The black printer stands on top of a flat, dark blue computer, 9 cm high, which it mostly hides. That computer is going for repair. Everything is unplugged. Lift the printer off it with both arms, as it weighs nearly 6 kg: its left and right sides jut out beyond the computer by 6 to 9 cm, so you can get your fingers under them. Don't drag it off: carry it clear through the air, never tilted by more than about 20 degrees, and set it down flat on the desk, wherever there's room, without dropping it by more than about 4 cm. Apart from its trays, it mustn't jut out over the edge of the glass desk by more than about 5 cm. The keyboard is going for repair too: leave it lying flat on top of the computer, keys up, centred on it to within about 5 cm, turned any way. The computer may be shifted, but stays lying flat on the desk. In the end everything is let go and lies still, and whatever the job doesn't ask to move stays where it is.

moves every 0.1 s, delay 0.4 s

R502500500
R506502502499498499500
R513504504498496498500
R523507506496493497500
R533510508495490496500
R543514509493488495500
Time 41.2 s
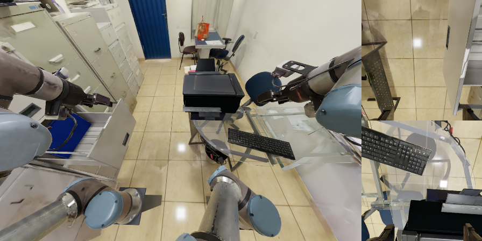C554 R591579329501587549400502499087 L410580332503587549400501504088

R553519509492485494500
R562523509491482494500
R570527508490479494500
R577532507489476494500
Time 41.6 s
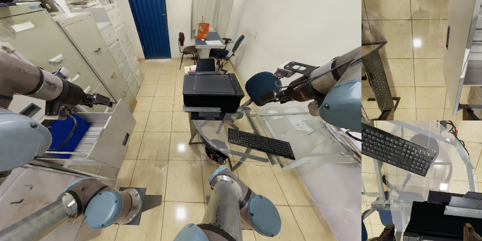C554 R595580331501588547400504494087 L410580332503587549400501504088

R582537504489474495500
R587541501489472496500
R590546496490471497500
R592550492491470499500
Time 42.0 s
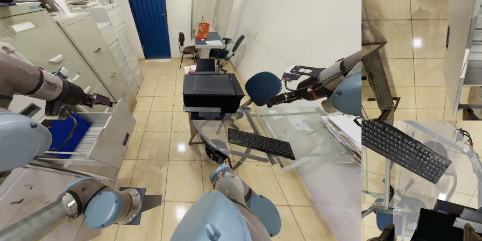C554 R609586334499592540402508480087 L410580332503587549400501504088

R593555487492469500500
R593558482493468501500
R591561478494467502500
R588563473495467503500
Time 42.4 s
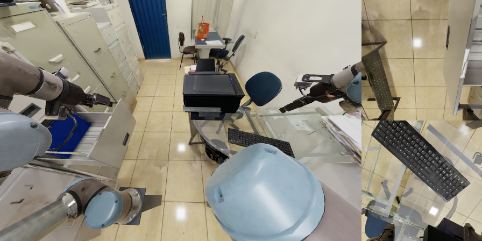C554 R629595335495595531410509457087 L410580332503587549400501504088

R584565470496468504500
R578565467497469505500
R572565465499471506500
R565563464500473506500
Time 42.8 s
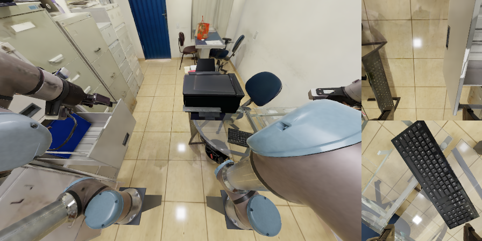C554 R652609332488597523424505435087 L410580332503587549400501504088

R558559464501475506500
R551555465502477506500
R543549468502480506500
R535542472502483505500
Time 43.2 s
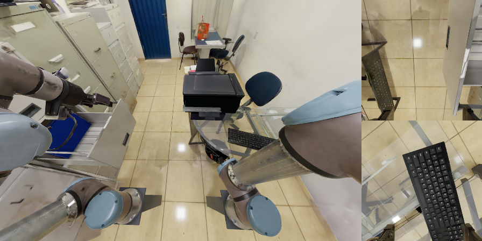C554 R671624325479597516444501417087 L410580332503587549400501504088

R527534477502486504500
R519525483502490503500
R513516489501494502500
R508509494501496501500
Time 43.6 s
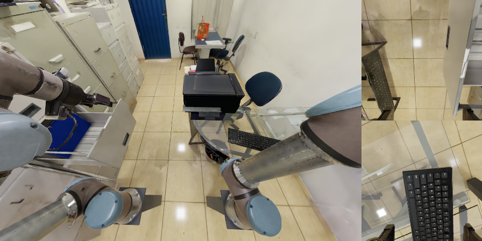C554 R684637317471595512461500408087 L410580332503587549400501504088

R504505497
R502502498
R501501499
hold
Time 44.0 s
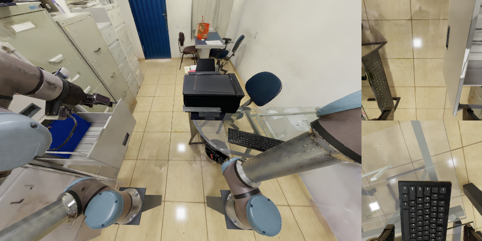C554 R689644313468594510469500405087 L410580332503587549400501504088

hold
L504500503500501500500
L514499511499505501500
L531498523498512502500
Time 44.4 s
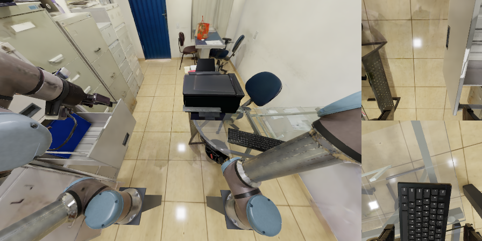C554 R690645312467594510471500404087 L410580332503587549400501504088

L554497537497519503500
L579498551496527504500
L605501562496535504500
L588502550496529503500
L608507554496534504500
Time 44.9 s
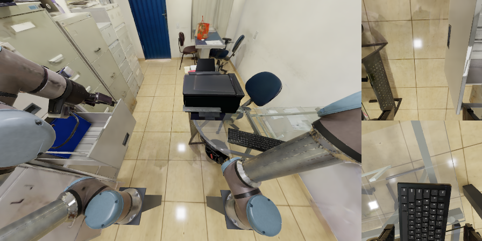C554 R690645312467594510471500404087 L413580334504588548400501508088

L630515555496539504500
L608513543497532504500
L634523544497539504500
L602519530498529503500
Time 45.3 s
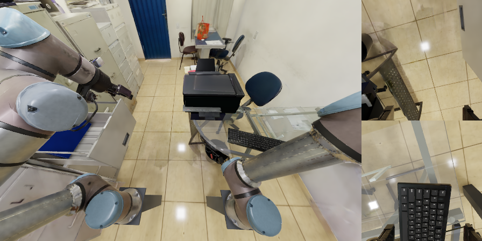C554 R690645312467594510471500404087 L433580347513589543405498531088

L630530530497536503500
L601525520498527502500
L633538518497535503500
L603531511498527502500
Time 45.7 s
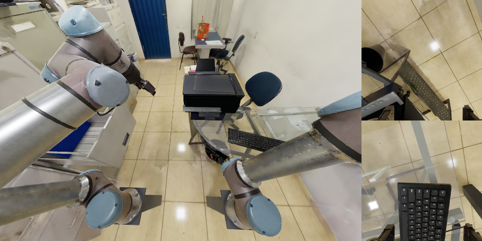C554 R690645312467594510471500404087 L460583359521591535418497557088

L635546506498535503500
L605537502498527502500
L634552493498535502500
L603542492498527501500
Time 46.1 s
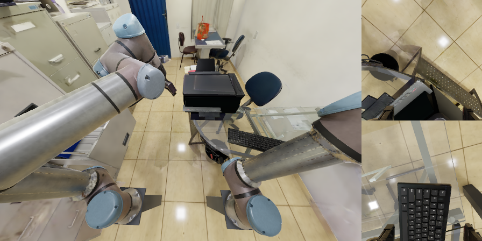C554 R690645312467594510471500404087 L488590366527593527436497577088

L629558481498534501500
L598546483499526501500
L620561472499532501500
L591548476499524500500
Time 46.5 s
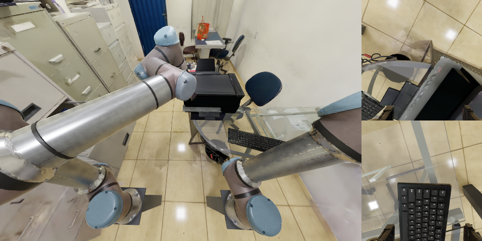C554 R690645312467594510471500404087 L516600367530594517458497591088

L608562464499529500500
L616572453498532500500
L594560460499527500500
L596565453498528500500
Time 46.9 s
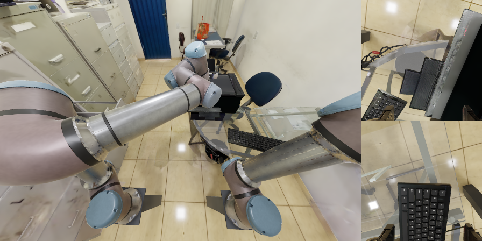C554 R690645312467594510471500404087 L543612364533594508481498598088

L587563451499526500500
L578559453499524500500
L562549460499519500500
L542534472499513499500
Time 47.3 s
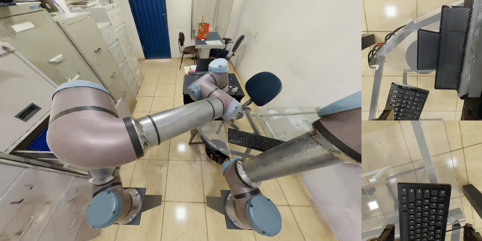C554 R690645312467594510471500404087 L568627355533594499505499600088

L525520483499508499500
L513510491500504499500
L507505495
L504502497
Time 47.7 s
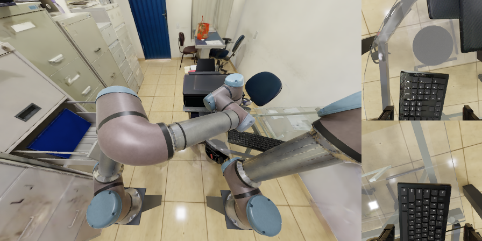C554 R690645312467594510471500404087 L587641345532594492524500597088

L502501498
hold
hold
hold
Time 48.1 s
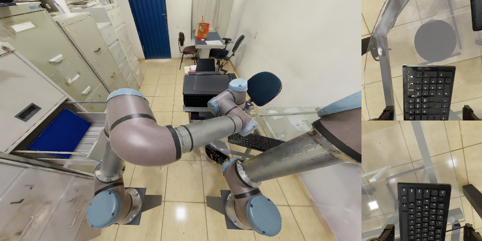C554 R690645312467594510471500404087 L591645342533594490529500596088

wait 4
R502506499499500499460 L498505502500499502460
R504512499499501497460 L496511503500497504460
R506517498498501496460 L495516504501496506460
R508521497498501495490 L495520504501495506490
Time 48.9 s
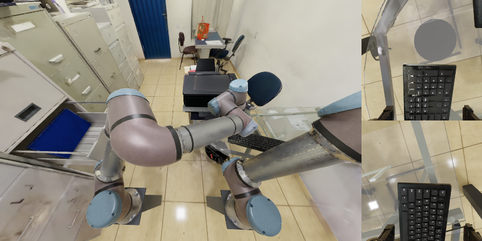C554 R690645312467594510471500404087 L592645342533594490529500596088

R508524497498501495460 L495521504501495507460
R508525497498500495460 L494522504502495507460
R506520498498500496460 L496517503501496505460
R506520498498500496460 L496517503501496505460
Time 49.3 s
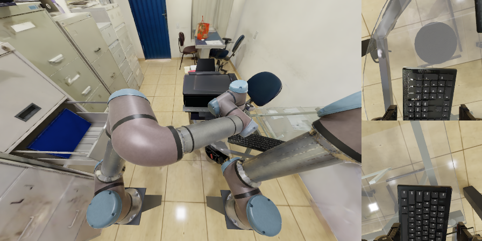C554 R691647312469595510470500404067 L590647342530595491528501596074

R507520498498500496464 L495517503501496505460
R507522498498501495478 L495520503501496506466
R508524497498501495491 L494521504502496507480
R508525497498501495493 L494522504502495507490
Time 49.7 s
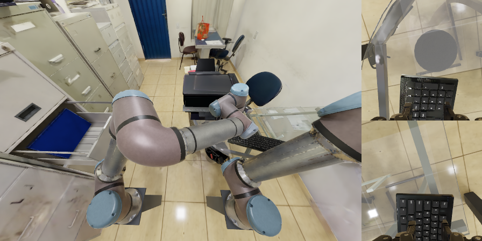C554 R692652312473596509470500405029 L589652343525596493524501597040

R508525497498501494500 L494522504502495507494
R506520498498500496500 L496517503501496505500
R506520498498500496500 L496517503501496505500
R506521498498500496500 L496518503501496505500
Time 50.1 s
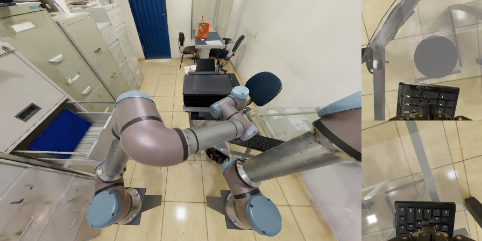C554 R694656311477597507470500405001 L588657344521598494520501598005

R506523498498500496500 L496520503501496506500
R507524498498501495500 L496521503502496506500
R506524498498501495500 L496521503502496506500
R506522498498501496500 L496520503501496505500
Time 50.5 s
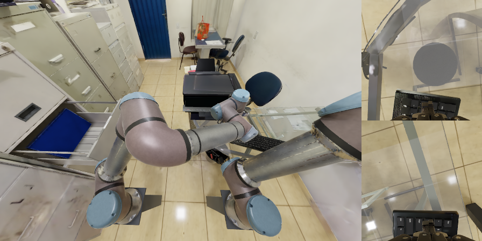C554 R696661311481598506470500405000 L586662345516599496517501599001

R505520498498500496500 L496518503501497505500
R504519498499500497500 L497516502501497504500
R503517498 L499515502501498503500
R502516499 L500514501
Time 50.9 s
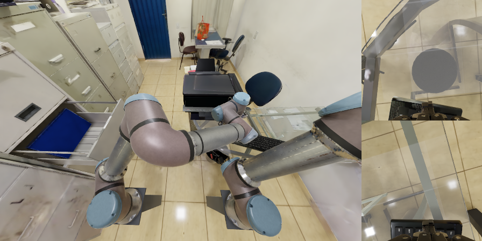C554 R697667310485599505469500405000 L585667346511599498513501599001

R501515499 L501513501
R501514499 L501512500
R500513499 L501511500
R500512499499500499500 L500510500
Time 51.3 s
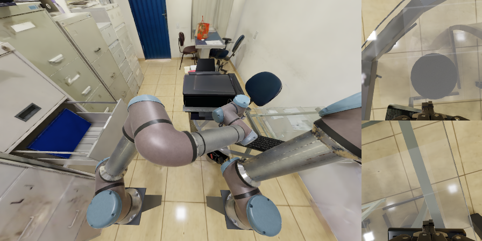C554 R698671310488599504469500405000 L584671346507600499511501599001

R500511499 L500509500
R500510499 L500508500500500501500
R500509500 L500508500
R500508499 L500507500
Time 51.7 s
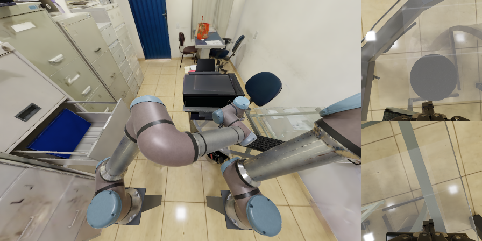C554 R698674310488599504469501405000 L584674346507600499511500599001

R500507499 L501506500
R500507499 L501505500
R500506499 L501504500
R500506499 L502504500
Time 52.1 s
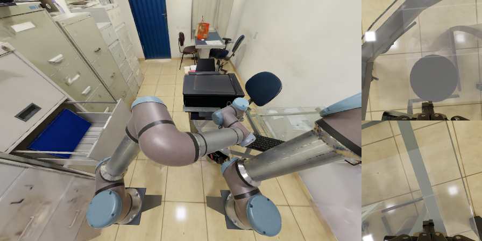C554 R698676310489599504469500405000 L584676346506600499511500599001

R500506500 L502504500
R500506500 L501504500
R500506500 L501504500
R500506499 L501504500500499501500
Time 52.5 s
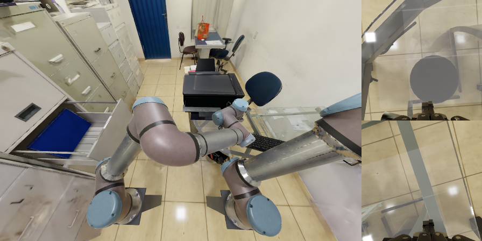C554 R698677310489599504469500405000 L584678346506600499511500599001

R500506499 L500505500
R500506499499500499500 L501505500
R500506499 L501504500
R500505499 L501503500
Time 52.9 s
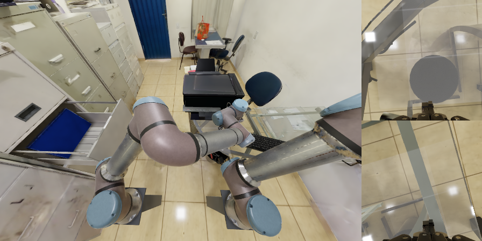C554 R698678310489599504469500405000 L584678346506600499511500599001

R500504500 L501502500
R500503500
R500503500
R500502499
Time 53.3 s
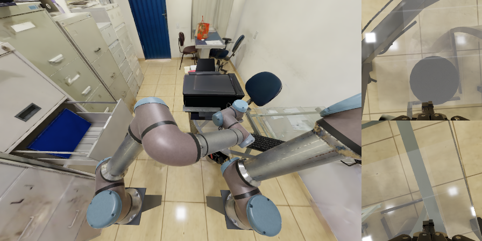C554 R699679310490599503469500405000 L584680346505600499510501600001

hold
hold
hold
R500501500 L500500500
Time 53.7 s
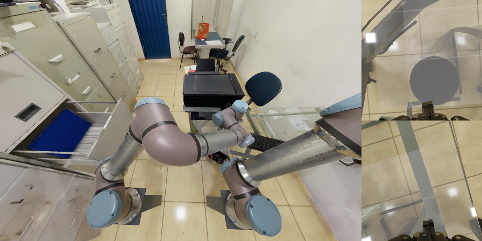C554 R699680310490599503469500405000 L584680346505600499510501600001

R500502500 L500502500
R500503500 L500503500
R500503500 L500504500
R500504500 L500504500
R500503500 L499503500
R500503500 L499504500
R500503500 L499504499
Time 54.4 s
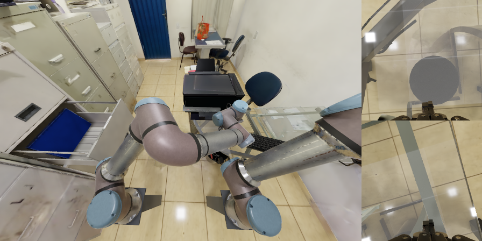C554 R698680310490599503469500405000 L584680346505600499510500600001

R501503500 L499505499
R501503500 L499505499
R500503500 L499505499
R500503501 L499504500
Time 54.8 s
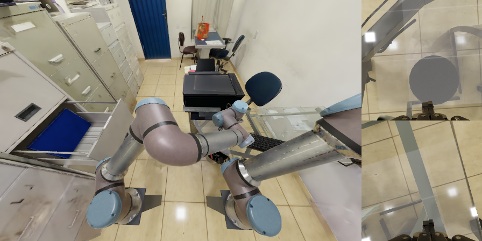C554 R698681310490599503469500405000 L584681346505600499510500600001

R500503501 L499504500
R500503501 L499504500
R500500500 L500500500
hold
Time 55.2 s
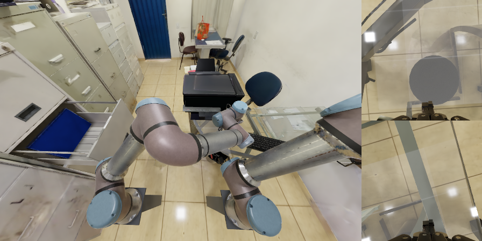C554 R699682310490599503469500405000 L584682346505600499510500600001

R500499500
R500498500
R500497500
R500496500
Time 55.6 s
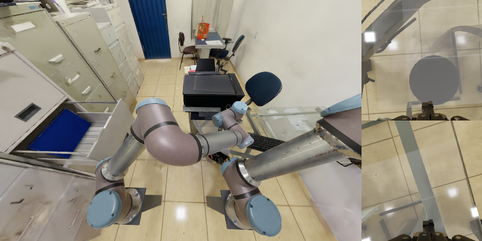C554 R699682310490599503469500405000 L584683346505600499510500600001

R500496500
R501496500
R501496500
R501497500
R501498501
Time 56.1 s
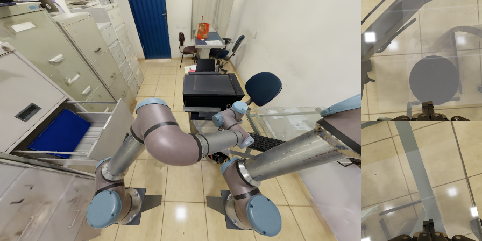C554 R698682310490599503469499405000 L584682346505600499510500600001

R501498501
hold
hold
hold
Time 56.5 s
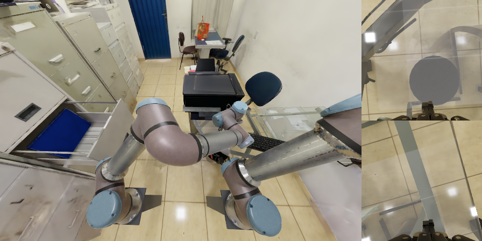C554 R698682310490599503469499405000 L584682346505600499510501600001

hold
hold
R496500501 L502500499
R493499503 L505499497
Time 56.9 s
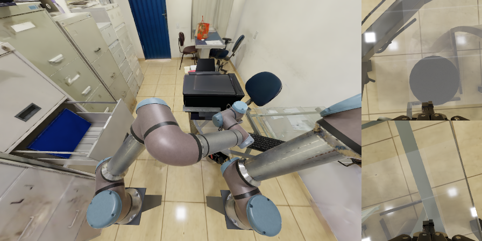C554 R699681310490599503469500405000 L584682346505600499510501600001

R488499504 L510499496
R484500505 L515499494
R486500504 L512500495
R490496503 L509497496
R494492502 L506493497
R494474504 L501475500
R492457506 L499456502
R492460506 L499457502
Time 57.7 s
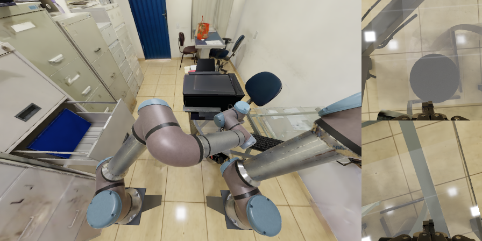C554 R696681311490599503470500405000 L587682345505600499510500600001

R493469505 L500464502
R494482503 L501477501
R495492502 L503487500
R496497501 L503492500
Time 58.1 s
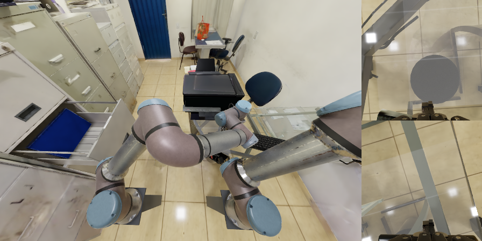C554 R695675312491600503469500405000 L587678345504600499509501600001

R496500501 L504494500
R496501501 L504495499
R496501501 L504495499
R497501501 L504496499
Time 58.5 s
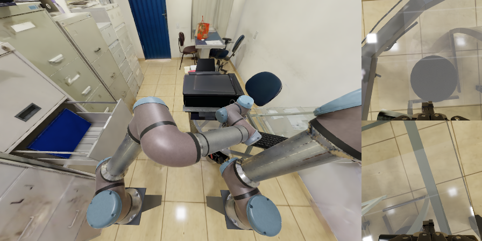C554 R694669313491600503469500405000 L586672346504600499509501600001

R497501501 L504496499
R492479506 L500474503500501498500
R488456511501499502500 L495451507500501497500
R484436516501499503500 L491430511500505495500
R482422519502499504500 L489416513499508493500
R480414521502499505500 L488410514499511491500
R484433517502499504500 L491429511499510493500
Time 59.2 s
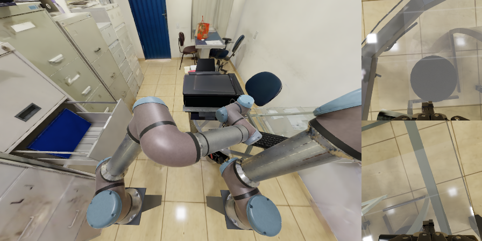C554 R694668313491600503469500405000 L586670346504600499510501600001

R483431518502499505500 L491427511498511491500
R483429518502499506500 L490425512498511490500
R481422520502498508500 L488418513497511489500
R479416523503498509500 L486412515497508488500
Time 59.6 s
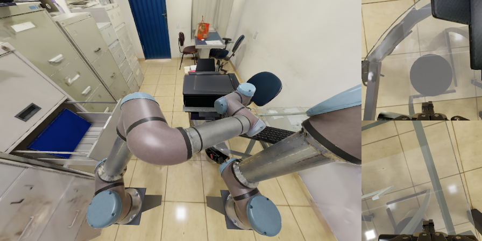C554 R691651317489599504470500405000 L583653350508600498515500599001

R482434519502498508500 L489430511498506491500
R481432520502499509500 L487429512497503491500
R474438530503498509500 L479434519497501490500
R467439540503497511500 L471435527497499489500
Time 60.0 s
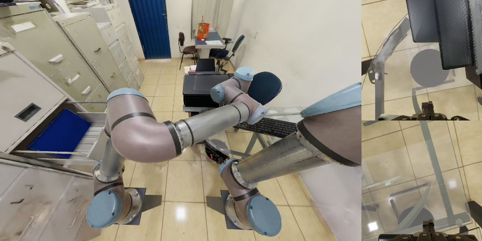C554 R688633321484599505471500404000 L579636353515599496523500597001

R467454540503497510500 L471449527497498490500
R470469536502498508500 L474464524498498492500
R474482530502498507500 L478477520498498493500
R478491526501499505500 L482486517499499495500
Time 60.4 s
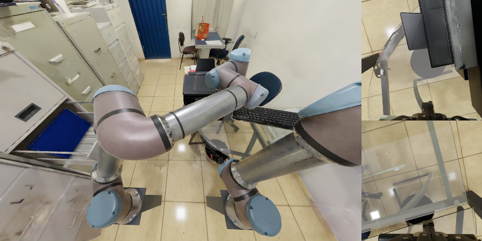C554 R684616326478597507472500404000 L575619357522597493526501596001

R480495524501499505500 L484491515499499495500
R481497523501499504500 L485494514499499496500
R482498522501498504500 L486495513499499496500
R483499521501498504500 L487496512499499496500
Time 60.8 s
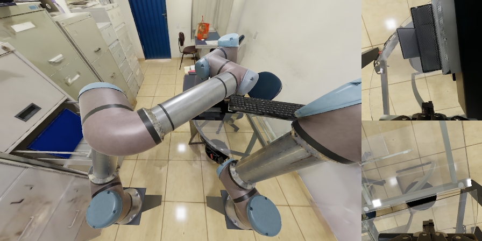C554 R677607334472596508474501403000 L568609363529596492525500597001

R483500521501498504500 L487497512499499496500
R483500521501499504500 L487497513499499496500
R482501521501499504500 L487498513499499496500
R482501521500499504500 L486498513499499496500
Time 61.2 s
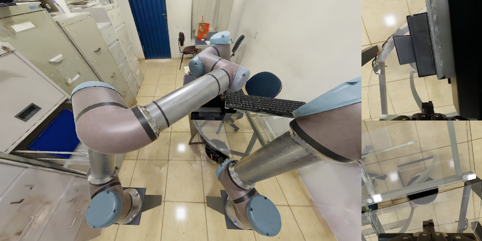C554 R673606340469595509475501403000 L564608367532595492523500597001

R482501521500499504500 L486498513499499496500
R482501521500499505500 L486498513499499496500
R482501521501498505500 L486498513499499496500
R483502521501498504500 L487498513499499496500
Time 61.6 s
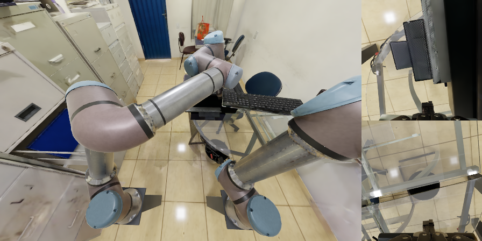C554 R669605344466594509477501403000 L560607370534594492522500598001

R483502521501498504500 L487499513499499496500
R483502521501499504500 L487499513499500496500
R482502521501499504500 L487499513499500496500
R482501521500499504500 L486498513499499496500
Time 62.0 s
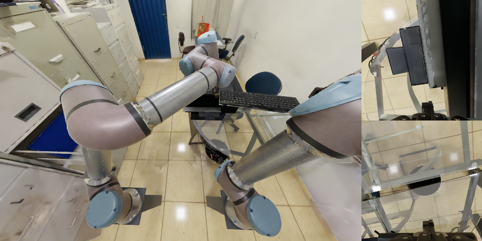C554 R665605349464593509478500403000 L556607374537593492521500598001

R482501521500499504500 L486498513499499496500
R482501521500499504500 L486498513499499496500
R482501521501499504500 L486498514499499496500
R483502521501499504500 L487499513499499496500
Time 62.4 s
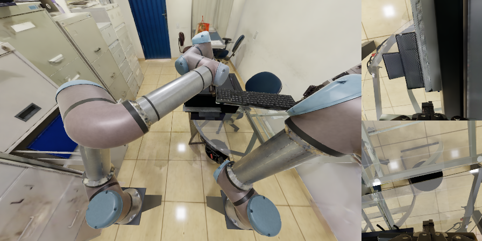C554 R662606354461592509479501402000 L552608377539592491520501598001

R483502521501499504500 L487499513500499496500
R483502521500498504500 L487499513500499496500
R482501521500498504500 L487499513500499496500
R482501521500498504500 L486498513499499496500
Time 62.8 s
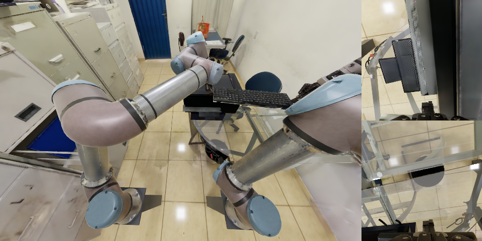C554 R658606358459591509480500402000 L548607380542590491519501598001

R482501521500499504500 L486498514499499497500
R482501521501499504500 L486498514499499497500
R482501521501499504500 L486499514499499497500
R483502520501499503500 L487500514499499497500
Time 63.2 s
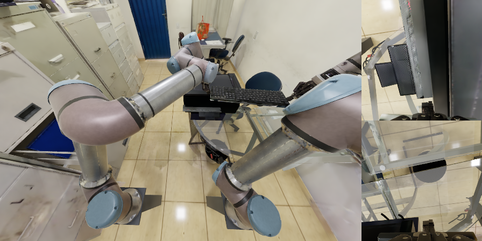C554 R654606363456590509481500402000 L544608384544589492518500598001

R483502520500499503500 L487500514499499497500
R483502520500499503500 L487500514500499497500
R483501521500499503500 L487499514500499497500
R483501521500498503500 L487499514500499497500
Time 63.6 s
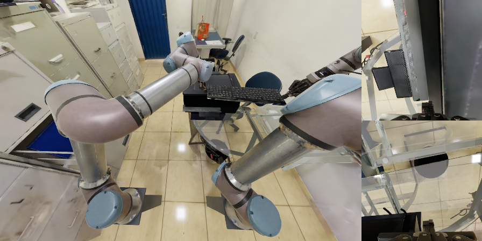C554 R650606368454588509482500402000 L540607387546588492517500599001

R483501521500498503500 L487500514499499497500
R483501521500498503500 L487501514499499497500
R482501521500499504500 L487501514499499497500
R483502520500499503500 L487500514499499497500
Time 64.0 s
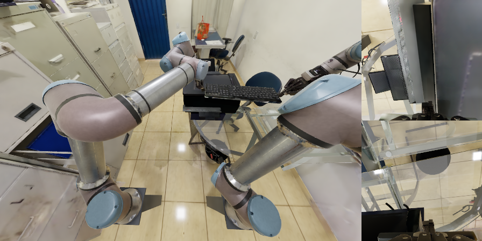C554 R647606372452587509483500401000 L537607391548587492516500599001

R483502520500499503500 L487499514500499497500
R483502520500499503500 L487499514500500497500
R483501521500499503500 L487499514500499497500
R482501521500499503500 L487499515500499497500
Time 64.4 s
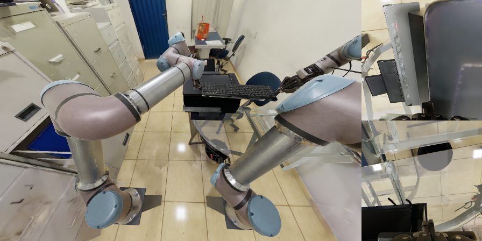C554 R643606377450586508484500401000 L533607394550586492515501599001

R482501521500499503500 L486500515500499497500
R482501521500498503500 L486500515
R482501521500498503500 L486500515499499497500
R483501520500498503500 L487500514
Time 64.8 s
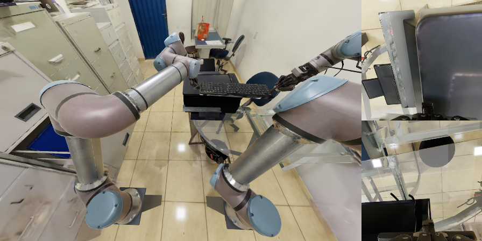C554 R640606381449585508485500401000 L529607397552585493514500599001

R483502520 L487500514
R483502520 L487500514
R483502520 L487500514500499498500
R483501521500499502500 L487500514
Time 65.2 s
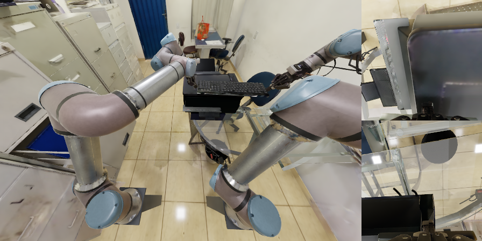C554 R636606386447584507487500401000 L525607401553584493513500599001

R483501521 L487500514
R483501521 L487499514500499498500
R483501521500498502500 L486499514
R483501520 L486500514499499498500
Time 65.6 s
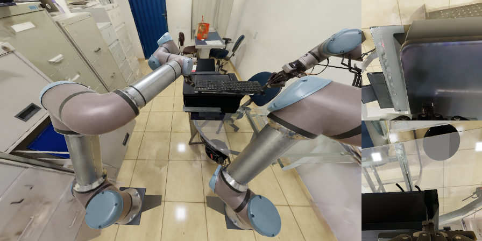C554 R632606391446584507488500401000 L521608404554584493512500599001

R483501520 L486500514
R483501520 L487500514
R483502520500499502500 L487500514500499499500
R483502521 L486500514
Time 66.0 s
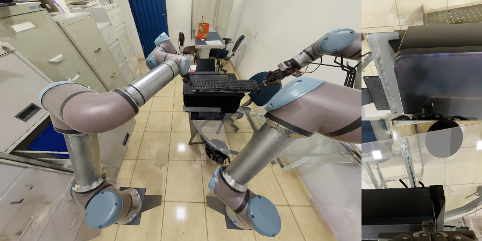C554 R628606396445583506489500401000 L518607407555583494511500599001

R482502521 L486500514500498499500
R482501521500498501500 L486500515
R482501521 L486500515
R483501520 L487500514
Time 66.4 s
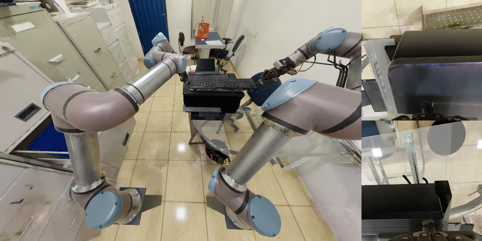C554 R625606400444583506490500401000 L514608411556583494510500600001

R483502520 L487500514
R483502520 L487501514499499499500
R483503520500499501500 L487501514
R483503520 L487502514
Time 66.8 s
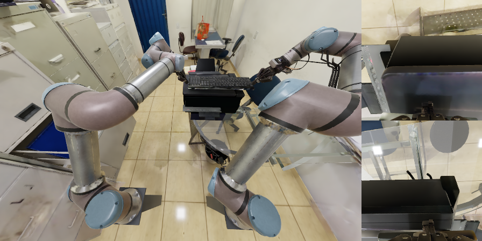C554 R621606405444582505491500400000 L510608414556582495508500600001

R483503521500498501500 L486502514500499499500
R482504521 L486502514
R482504521 L486502514500499499500
R483504520 L487502514
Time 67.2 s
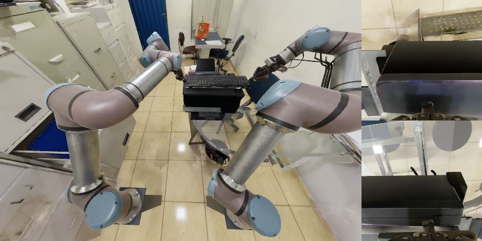C554 R617606409444582505492500400000 L506608418557582495507500600001

R485507517 L489506512
R487511514499499501500 L491509510500499500500
R489513512 L493512508
R491515510 L495514506
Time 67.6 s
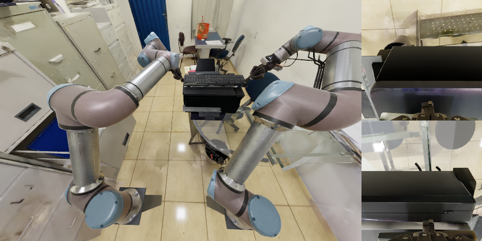C554 R614607414443582504493501400000 L502608421557582496507500600001

R492515509 L496514506
R493514508 L497515504
R493514507 L497514504
R494513506 L498512503
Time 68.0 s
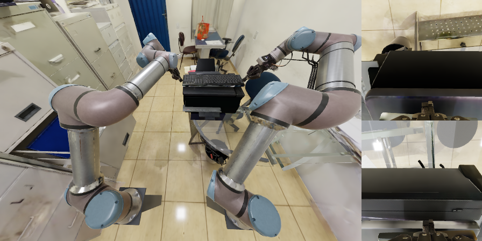C554 R611609417443582504494500400000 L500610424557582497506500600001

R494512505500499500500 L498511503
R495510504 L499510503
R495510504 L499509502
R495509503 L500509502
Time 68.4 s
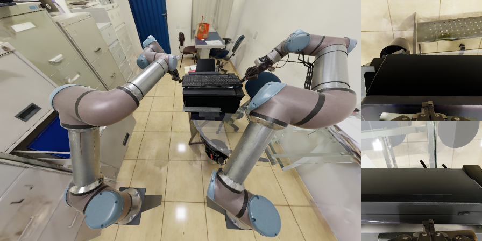C554 R610611419443582504494500400000 L498613425557582497505500600001

R496509502 L500508501
R496509502 L500508501
R496509502 L500507501
R496508502 L501506501
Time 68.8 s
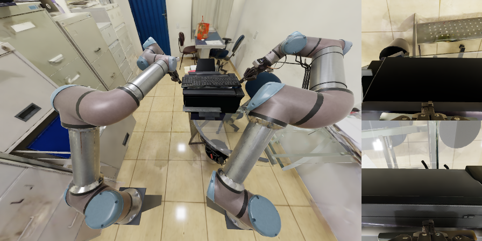C554 R609613420443582504494501400000 L498615426557582497505500600001

R498506501 L500505501
R499505501 L499504501
R500504500 L499503500
R501503500 L498503500
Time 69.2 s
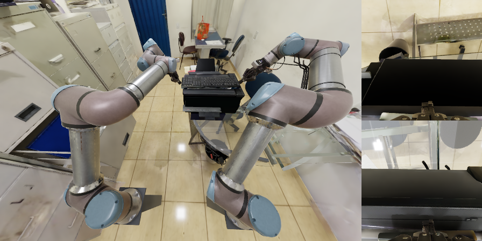C554 R608615421444582504495501400000 L497616426557582497505500600001

R502503500 L497502500
R503502500 L496502500
R505502500 L495502500
R505502500 L495502500
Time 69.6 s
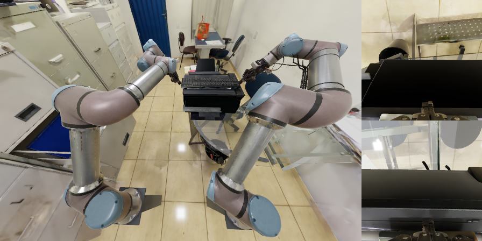C554 R608616421443582503495500400000 L497617426557582497505500600001

R506502500 L495501500
R506502500 L495500500
R505503499 L496500500
R504503499 L497500500
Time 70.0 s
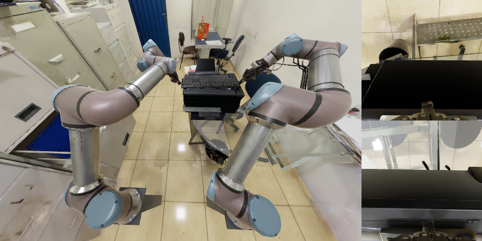C554 R608616421443582503495500400000 L496617426557582497506500600001

R503503499 L497500500
R502503499
R502503500
R501503500
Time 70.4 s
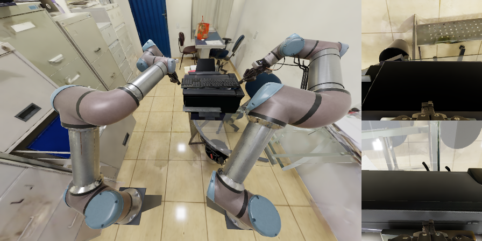C554 R609616421443582503495500400000 L496618426557582497506500600001

R501502500
hold
hold
hold
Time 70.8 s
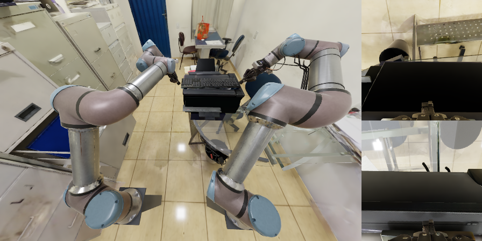C554 R610616421443582503495500400000 L495618426557582497506500600001

hold
hold
R505499498502501501514 L495500499501498499515
R510499496504503502510 L489501498501498497515
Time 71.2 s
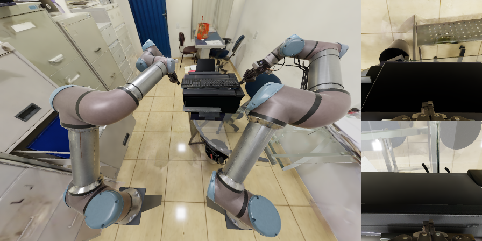C554 R610617421443582503495500400000 L495618426557582497506500600001

R515499495506504503510 L484501497502497496515
R519498494507505503510 L480501496503497496515
R520498493508505503500 L478501495503497495509
R521499493508506503500 L477501495503497495500
R519498493507505503500 L479501495503498496500
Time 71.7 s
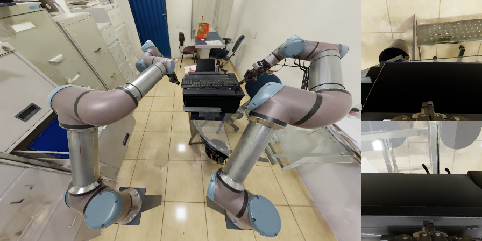C554 R611617421443582504494501400006 L494618426558582497505500600004

R518501493506504503540 L481503495502498495540
R518504493505504504540 L483506495502498495540
R518506493505503505540 L484509495502498494540
R519508492505503505540 L485511495501499494540
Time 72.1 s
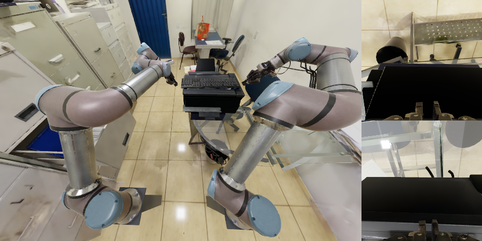C554 R616617419441580511490506401010 L489618425561579501502497600016

R519509492505503505536 L485512495501499494540
R520509492505503505522 L485513495501499493532
R520509492504503506509 L485513495501499493518
R518508492504503505509 L486512496501499494513
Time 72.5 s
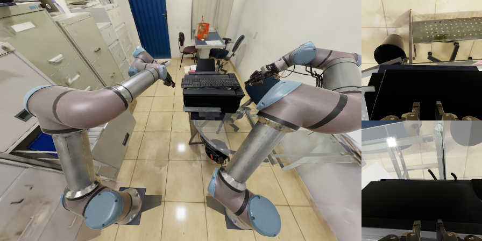C554 R621618418439577517486510402031 L485619423564577503500496600030

R515511493503503506529 L489514498501499494529
R513514494503502507527 L492515500501499494523
R511517495503502507527 L494517501501499493519
R511520495502501508527 L496520503500499493519
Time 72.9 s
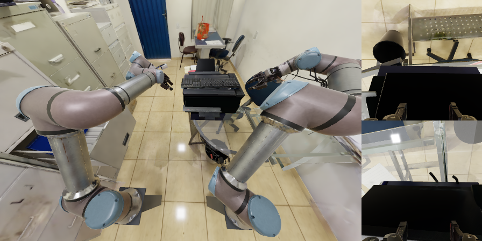C554 R625620416436574521483513402059 L481622422568573504499495600062

R510522495502501508514 L497523503500499493512
R510522495502501508500 L497523504500499493500
R509522496502501508500 L497523504500499493500
R508519496502501507500 L497520503500500494500
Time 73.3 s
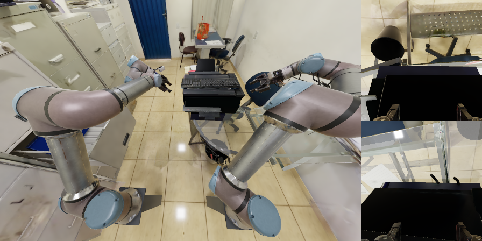C554 R629623414432570524480515403080 L479625422572569506498494600082

R505519497501501507500 L499519504499500495500
R503518498501500507500 L500518504499500495500
R501518499500500506500 L501517504499500496500
R500517499500500506500 L501516504500500496500
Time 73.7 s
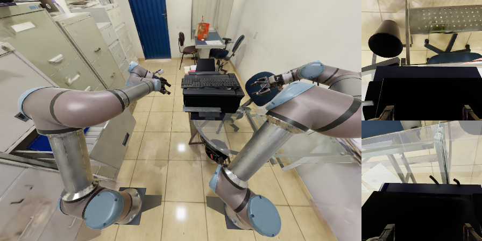C554 R631628413428565526479515403087 L478630422576565506497493600088

R499515500500500505500 L502515504500500497500
R499513500500500505500 L502513504500500497500
R499512500500499504500 L502512504
R499511500500499504500 L501511503499500497500
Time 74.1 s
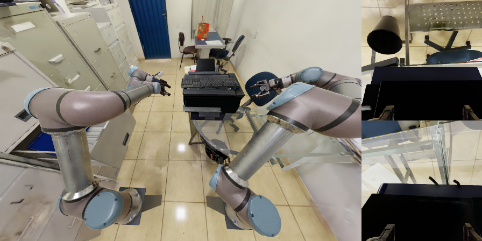C554 R632632413425561526478514404087 L478634423578562506497494600088

R500510500500499503500 L501511503
R500509500 L501510503
R500508501500500503500 L501509503
R500507501 L501507503500500498500
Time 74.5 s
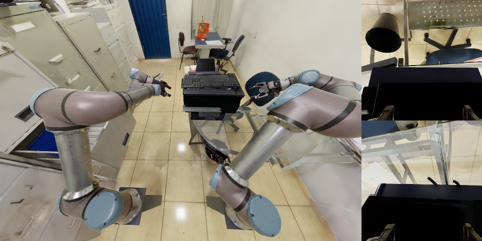C554 R632636413423558526477513403087 L478636424580560506497494600088

R500507501 L501506503
R500506500 L501506503
R499505500500500502500 L501506503
R499505500 L501505503
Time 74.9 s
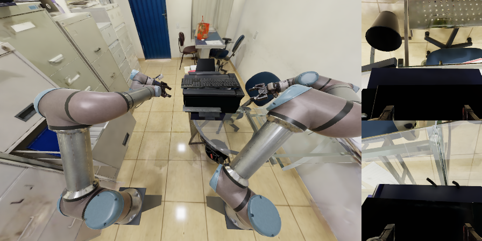C554 R632638413421556525478512403087 L479639424581559506497494600088

R499505500 L501505503500499499500
R499505500 L500505502
R500504500500500502500 L500505502
R500504500 L500505502499500499500
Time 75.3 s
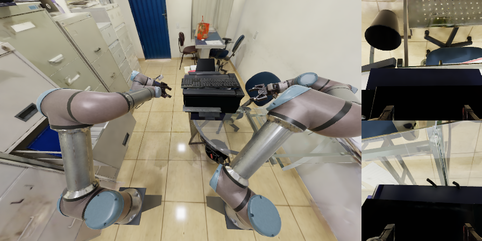C554 R632639413420555525477512403087 L479640425582558506497494600088

R500504500 L500506501
R500504500 L501506501
R500504500500500502500 L501505502500500499500
R499504501 L501505502
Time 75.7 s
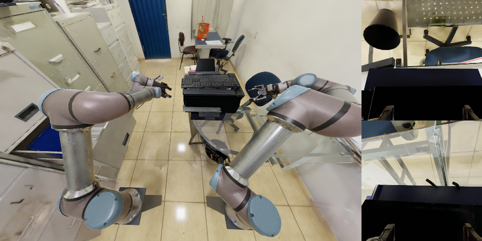C554 R632640413420554525477511403087 L479640425582557507496494600088

R499504501 L501504502
R500503501 L500503502
L500503501
L500503501
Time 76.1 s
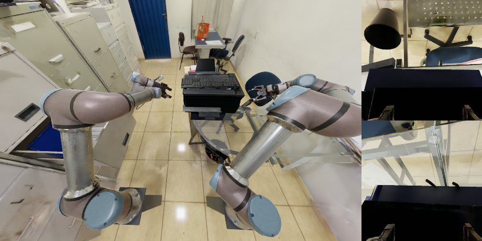C554 R632641413419553525477511403087 L479641425582556506496495600088

L500502501
hold
hold
hold
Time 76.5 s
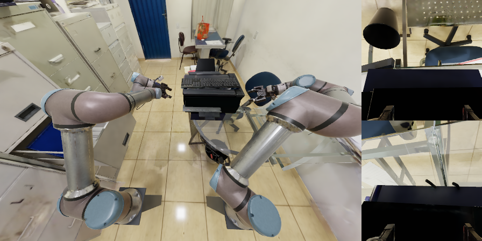C554 R632642413418552525477511403087 L479642426583556506496494600088

hold
hold
R496504500500499501500 L504504500499501499500
R492509501500497501500 L508509500499501498500
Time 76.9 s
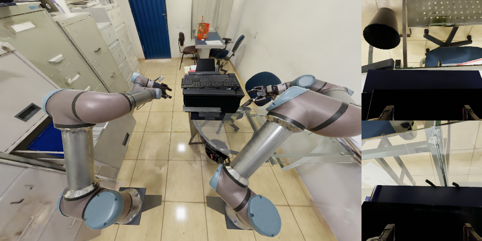C554 R632642413418552525477511403087 L479642426583556506496494600088

R488513501500496502500 L511514500499502497500
R485516502500496502500 L514516500499502497500
R485517502499495502500 L517518500499502497500
R484518503499495502500 L517518500499502497500
R484519503499495502500 L518519500499502497500
R486517502499496502500 L516517500499502497500
R486517502499496502500 L516517501499502497500
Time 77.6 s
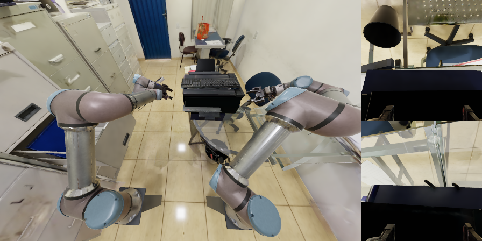C554 R630645413417551523479511403087 L481645426584554505497495600088

R485517502499496502500 L516517501499502497500
R485518502499496502500 L516518501499503497500
R484518502499495502500 L517518500499503497500
R484519502499495502500 L517519500499503497500
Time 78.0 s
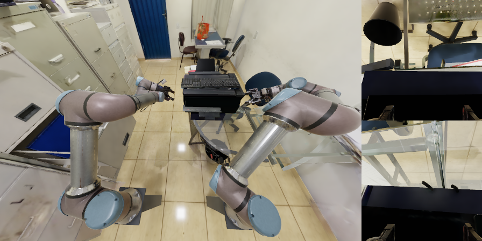C554 R626649414415550520483509402087 L485649427585552503499496600088

R484519503499495502500 L518519500499503497500
R484519503499495502500 L518519500499502497500
R485517502499496502500 L516517500499502497500
R485517502499496502500 L516517500498502497500
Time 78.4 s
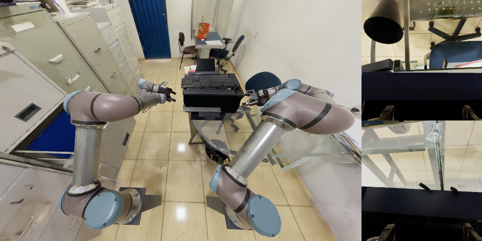C554 R623653414414548517486508401087 L488653427586550501500497600088

R485517502499496502500 L516517500498502497500
R484517502499495502500 L517517500498502497500
R484517502499495503500 L518517500499502497500
R483518502499495503500 L518518500499502497500
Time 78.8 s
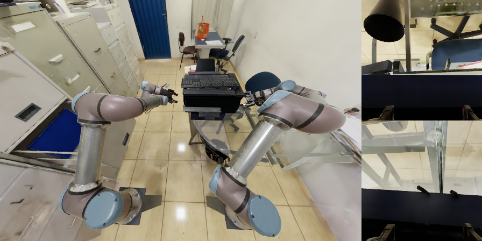C554 R619658415413547513489508401087 L492658427588548499502498600088

R483518502499495503500 L518518500499502497500
R483518502499496502500 L518518501499502497500
R485516502500496502500 L517516500499502497500
R483513502500497502500 L519513500499502497500
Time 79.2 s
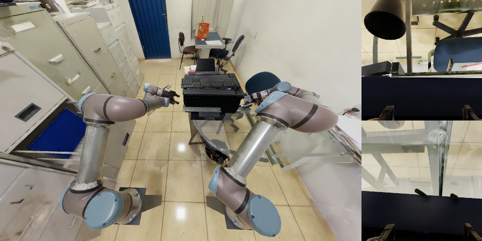C554 R616662415411545510493507400087 L496662427589546497504499600088

R481509502500498503500 L521510499499502497500
R478507502500498503500 L523507498499501497500
R476505502500499503500 L524506498500501496500
R475505501500499503500 L525505497500501496500
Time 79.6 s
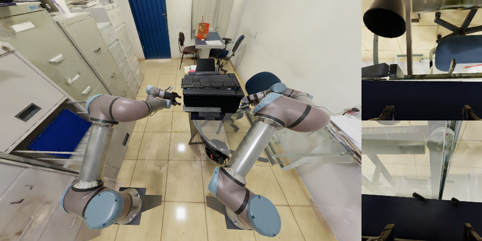C554 R612666416410543506496506400087 L500666428590543496505500600088

R475505501500499503500 L525504497500501496500
R475504502500499503500 L526504497500501496500
R478502502500499503500 L523503498499500497500
R484497501 L517499498
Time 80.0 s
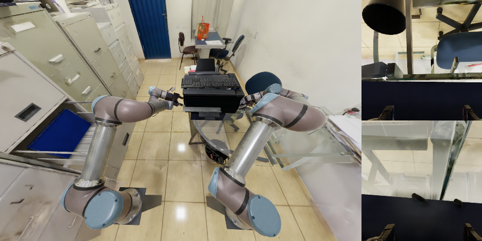C554 R607668416409541505497506400087 L505668428591541494506500600088

R489493501 L512495498
R493490500 L507492499
R495487500 L505490499
R497486500 L503488499
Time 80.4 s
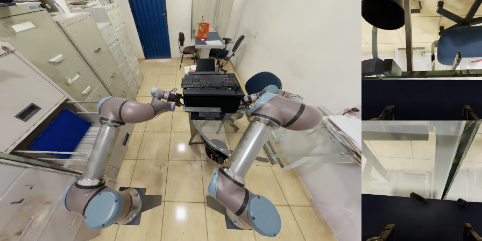C554 R602669416408539504498506400087 L510669428592538494506500600088

R497486500 L503486499
R498486500 L502486499
R498485500 L502487499
R498482501 L502486499
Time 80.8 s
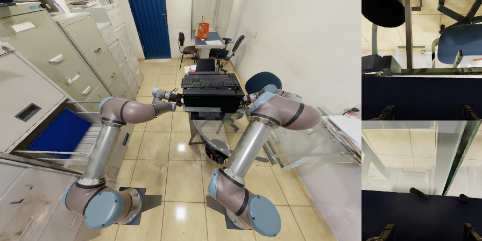C554 R600668416407537504498505400087 L512668427593537494506501600088

R498482501 L503483499
R498479501 L503478499
R498477502 L503475499
R498474502 L503471499
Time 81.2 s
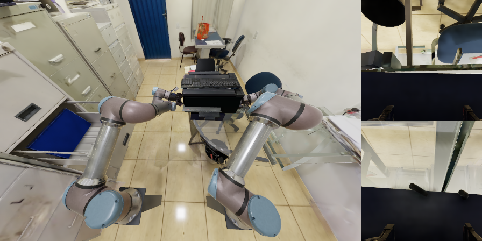C554 R600666416407537504498505400087 L512666427592538494506501600088

R499472502 L503468499
R498468502 L503465499
R498466502 L503462499
R498463501 L503459499
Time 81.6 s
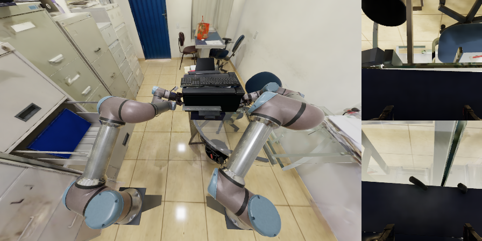C554 R599663416407537504498505400087 L512664427592538494506502600088

R498461501 L503458499
R498461501 L503457499
R498460501 L503457499
R498462501 L503459499
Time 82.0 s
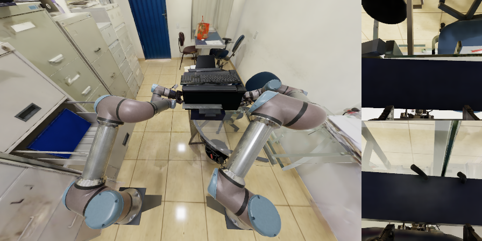C554 R599658416407537504498505400087 L512659427592538494506502600088

R498464501 L503460499
R498467501 L503463499
R499469501 L503465499
R499474501 L503469499
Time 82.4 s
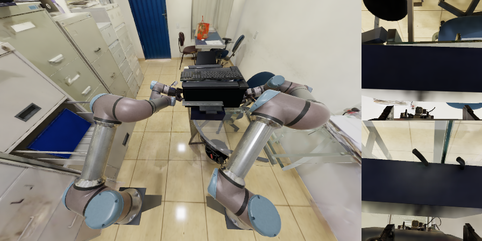C554 R599650416407537504498505400087 L512652427592538494506502600088

R499477501 L503472499
R499482501 L503477499
R498486501 L503481499
R498489501 L503484499
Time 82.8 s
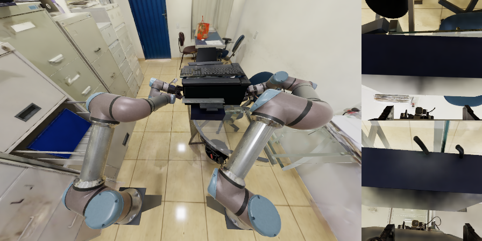C554 R599644416407537504498505400087 L512646427592538494506503600088

R498491501 L503486499
R498492501 L503487499
R498492501 L503487499
R498492501 L503487499
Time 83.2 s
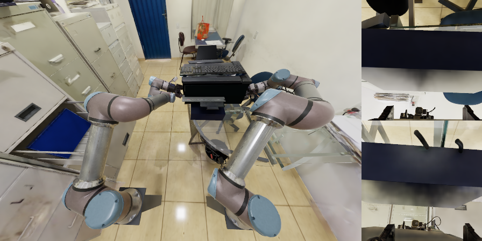C554 R599641416407537504498504400087 L512643427592538494506503600088

R499492501 L503487499
R502492497 L507487496502502499500
R506492492 L511488493502502499500
R507492489501501499500 L514488491502502499500
R510493486 L517487488502503499500
R511494484501502499500 L518488487502503499500
R512494483 L519489486502503499500
R512494483 L519488486502503498500
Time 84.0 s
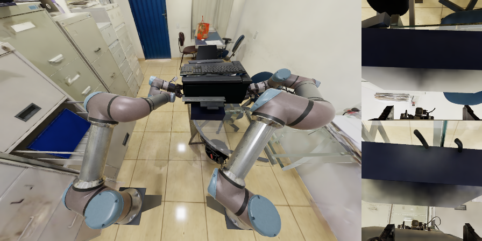C554 R600641415407537504498505400087 L513642427592538493506503600088

R512494483501502500500 L519488485502503498500
R513493483 L519488485502503498500
R513493482 L520488484502503498500
R514493482501502500500 L520488484502503499500
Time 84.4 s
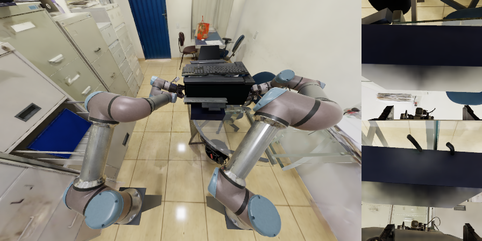C554 R603641412407538505497505400087 L516642425592539492508502600088

R514494481 L520488484502503499500
R510494486 L517488487
R510494486501502499500 L517489487
R511494486 L517489487
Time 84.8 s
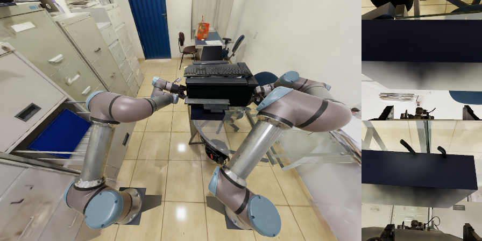C554 R607640408407537506495505400087 L520642422592538491509502600088

R512494484 L518489486501502498500
R513494482501502499500 L519489485501502498500
R513494481 L519488484501503498500
R513494481 L520488484502503499500
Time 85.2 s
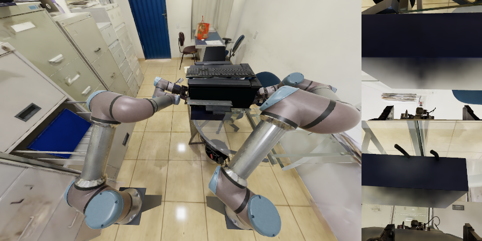C554 R610640404407537508494505400087 L523642419592539489511502599088

R510494485 L516488487502502499500
R510494486501502500500 L517488487502502499500
R511494486 L517489486502502499500
R512494484 L518489485502502499500
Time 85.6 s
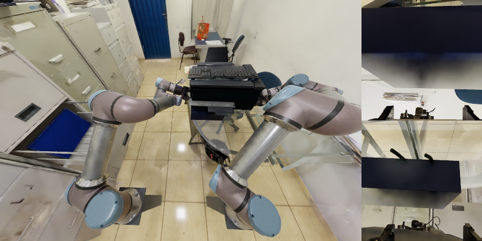C554 R614640400408538509492505400087 L527642416592538488512502599088

R513494482 L519489484502503498500
R514494482501502500500 L520489484501503498500
R514494481 L520489484501503498500
R514495482 L520488484501503498500
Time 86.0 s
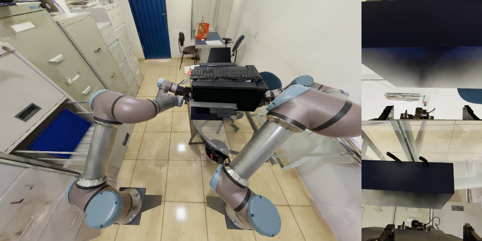C554 R617640396408537510491505401087 L530642414591538487513502599088

R514495482 L520488483501503498500
R514495482501502499500 L520488483502503499500
R514494481 L520488483502502499500
R514494481 L520488483502502499500
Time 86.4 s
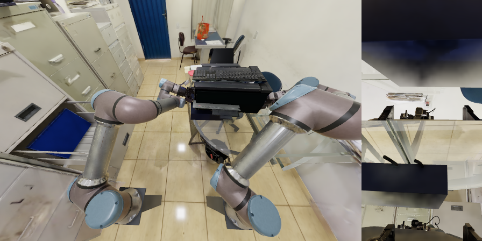C554 R620640392408537512489505401087 L534642411591538486515502599088

R514494481 L520489483502502499500
R514495481500501499500 L520489483501502498500
R514495481 L520489483501502498500
R512495483500501500500 L518489485501502498500
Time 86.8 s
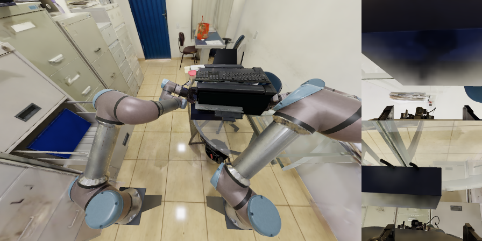C554 R624640387408537513488505401087 L538642407591538484516502599088

R512495484 L518489485502502499500
R512495483500502500500 L518489485502502499500
R513495483 L519489484502502499500
R513495482 L519489483502502499500
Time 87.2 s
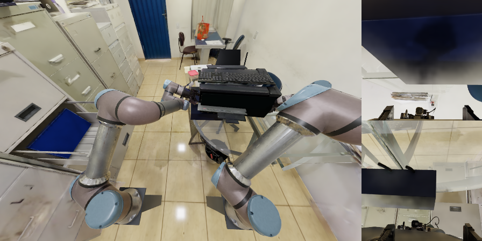C554 R628640383408538514487505401087 L543642404591538483517502598088

R514495481 L520489483501502498500
R514495481 L520489482501502498500
R514495481501501500500 L520489482501502498500
R513495482 L519490483502502499500
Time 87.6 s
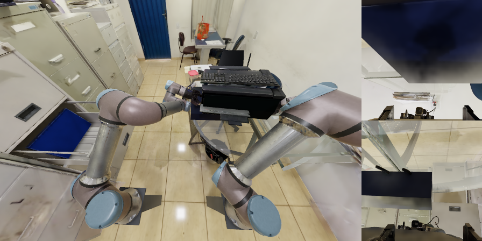C554 R632640379409537515486505401087 L546642401591538482518502598088

R513495483 L519490483
R513494483500501499500 L519490483
R514494482 L519489483502502499500
R514495482 L519489482501502498500
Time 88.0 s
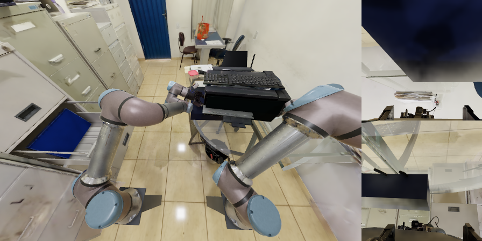C554 R636640375409537516485505401087 L551642398591538481519502598088

R514495481500501499500 L520489482501502498500
R514495481 L520489482501502498500
R515495481500501499500 L520489482501502498500
R514495482 L519490483
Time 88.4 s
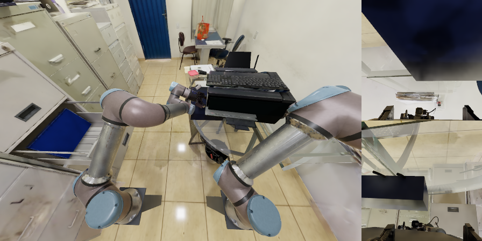C554 R639640371409538517484505401087 L555642394590539481520502598088

R514495482500501498500 L519490482
R514495482 L519490482
R514495482500501497500 L519490482
R515496482 L520490482502502499500
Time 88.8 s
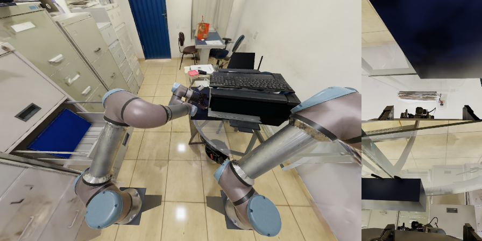C554 R643640366409538518483505402087 L559642391590538480521502598088

R515496482 L520489482
R515496482500501497500 L520489481
R515496482 L520489481
R514496484 L518489482
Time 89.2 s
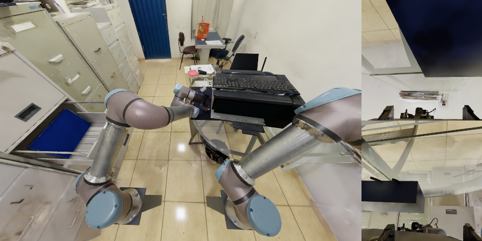C554 R647640362410539518482505402087 L563642387590538479522502598088

R514496484500500497500 L519489482
R514496484500500497500 L519489482
R515495483500500496500 L519489481
R515495483500500496500 L520489481
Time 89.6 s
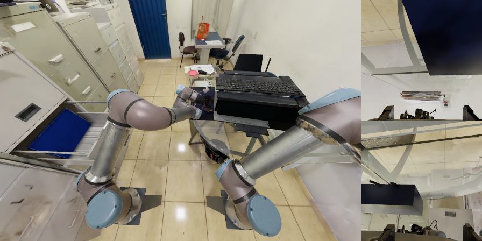C554 R652640358411541519481505402087 L567642384590539479522502597088

R516495482500500496500 L520489480
R516495482499500497500 L520489480501502498500
R516495482499500497500 L520489480
R513495485 L517488483
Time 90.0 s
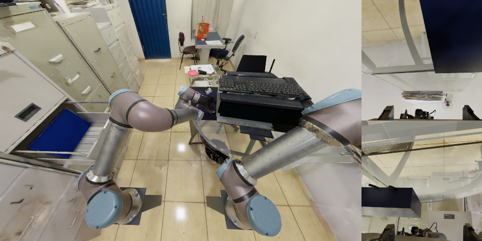C554 R655641354412543519481505402087 L571642380590539478523502597088

R513495486500500497500 L517489483
R513495486500500497500 L518490482
R514495485500500496500 L519490481
R515495484500500496500 L519490480
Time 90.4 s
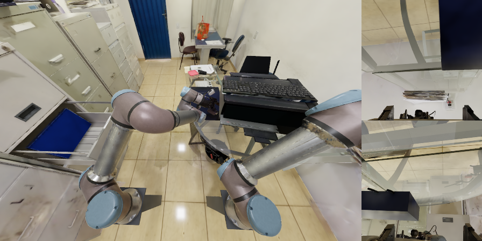C554 R660641350413545519481505402087 L575642376590538478523502597088

R516495483500500496500 L520491479
R516495483500500497500 L520491479
R515495484500500497500 L519490480
R514497484 L519492480
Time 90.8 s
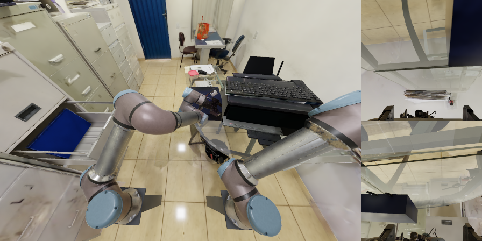C554 R663641346414547519481505402087 L579641373590538478524502597088

R514499485499500497500 L519493481
R515501484 L519495480
R515503484 L519497480502501499500
R515504484499500498500 L519499480
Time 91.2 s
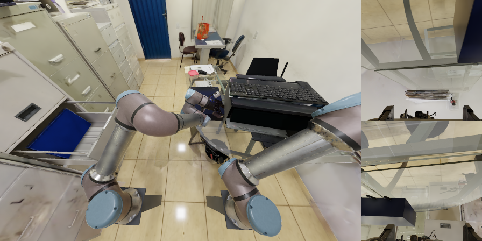C554 R668641342415550519481505402087 L583642369590538477524502597088

R515505484 L519500480
R512503487 L516499483
R511505488500500498500 L515501484501501500500
R510507489 L515503484
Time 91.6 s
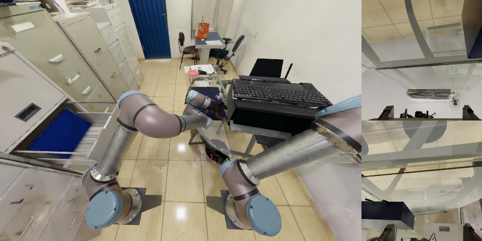C554 R672641338417552519481505402087 L587642366590538478524502597088

R511509489 L515506484501501501500
R511511488 L515507483
R511512487 L515508483502501502500
R511513487500499499500 L516508483
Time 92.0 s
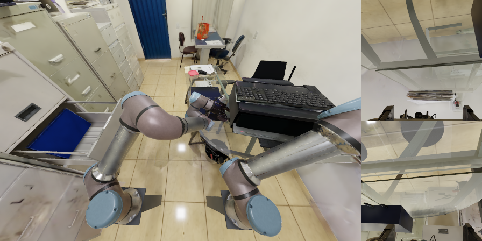C554 R675643335417553519480505402087 L590644362589539478524501597088

R509510489 L514506485
R508511490 L513508486502501501500
R507512491499500500500 L512509486502501501500
R507514491 L512511486502501502500
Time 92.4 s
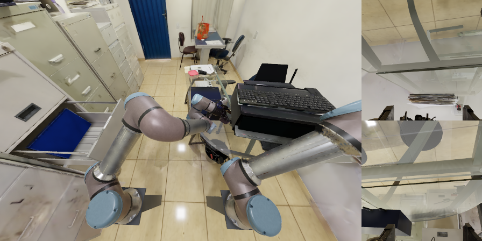C554 R678646332418554519480505402087 L593647359588541478524502597088

R507515491 L512512486
R507516491 L512513486502501502500
R507517491498501500500 L512513486502501502500
R506514493 L511511488
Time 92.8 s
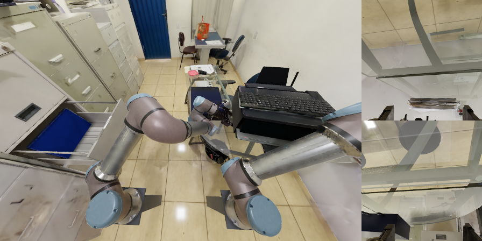C554 R681650329418555519481505402087 L596651357587543478524502597088

R505515493 L510511488502501502500
R504516494 L510512489502501502500
R504517494499501501500 L509514489502501503500
R503518494 L509515489502501503500
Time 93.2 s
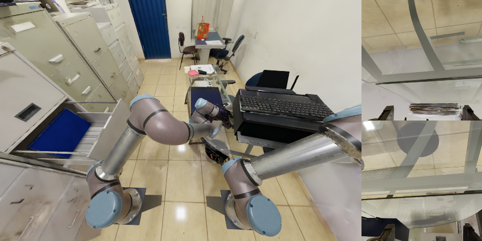C554 R684654327418555519480504402087 L598655355586546478524501597088

R503519494498501501500 L509516490502501503500
R503519494 L509516490502501503500
R502514496 L508511491
R501515497 L507511492
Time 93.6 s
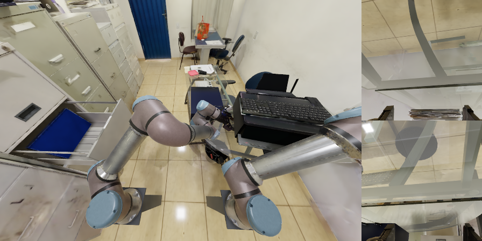C554 R685659325419555519479503402087 L600660353585548479524501597088

R500516498 L506511493501501501500
R499518499499500501500 L506513494501501501500
R499519499 L506514494502501501500
R499518499 L506513495502501502500
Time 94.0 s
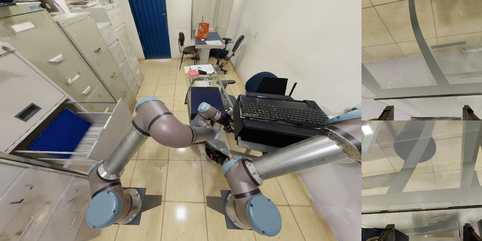C554 R687664324419555519478502402087 L601666351583552479524501597088

R499515499 L506509495
R499514500 L505507496
R498513500 L505506496
R498512501 L505505496
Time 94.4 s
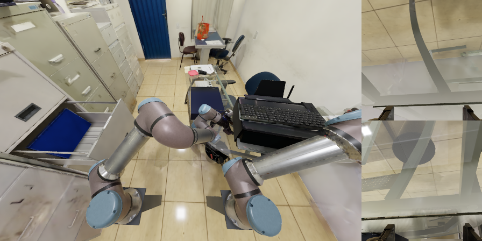C554 R687668323419555519478501402087 L601671351582554479523502597088

R498511501 L505505496501501499500
R498510501 L505503497
R498509501 L505502497502501499500
R497506501 L505499497
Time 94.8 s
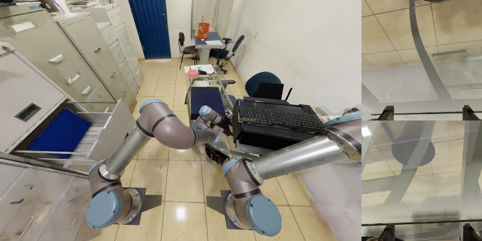C554 R688672323419555519478501402087 L601675350580556480523502597088

R497506501 L505498497
R497505501 L505497497
R497505501 L505497497
R498505501 L505497497
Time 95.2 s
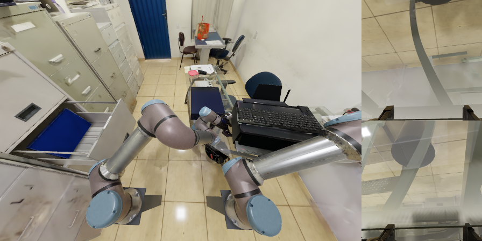C554 R688675323419555519478501402087 L601679350580557480523502597088

R498504501 L505496497
R498503501 L505495497
R498503501 L505495497
R498502501 L505494497
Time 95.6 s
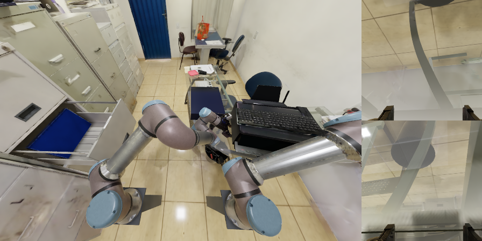C554 R688677323419555519478501402087 L601681350580557480523502597088

R498502501 L505494497
R498502501 L505494497
R498501501 L506494497
R497501501 L505494497
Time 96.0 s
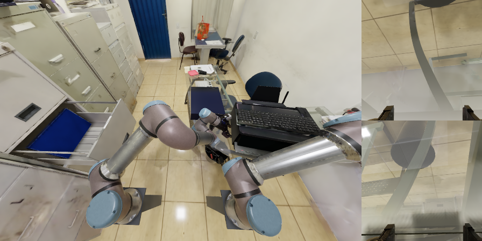C554 R688679323419555519478501402087 L601682350580557480523502597088

R497501501 L505495497
R497502501 L505496497
R497502501 L505497497
R497501501 L504497497
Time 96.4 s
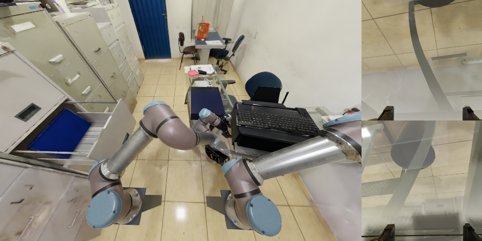C554 R688680323419555519478501402087 L601682350580557480523501597088

R496501501 L504498497
R496501501 L504499497
R496501501 L503500496
R496500501 L503500496
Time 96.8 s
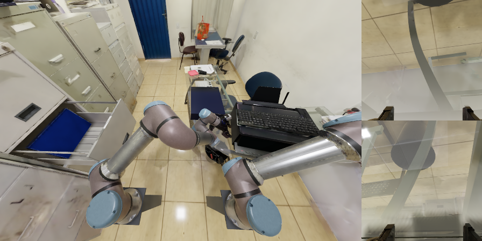C554 R688681323419555519478501402087 L602682350580556480524501597088

R496499501 L503500496
R496498501 L503500496
R496498501 L503500496
R496498501 L503500496
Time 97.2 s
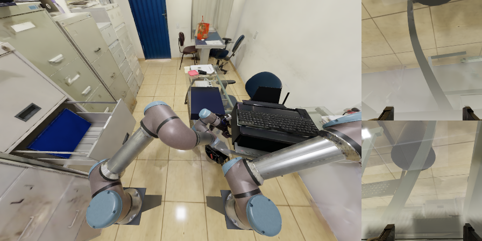C554 R688682323419555519478501402087 L602682351580556480524500597088

R496498501 L503499496
R500500500500500500500 L500500500
hold
R503503500 L495499501
R506507499 L490498501
R508511499 L490493501
R508505499 L492493502
R504501499 L495493502
R502497499 L498488501
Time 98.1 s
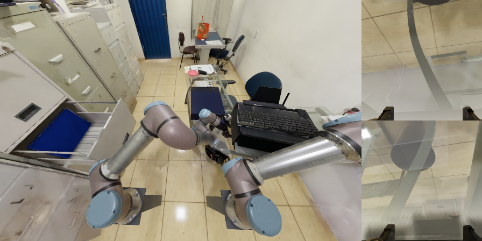C554 R688682323419555519478501402087 L602682351581556480524500597088

R502496499 L500489501
R501495500 L502494500
R500495500 L502494500
R499495501 L501495499
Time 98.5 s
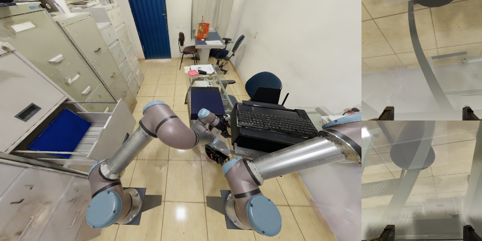C554 R688682323418554519478500403087 L600682351580556480524500597087

R499496501 L501496499
R499497501 L500497499
R499497501 L500497499
R499497501 L500497499
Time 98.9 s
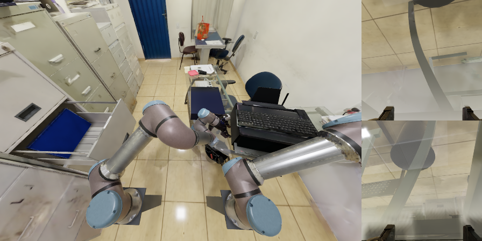C554 R688682323419555519478501402087 L600682351580556480524501597087

R499497501 L501497499
R499497501 L501497499
R499497501 L501497499
R500498501 L500498499
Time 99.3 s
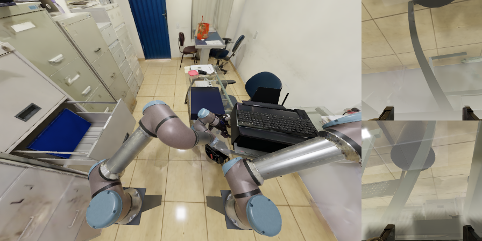C554 R688682322419555519478501402087 L599682351580556480524500597087

R501498501499500501500 L499500499
R507498499 L493500501
R513498498 L488500503
R518499496 L482500505
R500500500 L500500500
L500500500
R497501500 L500501500
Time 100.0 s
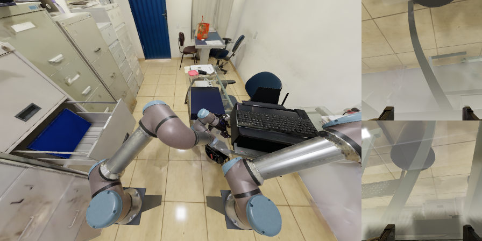C554 R688682323419555519478500402087 L599682350581556480524500597087

R498501500 L499502500
R498500500 L498502500
R501496500 L498503500
R502495500 L499504500
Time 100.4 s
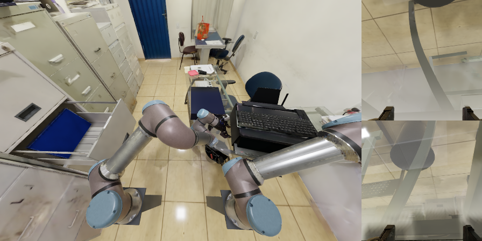C554 R689682323418555519478500402087 L598682350581556480524500597087

R503495500 L500505501
R504500501 L501505502
R503506501 L501505502
R502511501 L501505502
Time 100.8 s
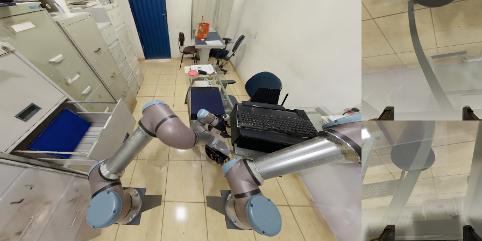C554 R689682323419555519478500403087 L598682350581555480524500597087

R503515501 L500504502
R503514500 L498504501
R502509499 L494502501
R502509499 L494502501
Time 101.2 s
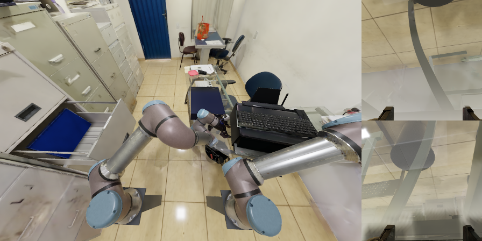C554 R690682323418555519478500402087 L598682350581555480524500597088

R502509499 L494502501
R502510499 L495502501
R502510499 L496502501
R502509499 L497502502
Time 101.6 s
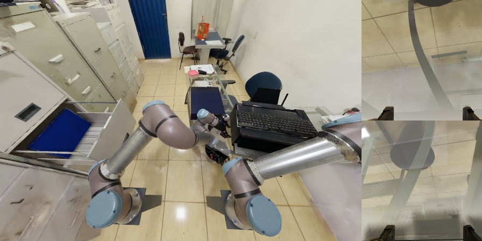C554 R690682323418554518478500402087 L598682350581555480524500597088

R502509499 L498502502
R502509499 L498502502
R503507498 L497502504
R503505497 L497503506500500502500
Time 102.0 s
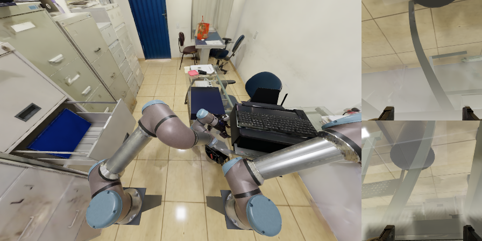C554 R690682323418554519478500403087 L598682350581555480524500597087

R509504496 L491503507
R500500500 L500500500500500500500
hold
R496497500 L502500498
R495496500 L503501498
R495495500 L503502499
R496495500 L502503499
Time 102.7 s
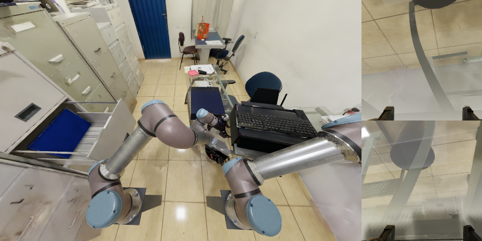C554 R690682323418554519478500402087 L597682350580556479525500597087

R500499500 L498506499
R504502499 L493506499
R507506498 L487506499
R509511498 L487506499
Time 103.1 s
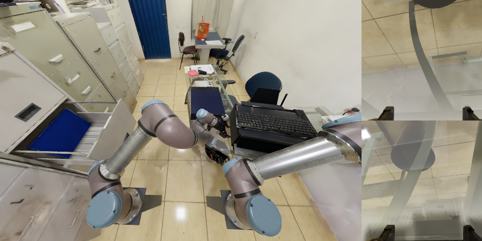C554 R690682323419555519478500403087 L597682350581555480524501597088

R508512498 L488506501
R506511498 L492505503
R502506498 L495506502
R500501498 L496505502
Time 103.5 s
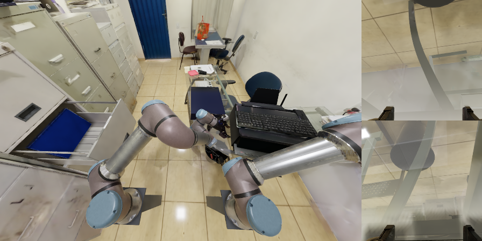C554 R690682322418555518478500402087 L596682350581555479525500597087

R500501498 L497505502
R500501498 L497505502
R500502498 L497505501
R500502498 L497505501
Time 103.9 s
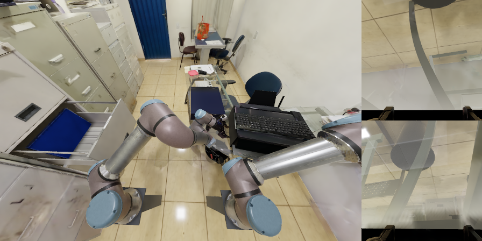C554 R691682322418554519478500403087 L595682350581554479525500597088

R500502498 L497505501
R501500497 L497504505500500503500
R502499496 L497502508500500504500
R508499495 L493502509500500504500
R514499494 L490502510500500503500
R519499494 L486502509
R521501493 L484501508
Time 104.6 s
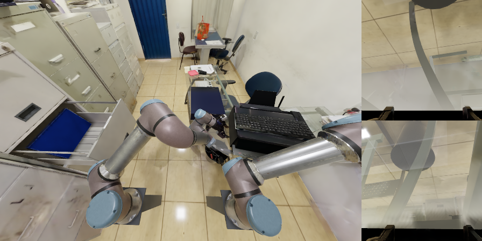C554 R691682322418555519478500403087 L594682350581555479525500597088

R523501493 L482501506
R522501493 L482501505
R526480492499500498461 L482480505500500503461
R529460492498500495461 L481459506501500506461
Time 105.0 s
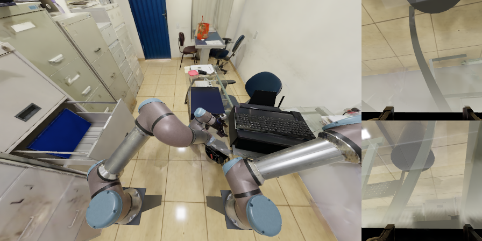C554 R694682321418555519478500403087 L592682352580557479525500597088

R532439492497500491460 L481439506502499509460
R533425492496500489490 L480427506503499511490
R529415496496500485460 L479420504504499514460
R520433498496500487460 L483438502503500511460
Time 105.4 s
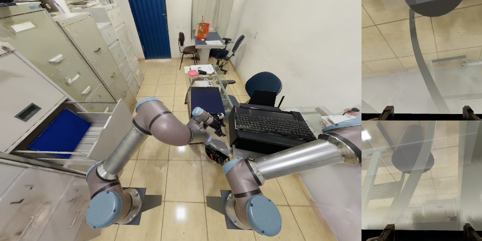C554 R699681320419555519478500403087 L588681353579557479525501597088

R516430501496500485460 L483436501503500513460
R509428506495500482460 L484434499504500516460
R505420510495500479464 L484427498505499520460
R491418515494500476478 L491421496508498523466
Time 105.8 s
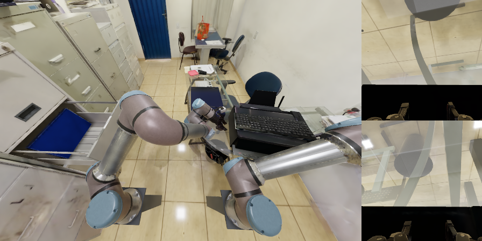C554 R707665319424562517478500403047 L584665355574564481524501597050

R478418518493501474491 L498419494510496525480
R474436515494501479493 L504435493510496520490
R475454512496501484500 L507453493509497515494
R479471508497500489500 L509469494507497510500
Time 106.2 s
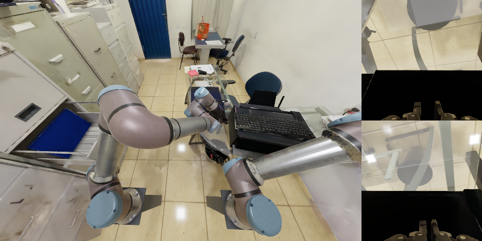C554 R710648320433573515478500403008 L580649355566573483524501597015

R482483505498500493500 L509481496505498507500
R485489504499500495500 L509488497504498505500
R487492503499500496500 L509491497504499504500
R489494502499500497500 L508494498503499503500
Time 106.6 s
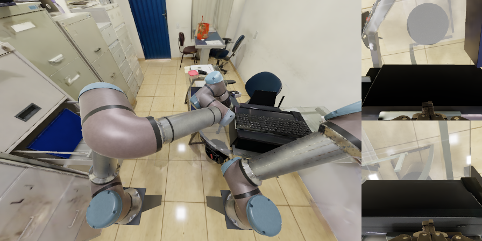C554 R704631324448584512477500403000 L581633354552585491521498598000

R490495502 L508495498503499503500
R491496502499500498500 L507495498503499502500
R492496502 L506496498502499502500
R493496501499500498500 L506497498
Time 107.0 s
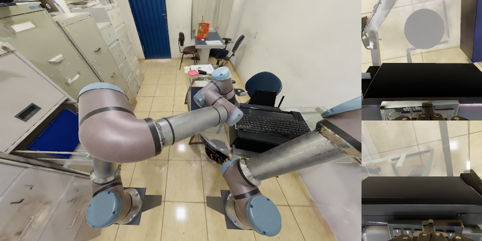C554 R701628325452587511477500403000 L583629353548587495520495598000

R494497501 L505497499502499502500
R494497501 L505498499
R495498501499500498500 L504499499
R495498501 L504499499
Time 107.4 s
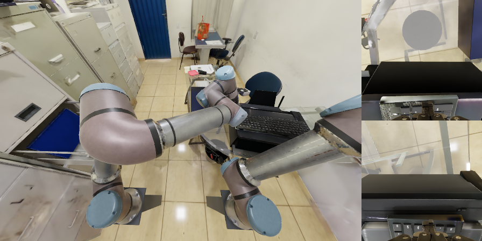C554 R698627325453588511477500403000 L585628352547588497519493598000

R496498501 L504500499501500502500
R496498500 L503500499
R496498500 L503501499
R496498500499500498500 L503501499501499502500
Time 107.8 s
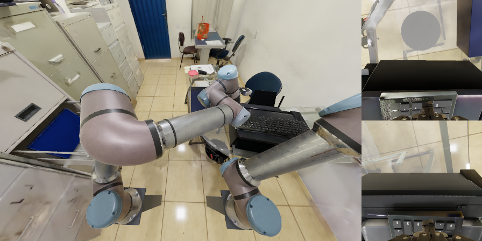C554 R697626326454588511477500403000 L586627352546589499518492598000

R497498500 L503501499
R497498500 L503501499
R497498501 L503501499
R496498501 L503501500501500502500
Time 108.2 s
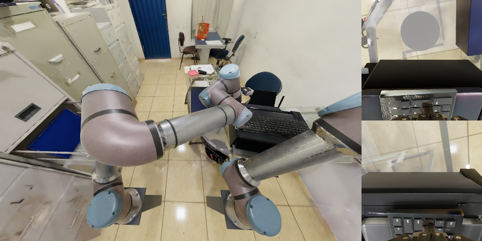C554 R696626326455589510477500403000 L587626352546589499518491598000

R496498501 L503501500
R497498500 L503501500
R498499500 L502502500
L501502500
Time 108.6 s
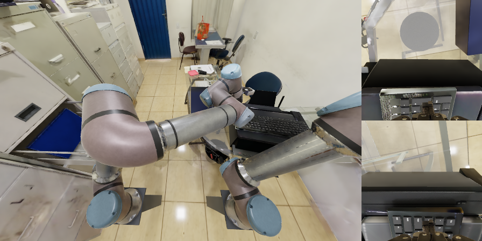C554 R695625326456589510477500403000 L587625352545589500518491598000

L501502500
L501503500
L500502500
L500502500
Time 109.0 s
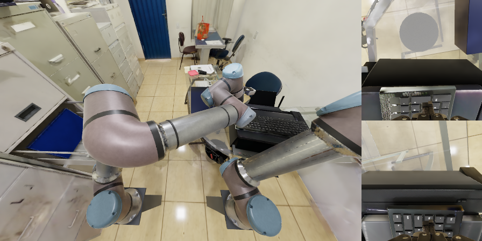C554 R694625326456589510477500403000 L588625352544590501518490598000

hold
hold
hold
hold
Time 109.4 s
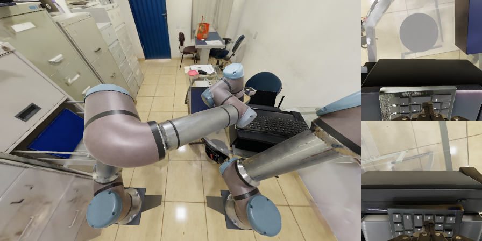C554 R694625326456589510477499403000 L588625352544590501518490598000

hold
R503505499500500497500 L496504499502499501500
R507510498499499495500 L493508499504498503500
R511514497499499493500 L489512498506497504500
R513517497498499492500 L486513498507496505500
R515519497498499492500 L485515498507496505500
R515519497498499492500 L485515498507496505500
R511520498498499492500 L488517498507497506500
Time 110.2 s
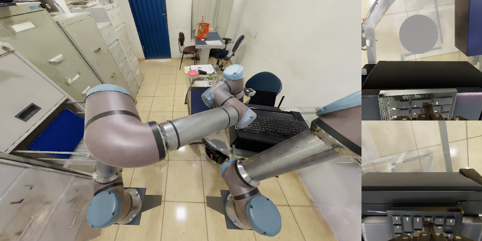C554 R695626326458590509477500403000 L588627352542591502518490598000

R508521498498499492500 L491519498506498506500
R504522499498499492500 L494521499506498506500
R502523499498500492500 L496523499506498506500
R501524500498500493500 L497524499506498506500
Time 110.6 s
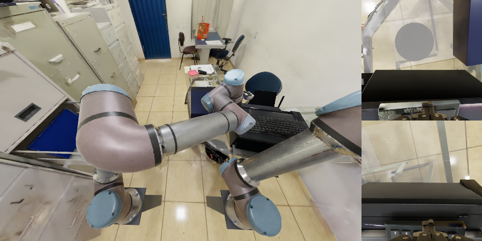C554 R698630325464593508478500402000 L584631351538592508515485598000

R501524500498500493500 L498526499506498507500
R501519500499500494500 L498521499505498506500
R495513501499500496500 L505515498504499504500
R489507502 L511509497502499502500
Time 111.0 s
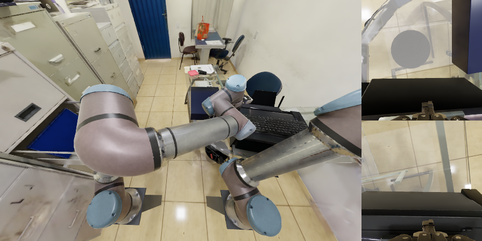C554 R700635325470595506479500402000 L583635351533593514515480597000

R484504504 L515505496
R484502504 L516502496
R488497503 L512497497
R492492502 L508493498
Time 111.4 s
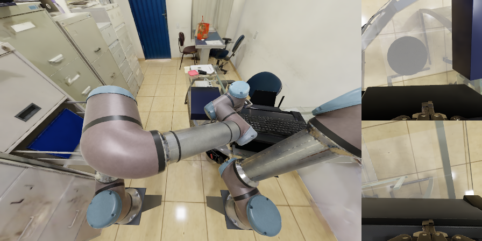C554 R700640325475597505479500402000 L583640351528594518514477596000

R487479509 L495479506
R479467517 L484466514
R479470517 L485467514
R483476515 L488472511
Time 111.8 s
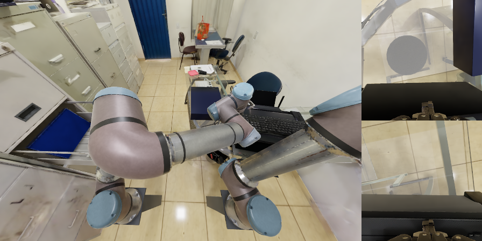C554 R696640326476597505479500402000 L586641350528594519514477596000

R488486510 L494481506
R492492506 L498488502
R495496504 L500492500
R496498503 L501494499
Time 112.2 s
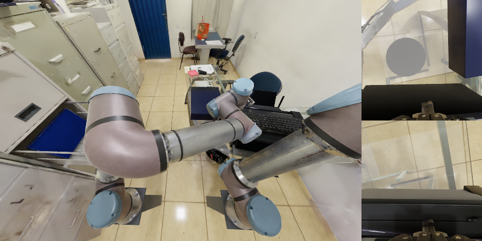C554 R693635328476597505479499402000 L583636352527594519514477596000

R497499502 L502495499
R497499502 L502495499
R497499502 L502496499
R497499502 L502496499
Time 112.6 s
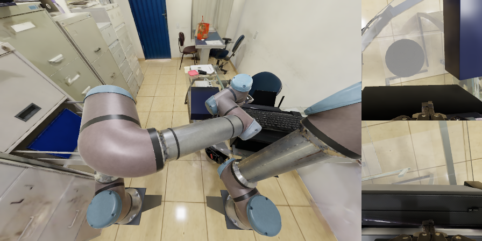C554 R692632329476597505479499402000 L581634354527594519514477596000

R482487515 L488483511
R468475528 L474471523
R454463540501499501500 L460460534
R445456549 L451452542
R454464540 L461460533
R452462542 L458458535500499499500
R450461543 L456457537
R456466538 L461462532
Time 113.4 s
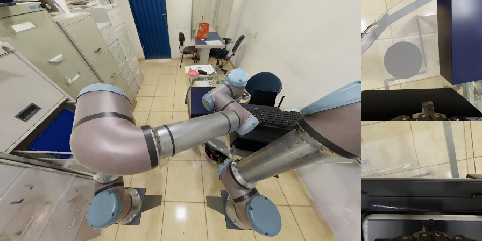C554 R686627334476597505479499402000 L576629358527594519514477596000

R462471532500499501500 L468467527
R469477526 L475474521
R475482521 L480479516
R478485519 L483481514
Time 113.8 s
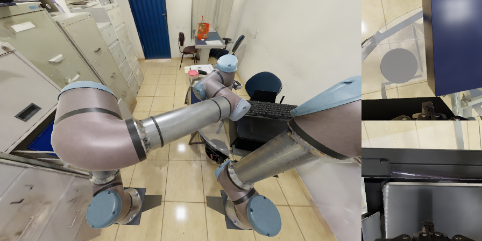C554 R675618344476597505479500402000 L565620367527595519513477596000

R479486518 L485482513
R480486517 L486483512
R482487516 L487484511
R481489516 L487486511
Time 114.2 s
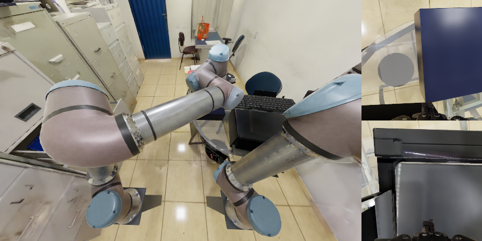C554 R667612350476597504480499402000 L557614373526595519513477596000

R481491517 L487488511
R481492518500499500500 L486489512
R480493519 L486489513
R480493519 L485490513500499499500
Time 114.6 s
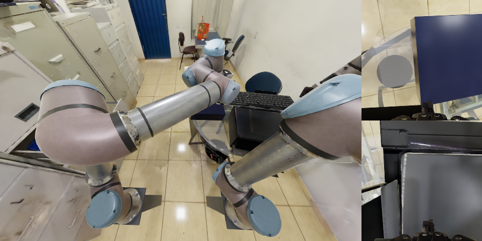C554 R663609354476597504480499402000 L553611376526595519513477596000

R480494519 L485490513
R480495519500499501500 L485490513
R481495518 L486490512
R481497518 L487492512
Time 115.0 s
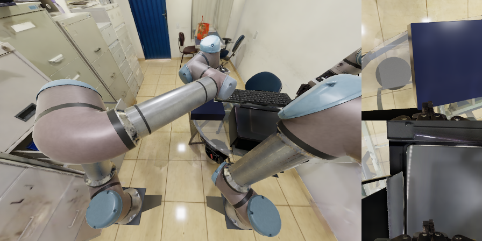C554 R659607358477597504480500402000 L549609380526595519513477596000

R481498519501498501500 L486493512
R481499520 L486495512
R481500520 L486496513500499499500
R481501521 L486496513
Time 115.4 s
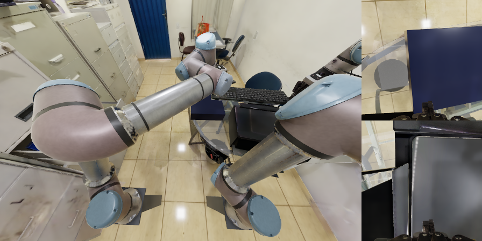C554 R655606362477597504481499402000 L545608383526595520512477597000

R481501521 L486497513
R481501521500499501500 L485497513
R482501520 L487498512
R482501520 L487499512500499499500
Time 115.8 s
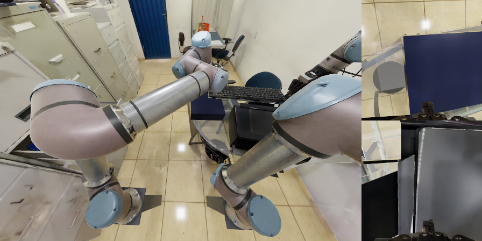C554 R651605366477597504482500402000 L541607386526595520511477597000

R482502520500498501500 L487500512
R481502520 L486500513
R481502521 L486500513
R481502521 L486500514500499499500
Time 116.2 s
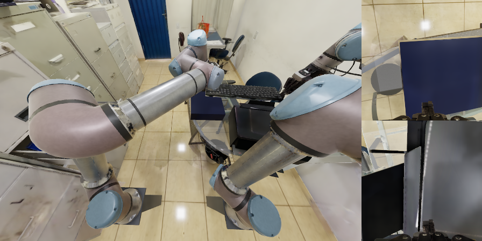C554 R647605370477597504483500402000 L537606389526594520510477597000

R481502521 L486500514
R481502521500499501500 L486500514
R482502520 L487500513
R482502520 L487500513500499499500
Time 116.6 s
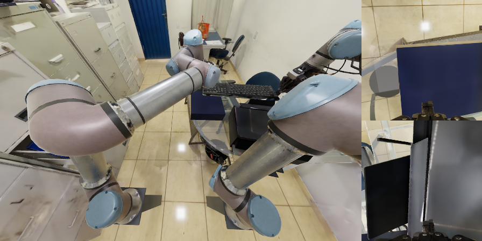C554 R644606374477597503484500401000 L533607393526594520509477597000

R482502520500498501500 L487500513
R481502520 L486500513
R481502520 L486500514500499499500
R481502520 L486500514
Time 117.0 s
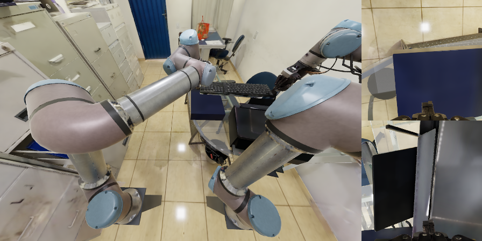C554 R640606379477597503484500401000 L529607396526594520509477597000

R481502521 L486500514
R481502521500498501500 L486500514500499499500
R482502520 L487500513
R481502520 L487500513
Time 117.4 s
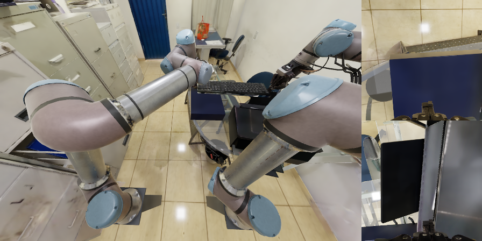C554 R636606383477597503486499401000 L525608399525594521508477597000

R481503519 L487500513500499499500
R481503520 L486500513
R481503520 L486500513
R481502521501499501500 L486500513500499499500
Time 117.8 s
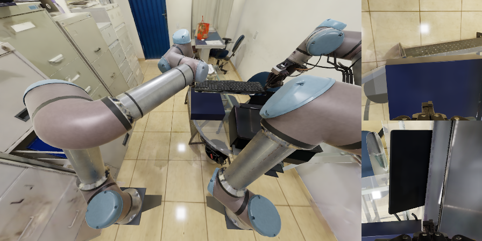C554 R632607388477597503487499401000 L521608402525594521507477597000

R481502521 L486500513
R480502521501498501500 L486500514
R481502520 L487500513500499499500
R481503520 L487501513
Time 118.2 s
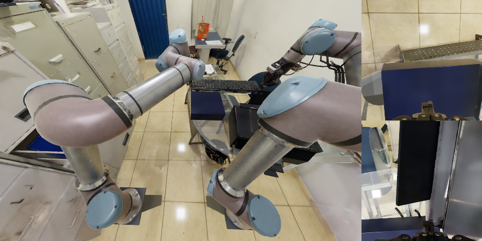C554 R628607392476597502487499401000 L517608406525594521506476597000

R482503520 L487501513500499499500
R481503520 L487501513
R481504520500498501500 L487502513500499499500
R481504520 L486502514
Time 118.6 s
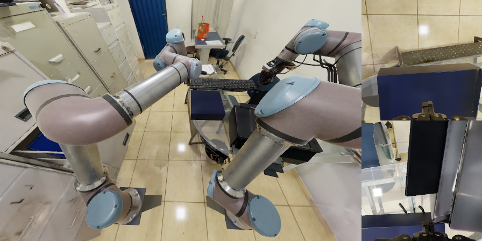C554 R624608396476597503488500401000 L513609409525594522505476597000

R481504520 L486502514500499499500
R481504521 L486502514
R482504519 L487502513500499500500
R484507519 L489505513
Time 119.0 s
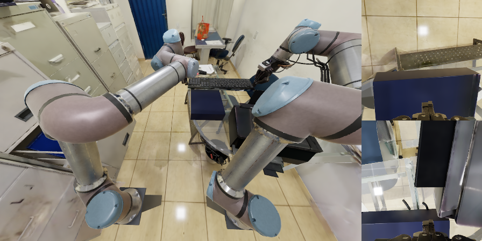C554 R621608401476597503489500401000 L509609412525594522504476597000

R485510518500499501500 L491508512
R487513518 L492511512500499499500
R487515518 L493513512
R488516518500498501500 L493514513
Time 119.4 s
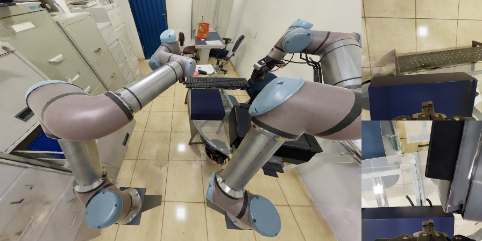C554 R617609405476597502490500400000 L505610416525594522503476597000

R488517518 L494515512500499499500
R488517518 L493517512
R489516517 L495515510
R491517515 L497516509
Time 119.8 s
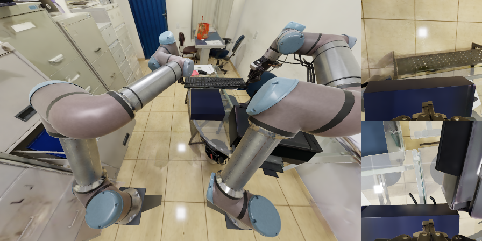C554 R614612409476597502491500400000 L502613419525594522502476597000

R493519513 L499518508
R495521512 L501520507
R496523511 L502522506500499499500
R497525510500499501500 L503523506
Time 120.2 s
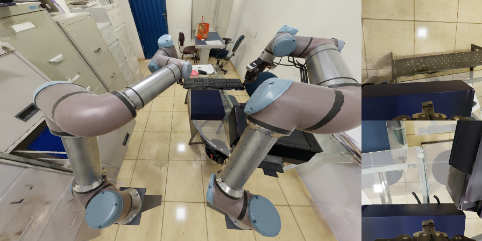C554 R612616412476597502492500400000 L500616422525594523501476597000

R497525510 L503523506
R497525510 L503523506
R497523509 L503522505
R497524509 L503522505
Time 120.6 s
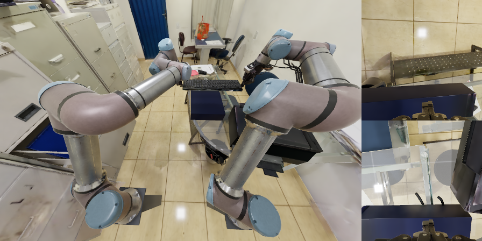C554 R612620415476597502492500400000 L499621424524594523501476597000

R497524508 L504522505
R498525509 L504523505
R498525509500499501500 L504523505
R498525509 L504523505
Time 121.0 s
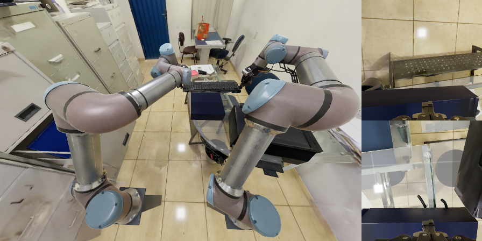C554 R612625417476597502492500400000 L500626425524594523500476597000

R498525509 L504523505499499500500
R497525509 L504523506
R497524508 L504522505
R497524508500498501500 L504522506
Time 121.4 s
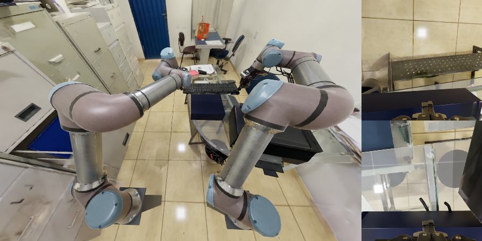C554 R612631419476597502493500400000 L500632427524594523500476597000

R497524508 L504521506
R497525508 L504522506
R497525508 L504522506
R497526509 L504523505
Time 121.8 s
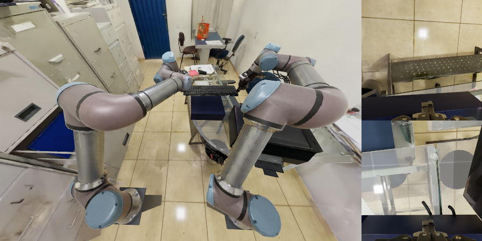C554 R613636421476597502493500400000 L500638428524594522499477597000

R497526509 L504523505
R497526509 L504523505
R497524508 L504522505
R497524507 L504522504
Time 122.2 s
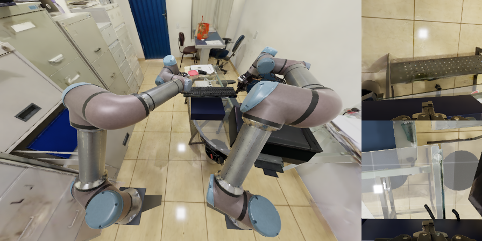C554 R613642423476597502494500400000 L501643429524595523499477597000

R497523506 L504521504500500499500
R497523505 L504520503
R496522505 L504519502
R496521504 L503518502
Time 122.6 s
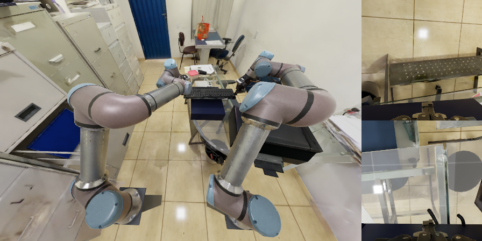C554 R613647425476597501494500400000 L501648431524595523499477597000

R496519504 L503516501
R496517503 L503515501
R496516503 L503513501
R496514503 L503512501
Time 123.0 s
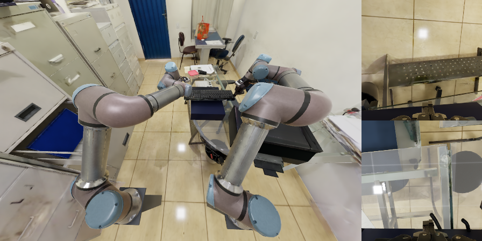C554 R614652426476597501494500400000 L501653432524594523499477597000

R496513503 L503511501
R496512503 L503510501
R496511502 L503509500
R496510502 L503508500
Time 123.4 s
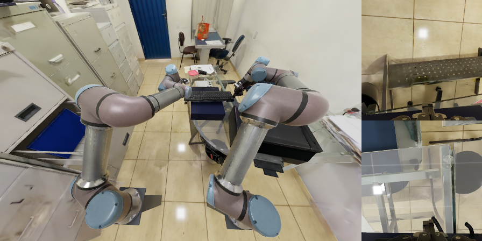C554 R614656427476597501494500400000 L501657432524594523499477597000

R496510502 L503507500
R496509502 L503506500
R496508502 L503505500500499499500
R497507501 L502504500
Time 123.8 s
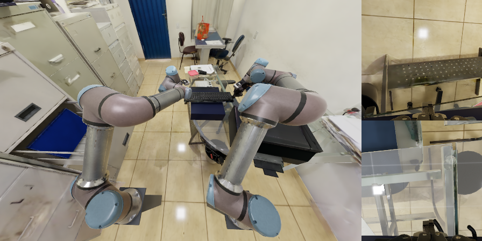C554 R614658427476597501494500400000 L501659433524594523499477597000

R497505501 L501502499
R498504501 L500501499
R499503501 L499500499
R500503500 L498500500
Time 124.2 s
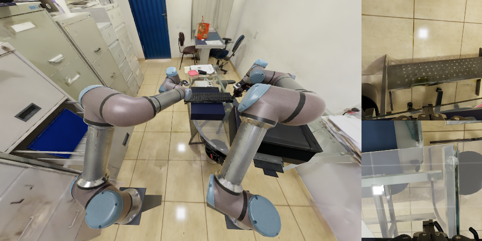C554 R614660427476597501494500400000 L501661433524594523499477597000

R501502500 L497499500
R503501500 L497499500
R504501500 L496499500
R505501500 L495498500
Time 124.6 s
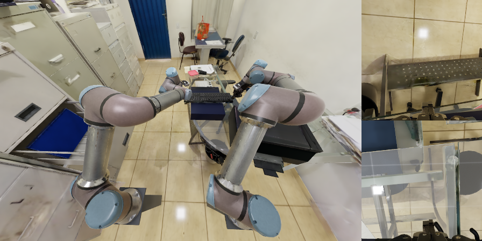C554 R614661427476597501494500400000 L501662433524594523498477597000

R505502500 L495498500
R504502500 L495498500
R503502500 L496498500
R502502500 L497498500
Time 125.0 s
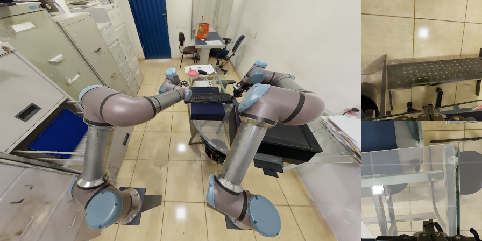C554 R614661427476597501495500400000 L501662433524594523498477597000

L498498500
L499498500
L499498501
hold
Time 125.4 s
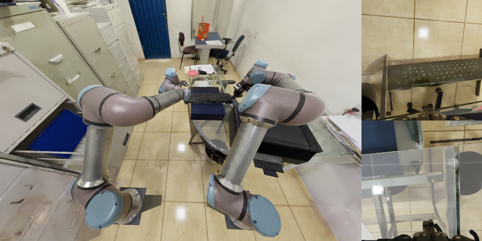C554 R615661427476597501495500400000 L500662433524594523498477597000

hold
R501482500500499500540 L496482499500500500540
R503464500500499500540 L493464498500500500540
R499450501500499501540 L490451492500500499540
R494440502500500502540 L488443487500500497540
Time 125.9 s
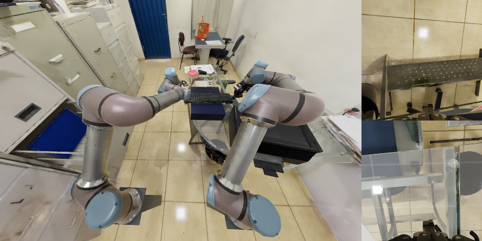C554 R615661427475597501495500400000 L500662433524594523498477597000

R487437504501500504540 L487441482500500496540
R482438504501500504540 L487442478500500495540
R477438505501500505540 L486444475500501495540
R476439505501500505540 L486444474500501495540
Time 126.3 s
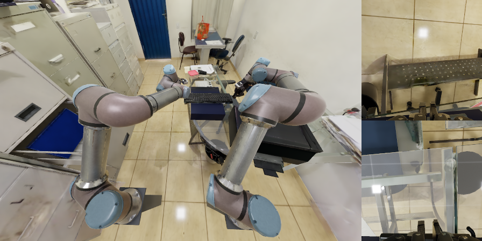C554 R616655428475597501495499400020 L498655432525594523498477597014

R481453504500500504536 L489458479500500496540
R486467502500500503522 L493472485499500498534
R492480501500500501509 L496485491499500499520
R495490500500500501507 L498493495499500500510
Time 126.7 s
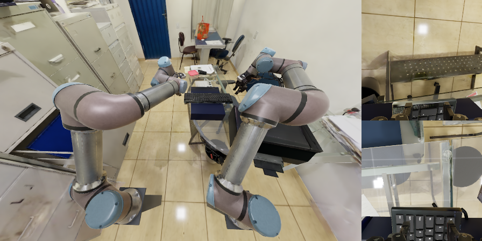C554 R612641428471596501495500400058 L495640428528593523497477597048

R497496500 L499498498500500500506
R498498500
hold
hold
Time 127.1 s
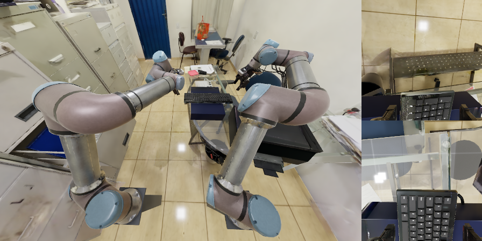C554 R609632429469595501495500400087 L493632424531592523497477597083

hold
hold
hold
hold
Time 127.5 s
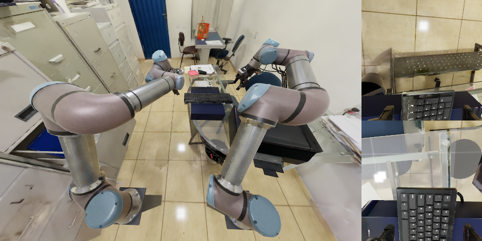C554 R608631429468595501495499400087 L493632423531592523497477597088

hold
hold
hold
hold
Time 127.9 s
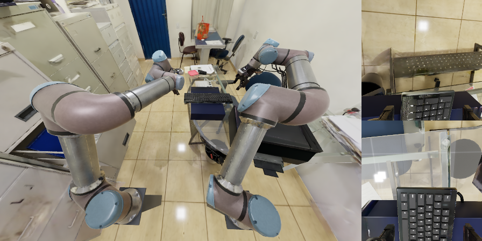C554 R608631429468595501495499400087 L493632423531592523497477597088

hold
hold
hold
hold
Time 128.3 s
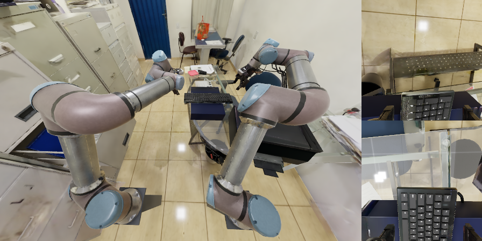C554 R608631429468595501495500400087 L493632423531592523496477597088

hold
hold
hold
hold
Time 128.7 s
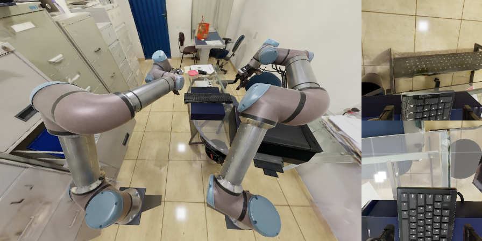C554 R608631429468595501495500400087 L493632423531592523497477597088

done
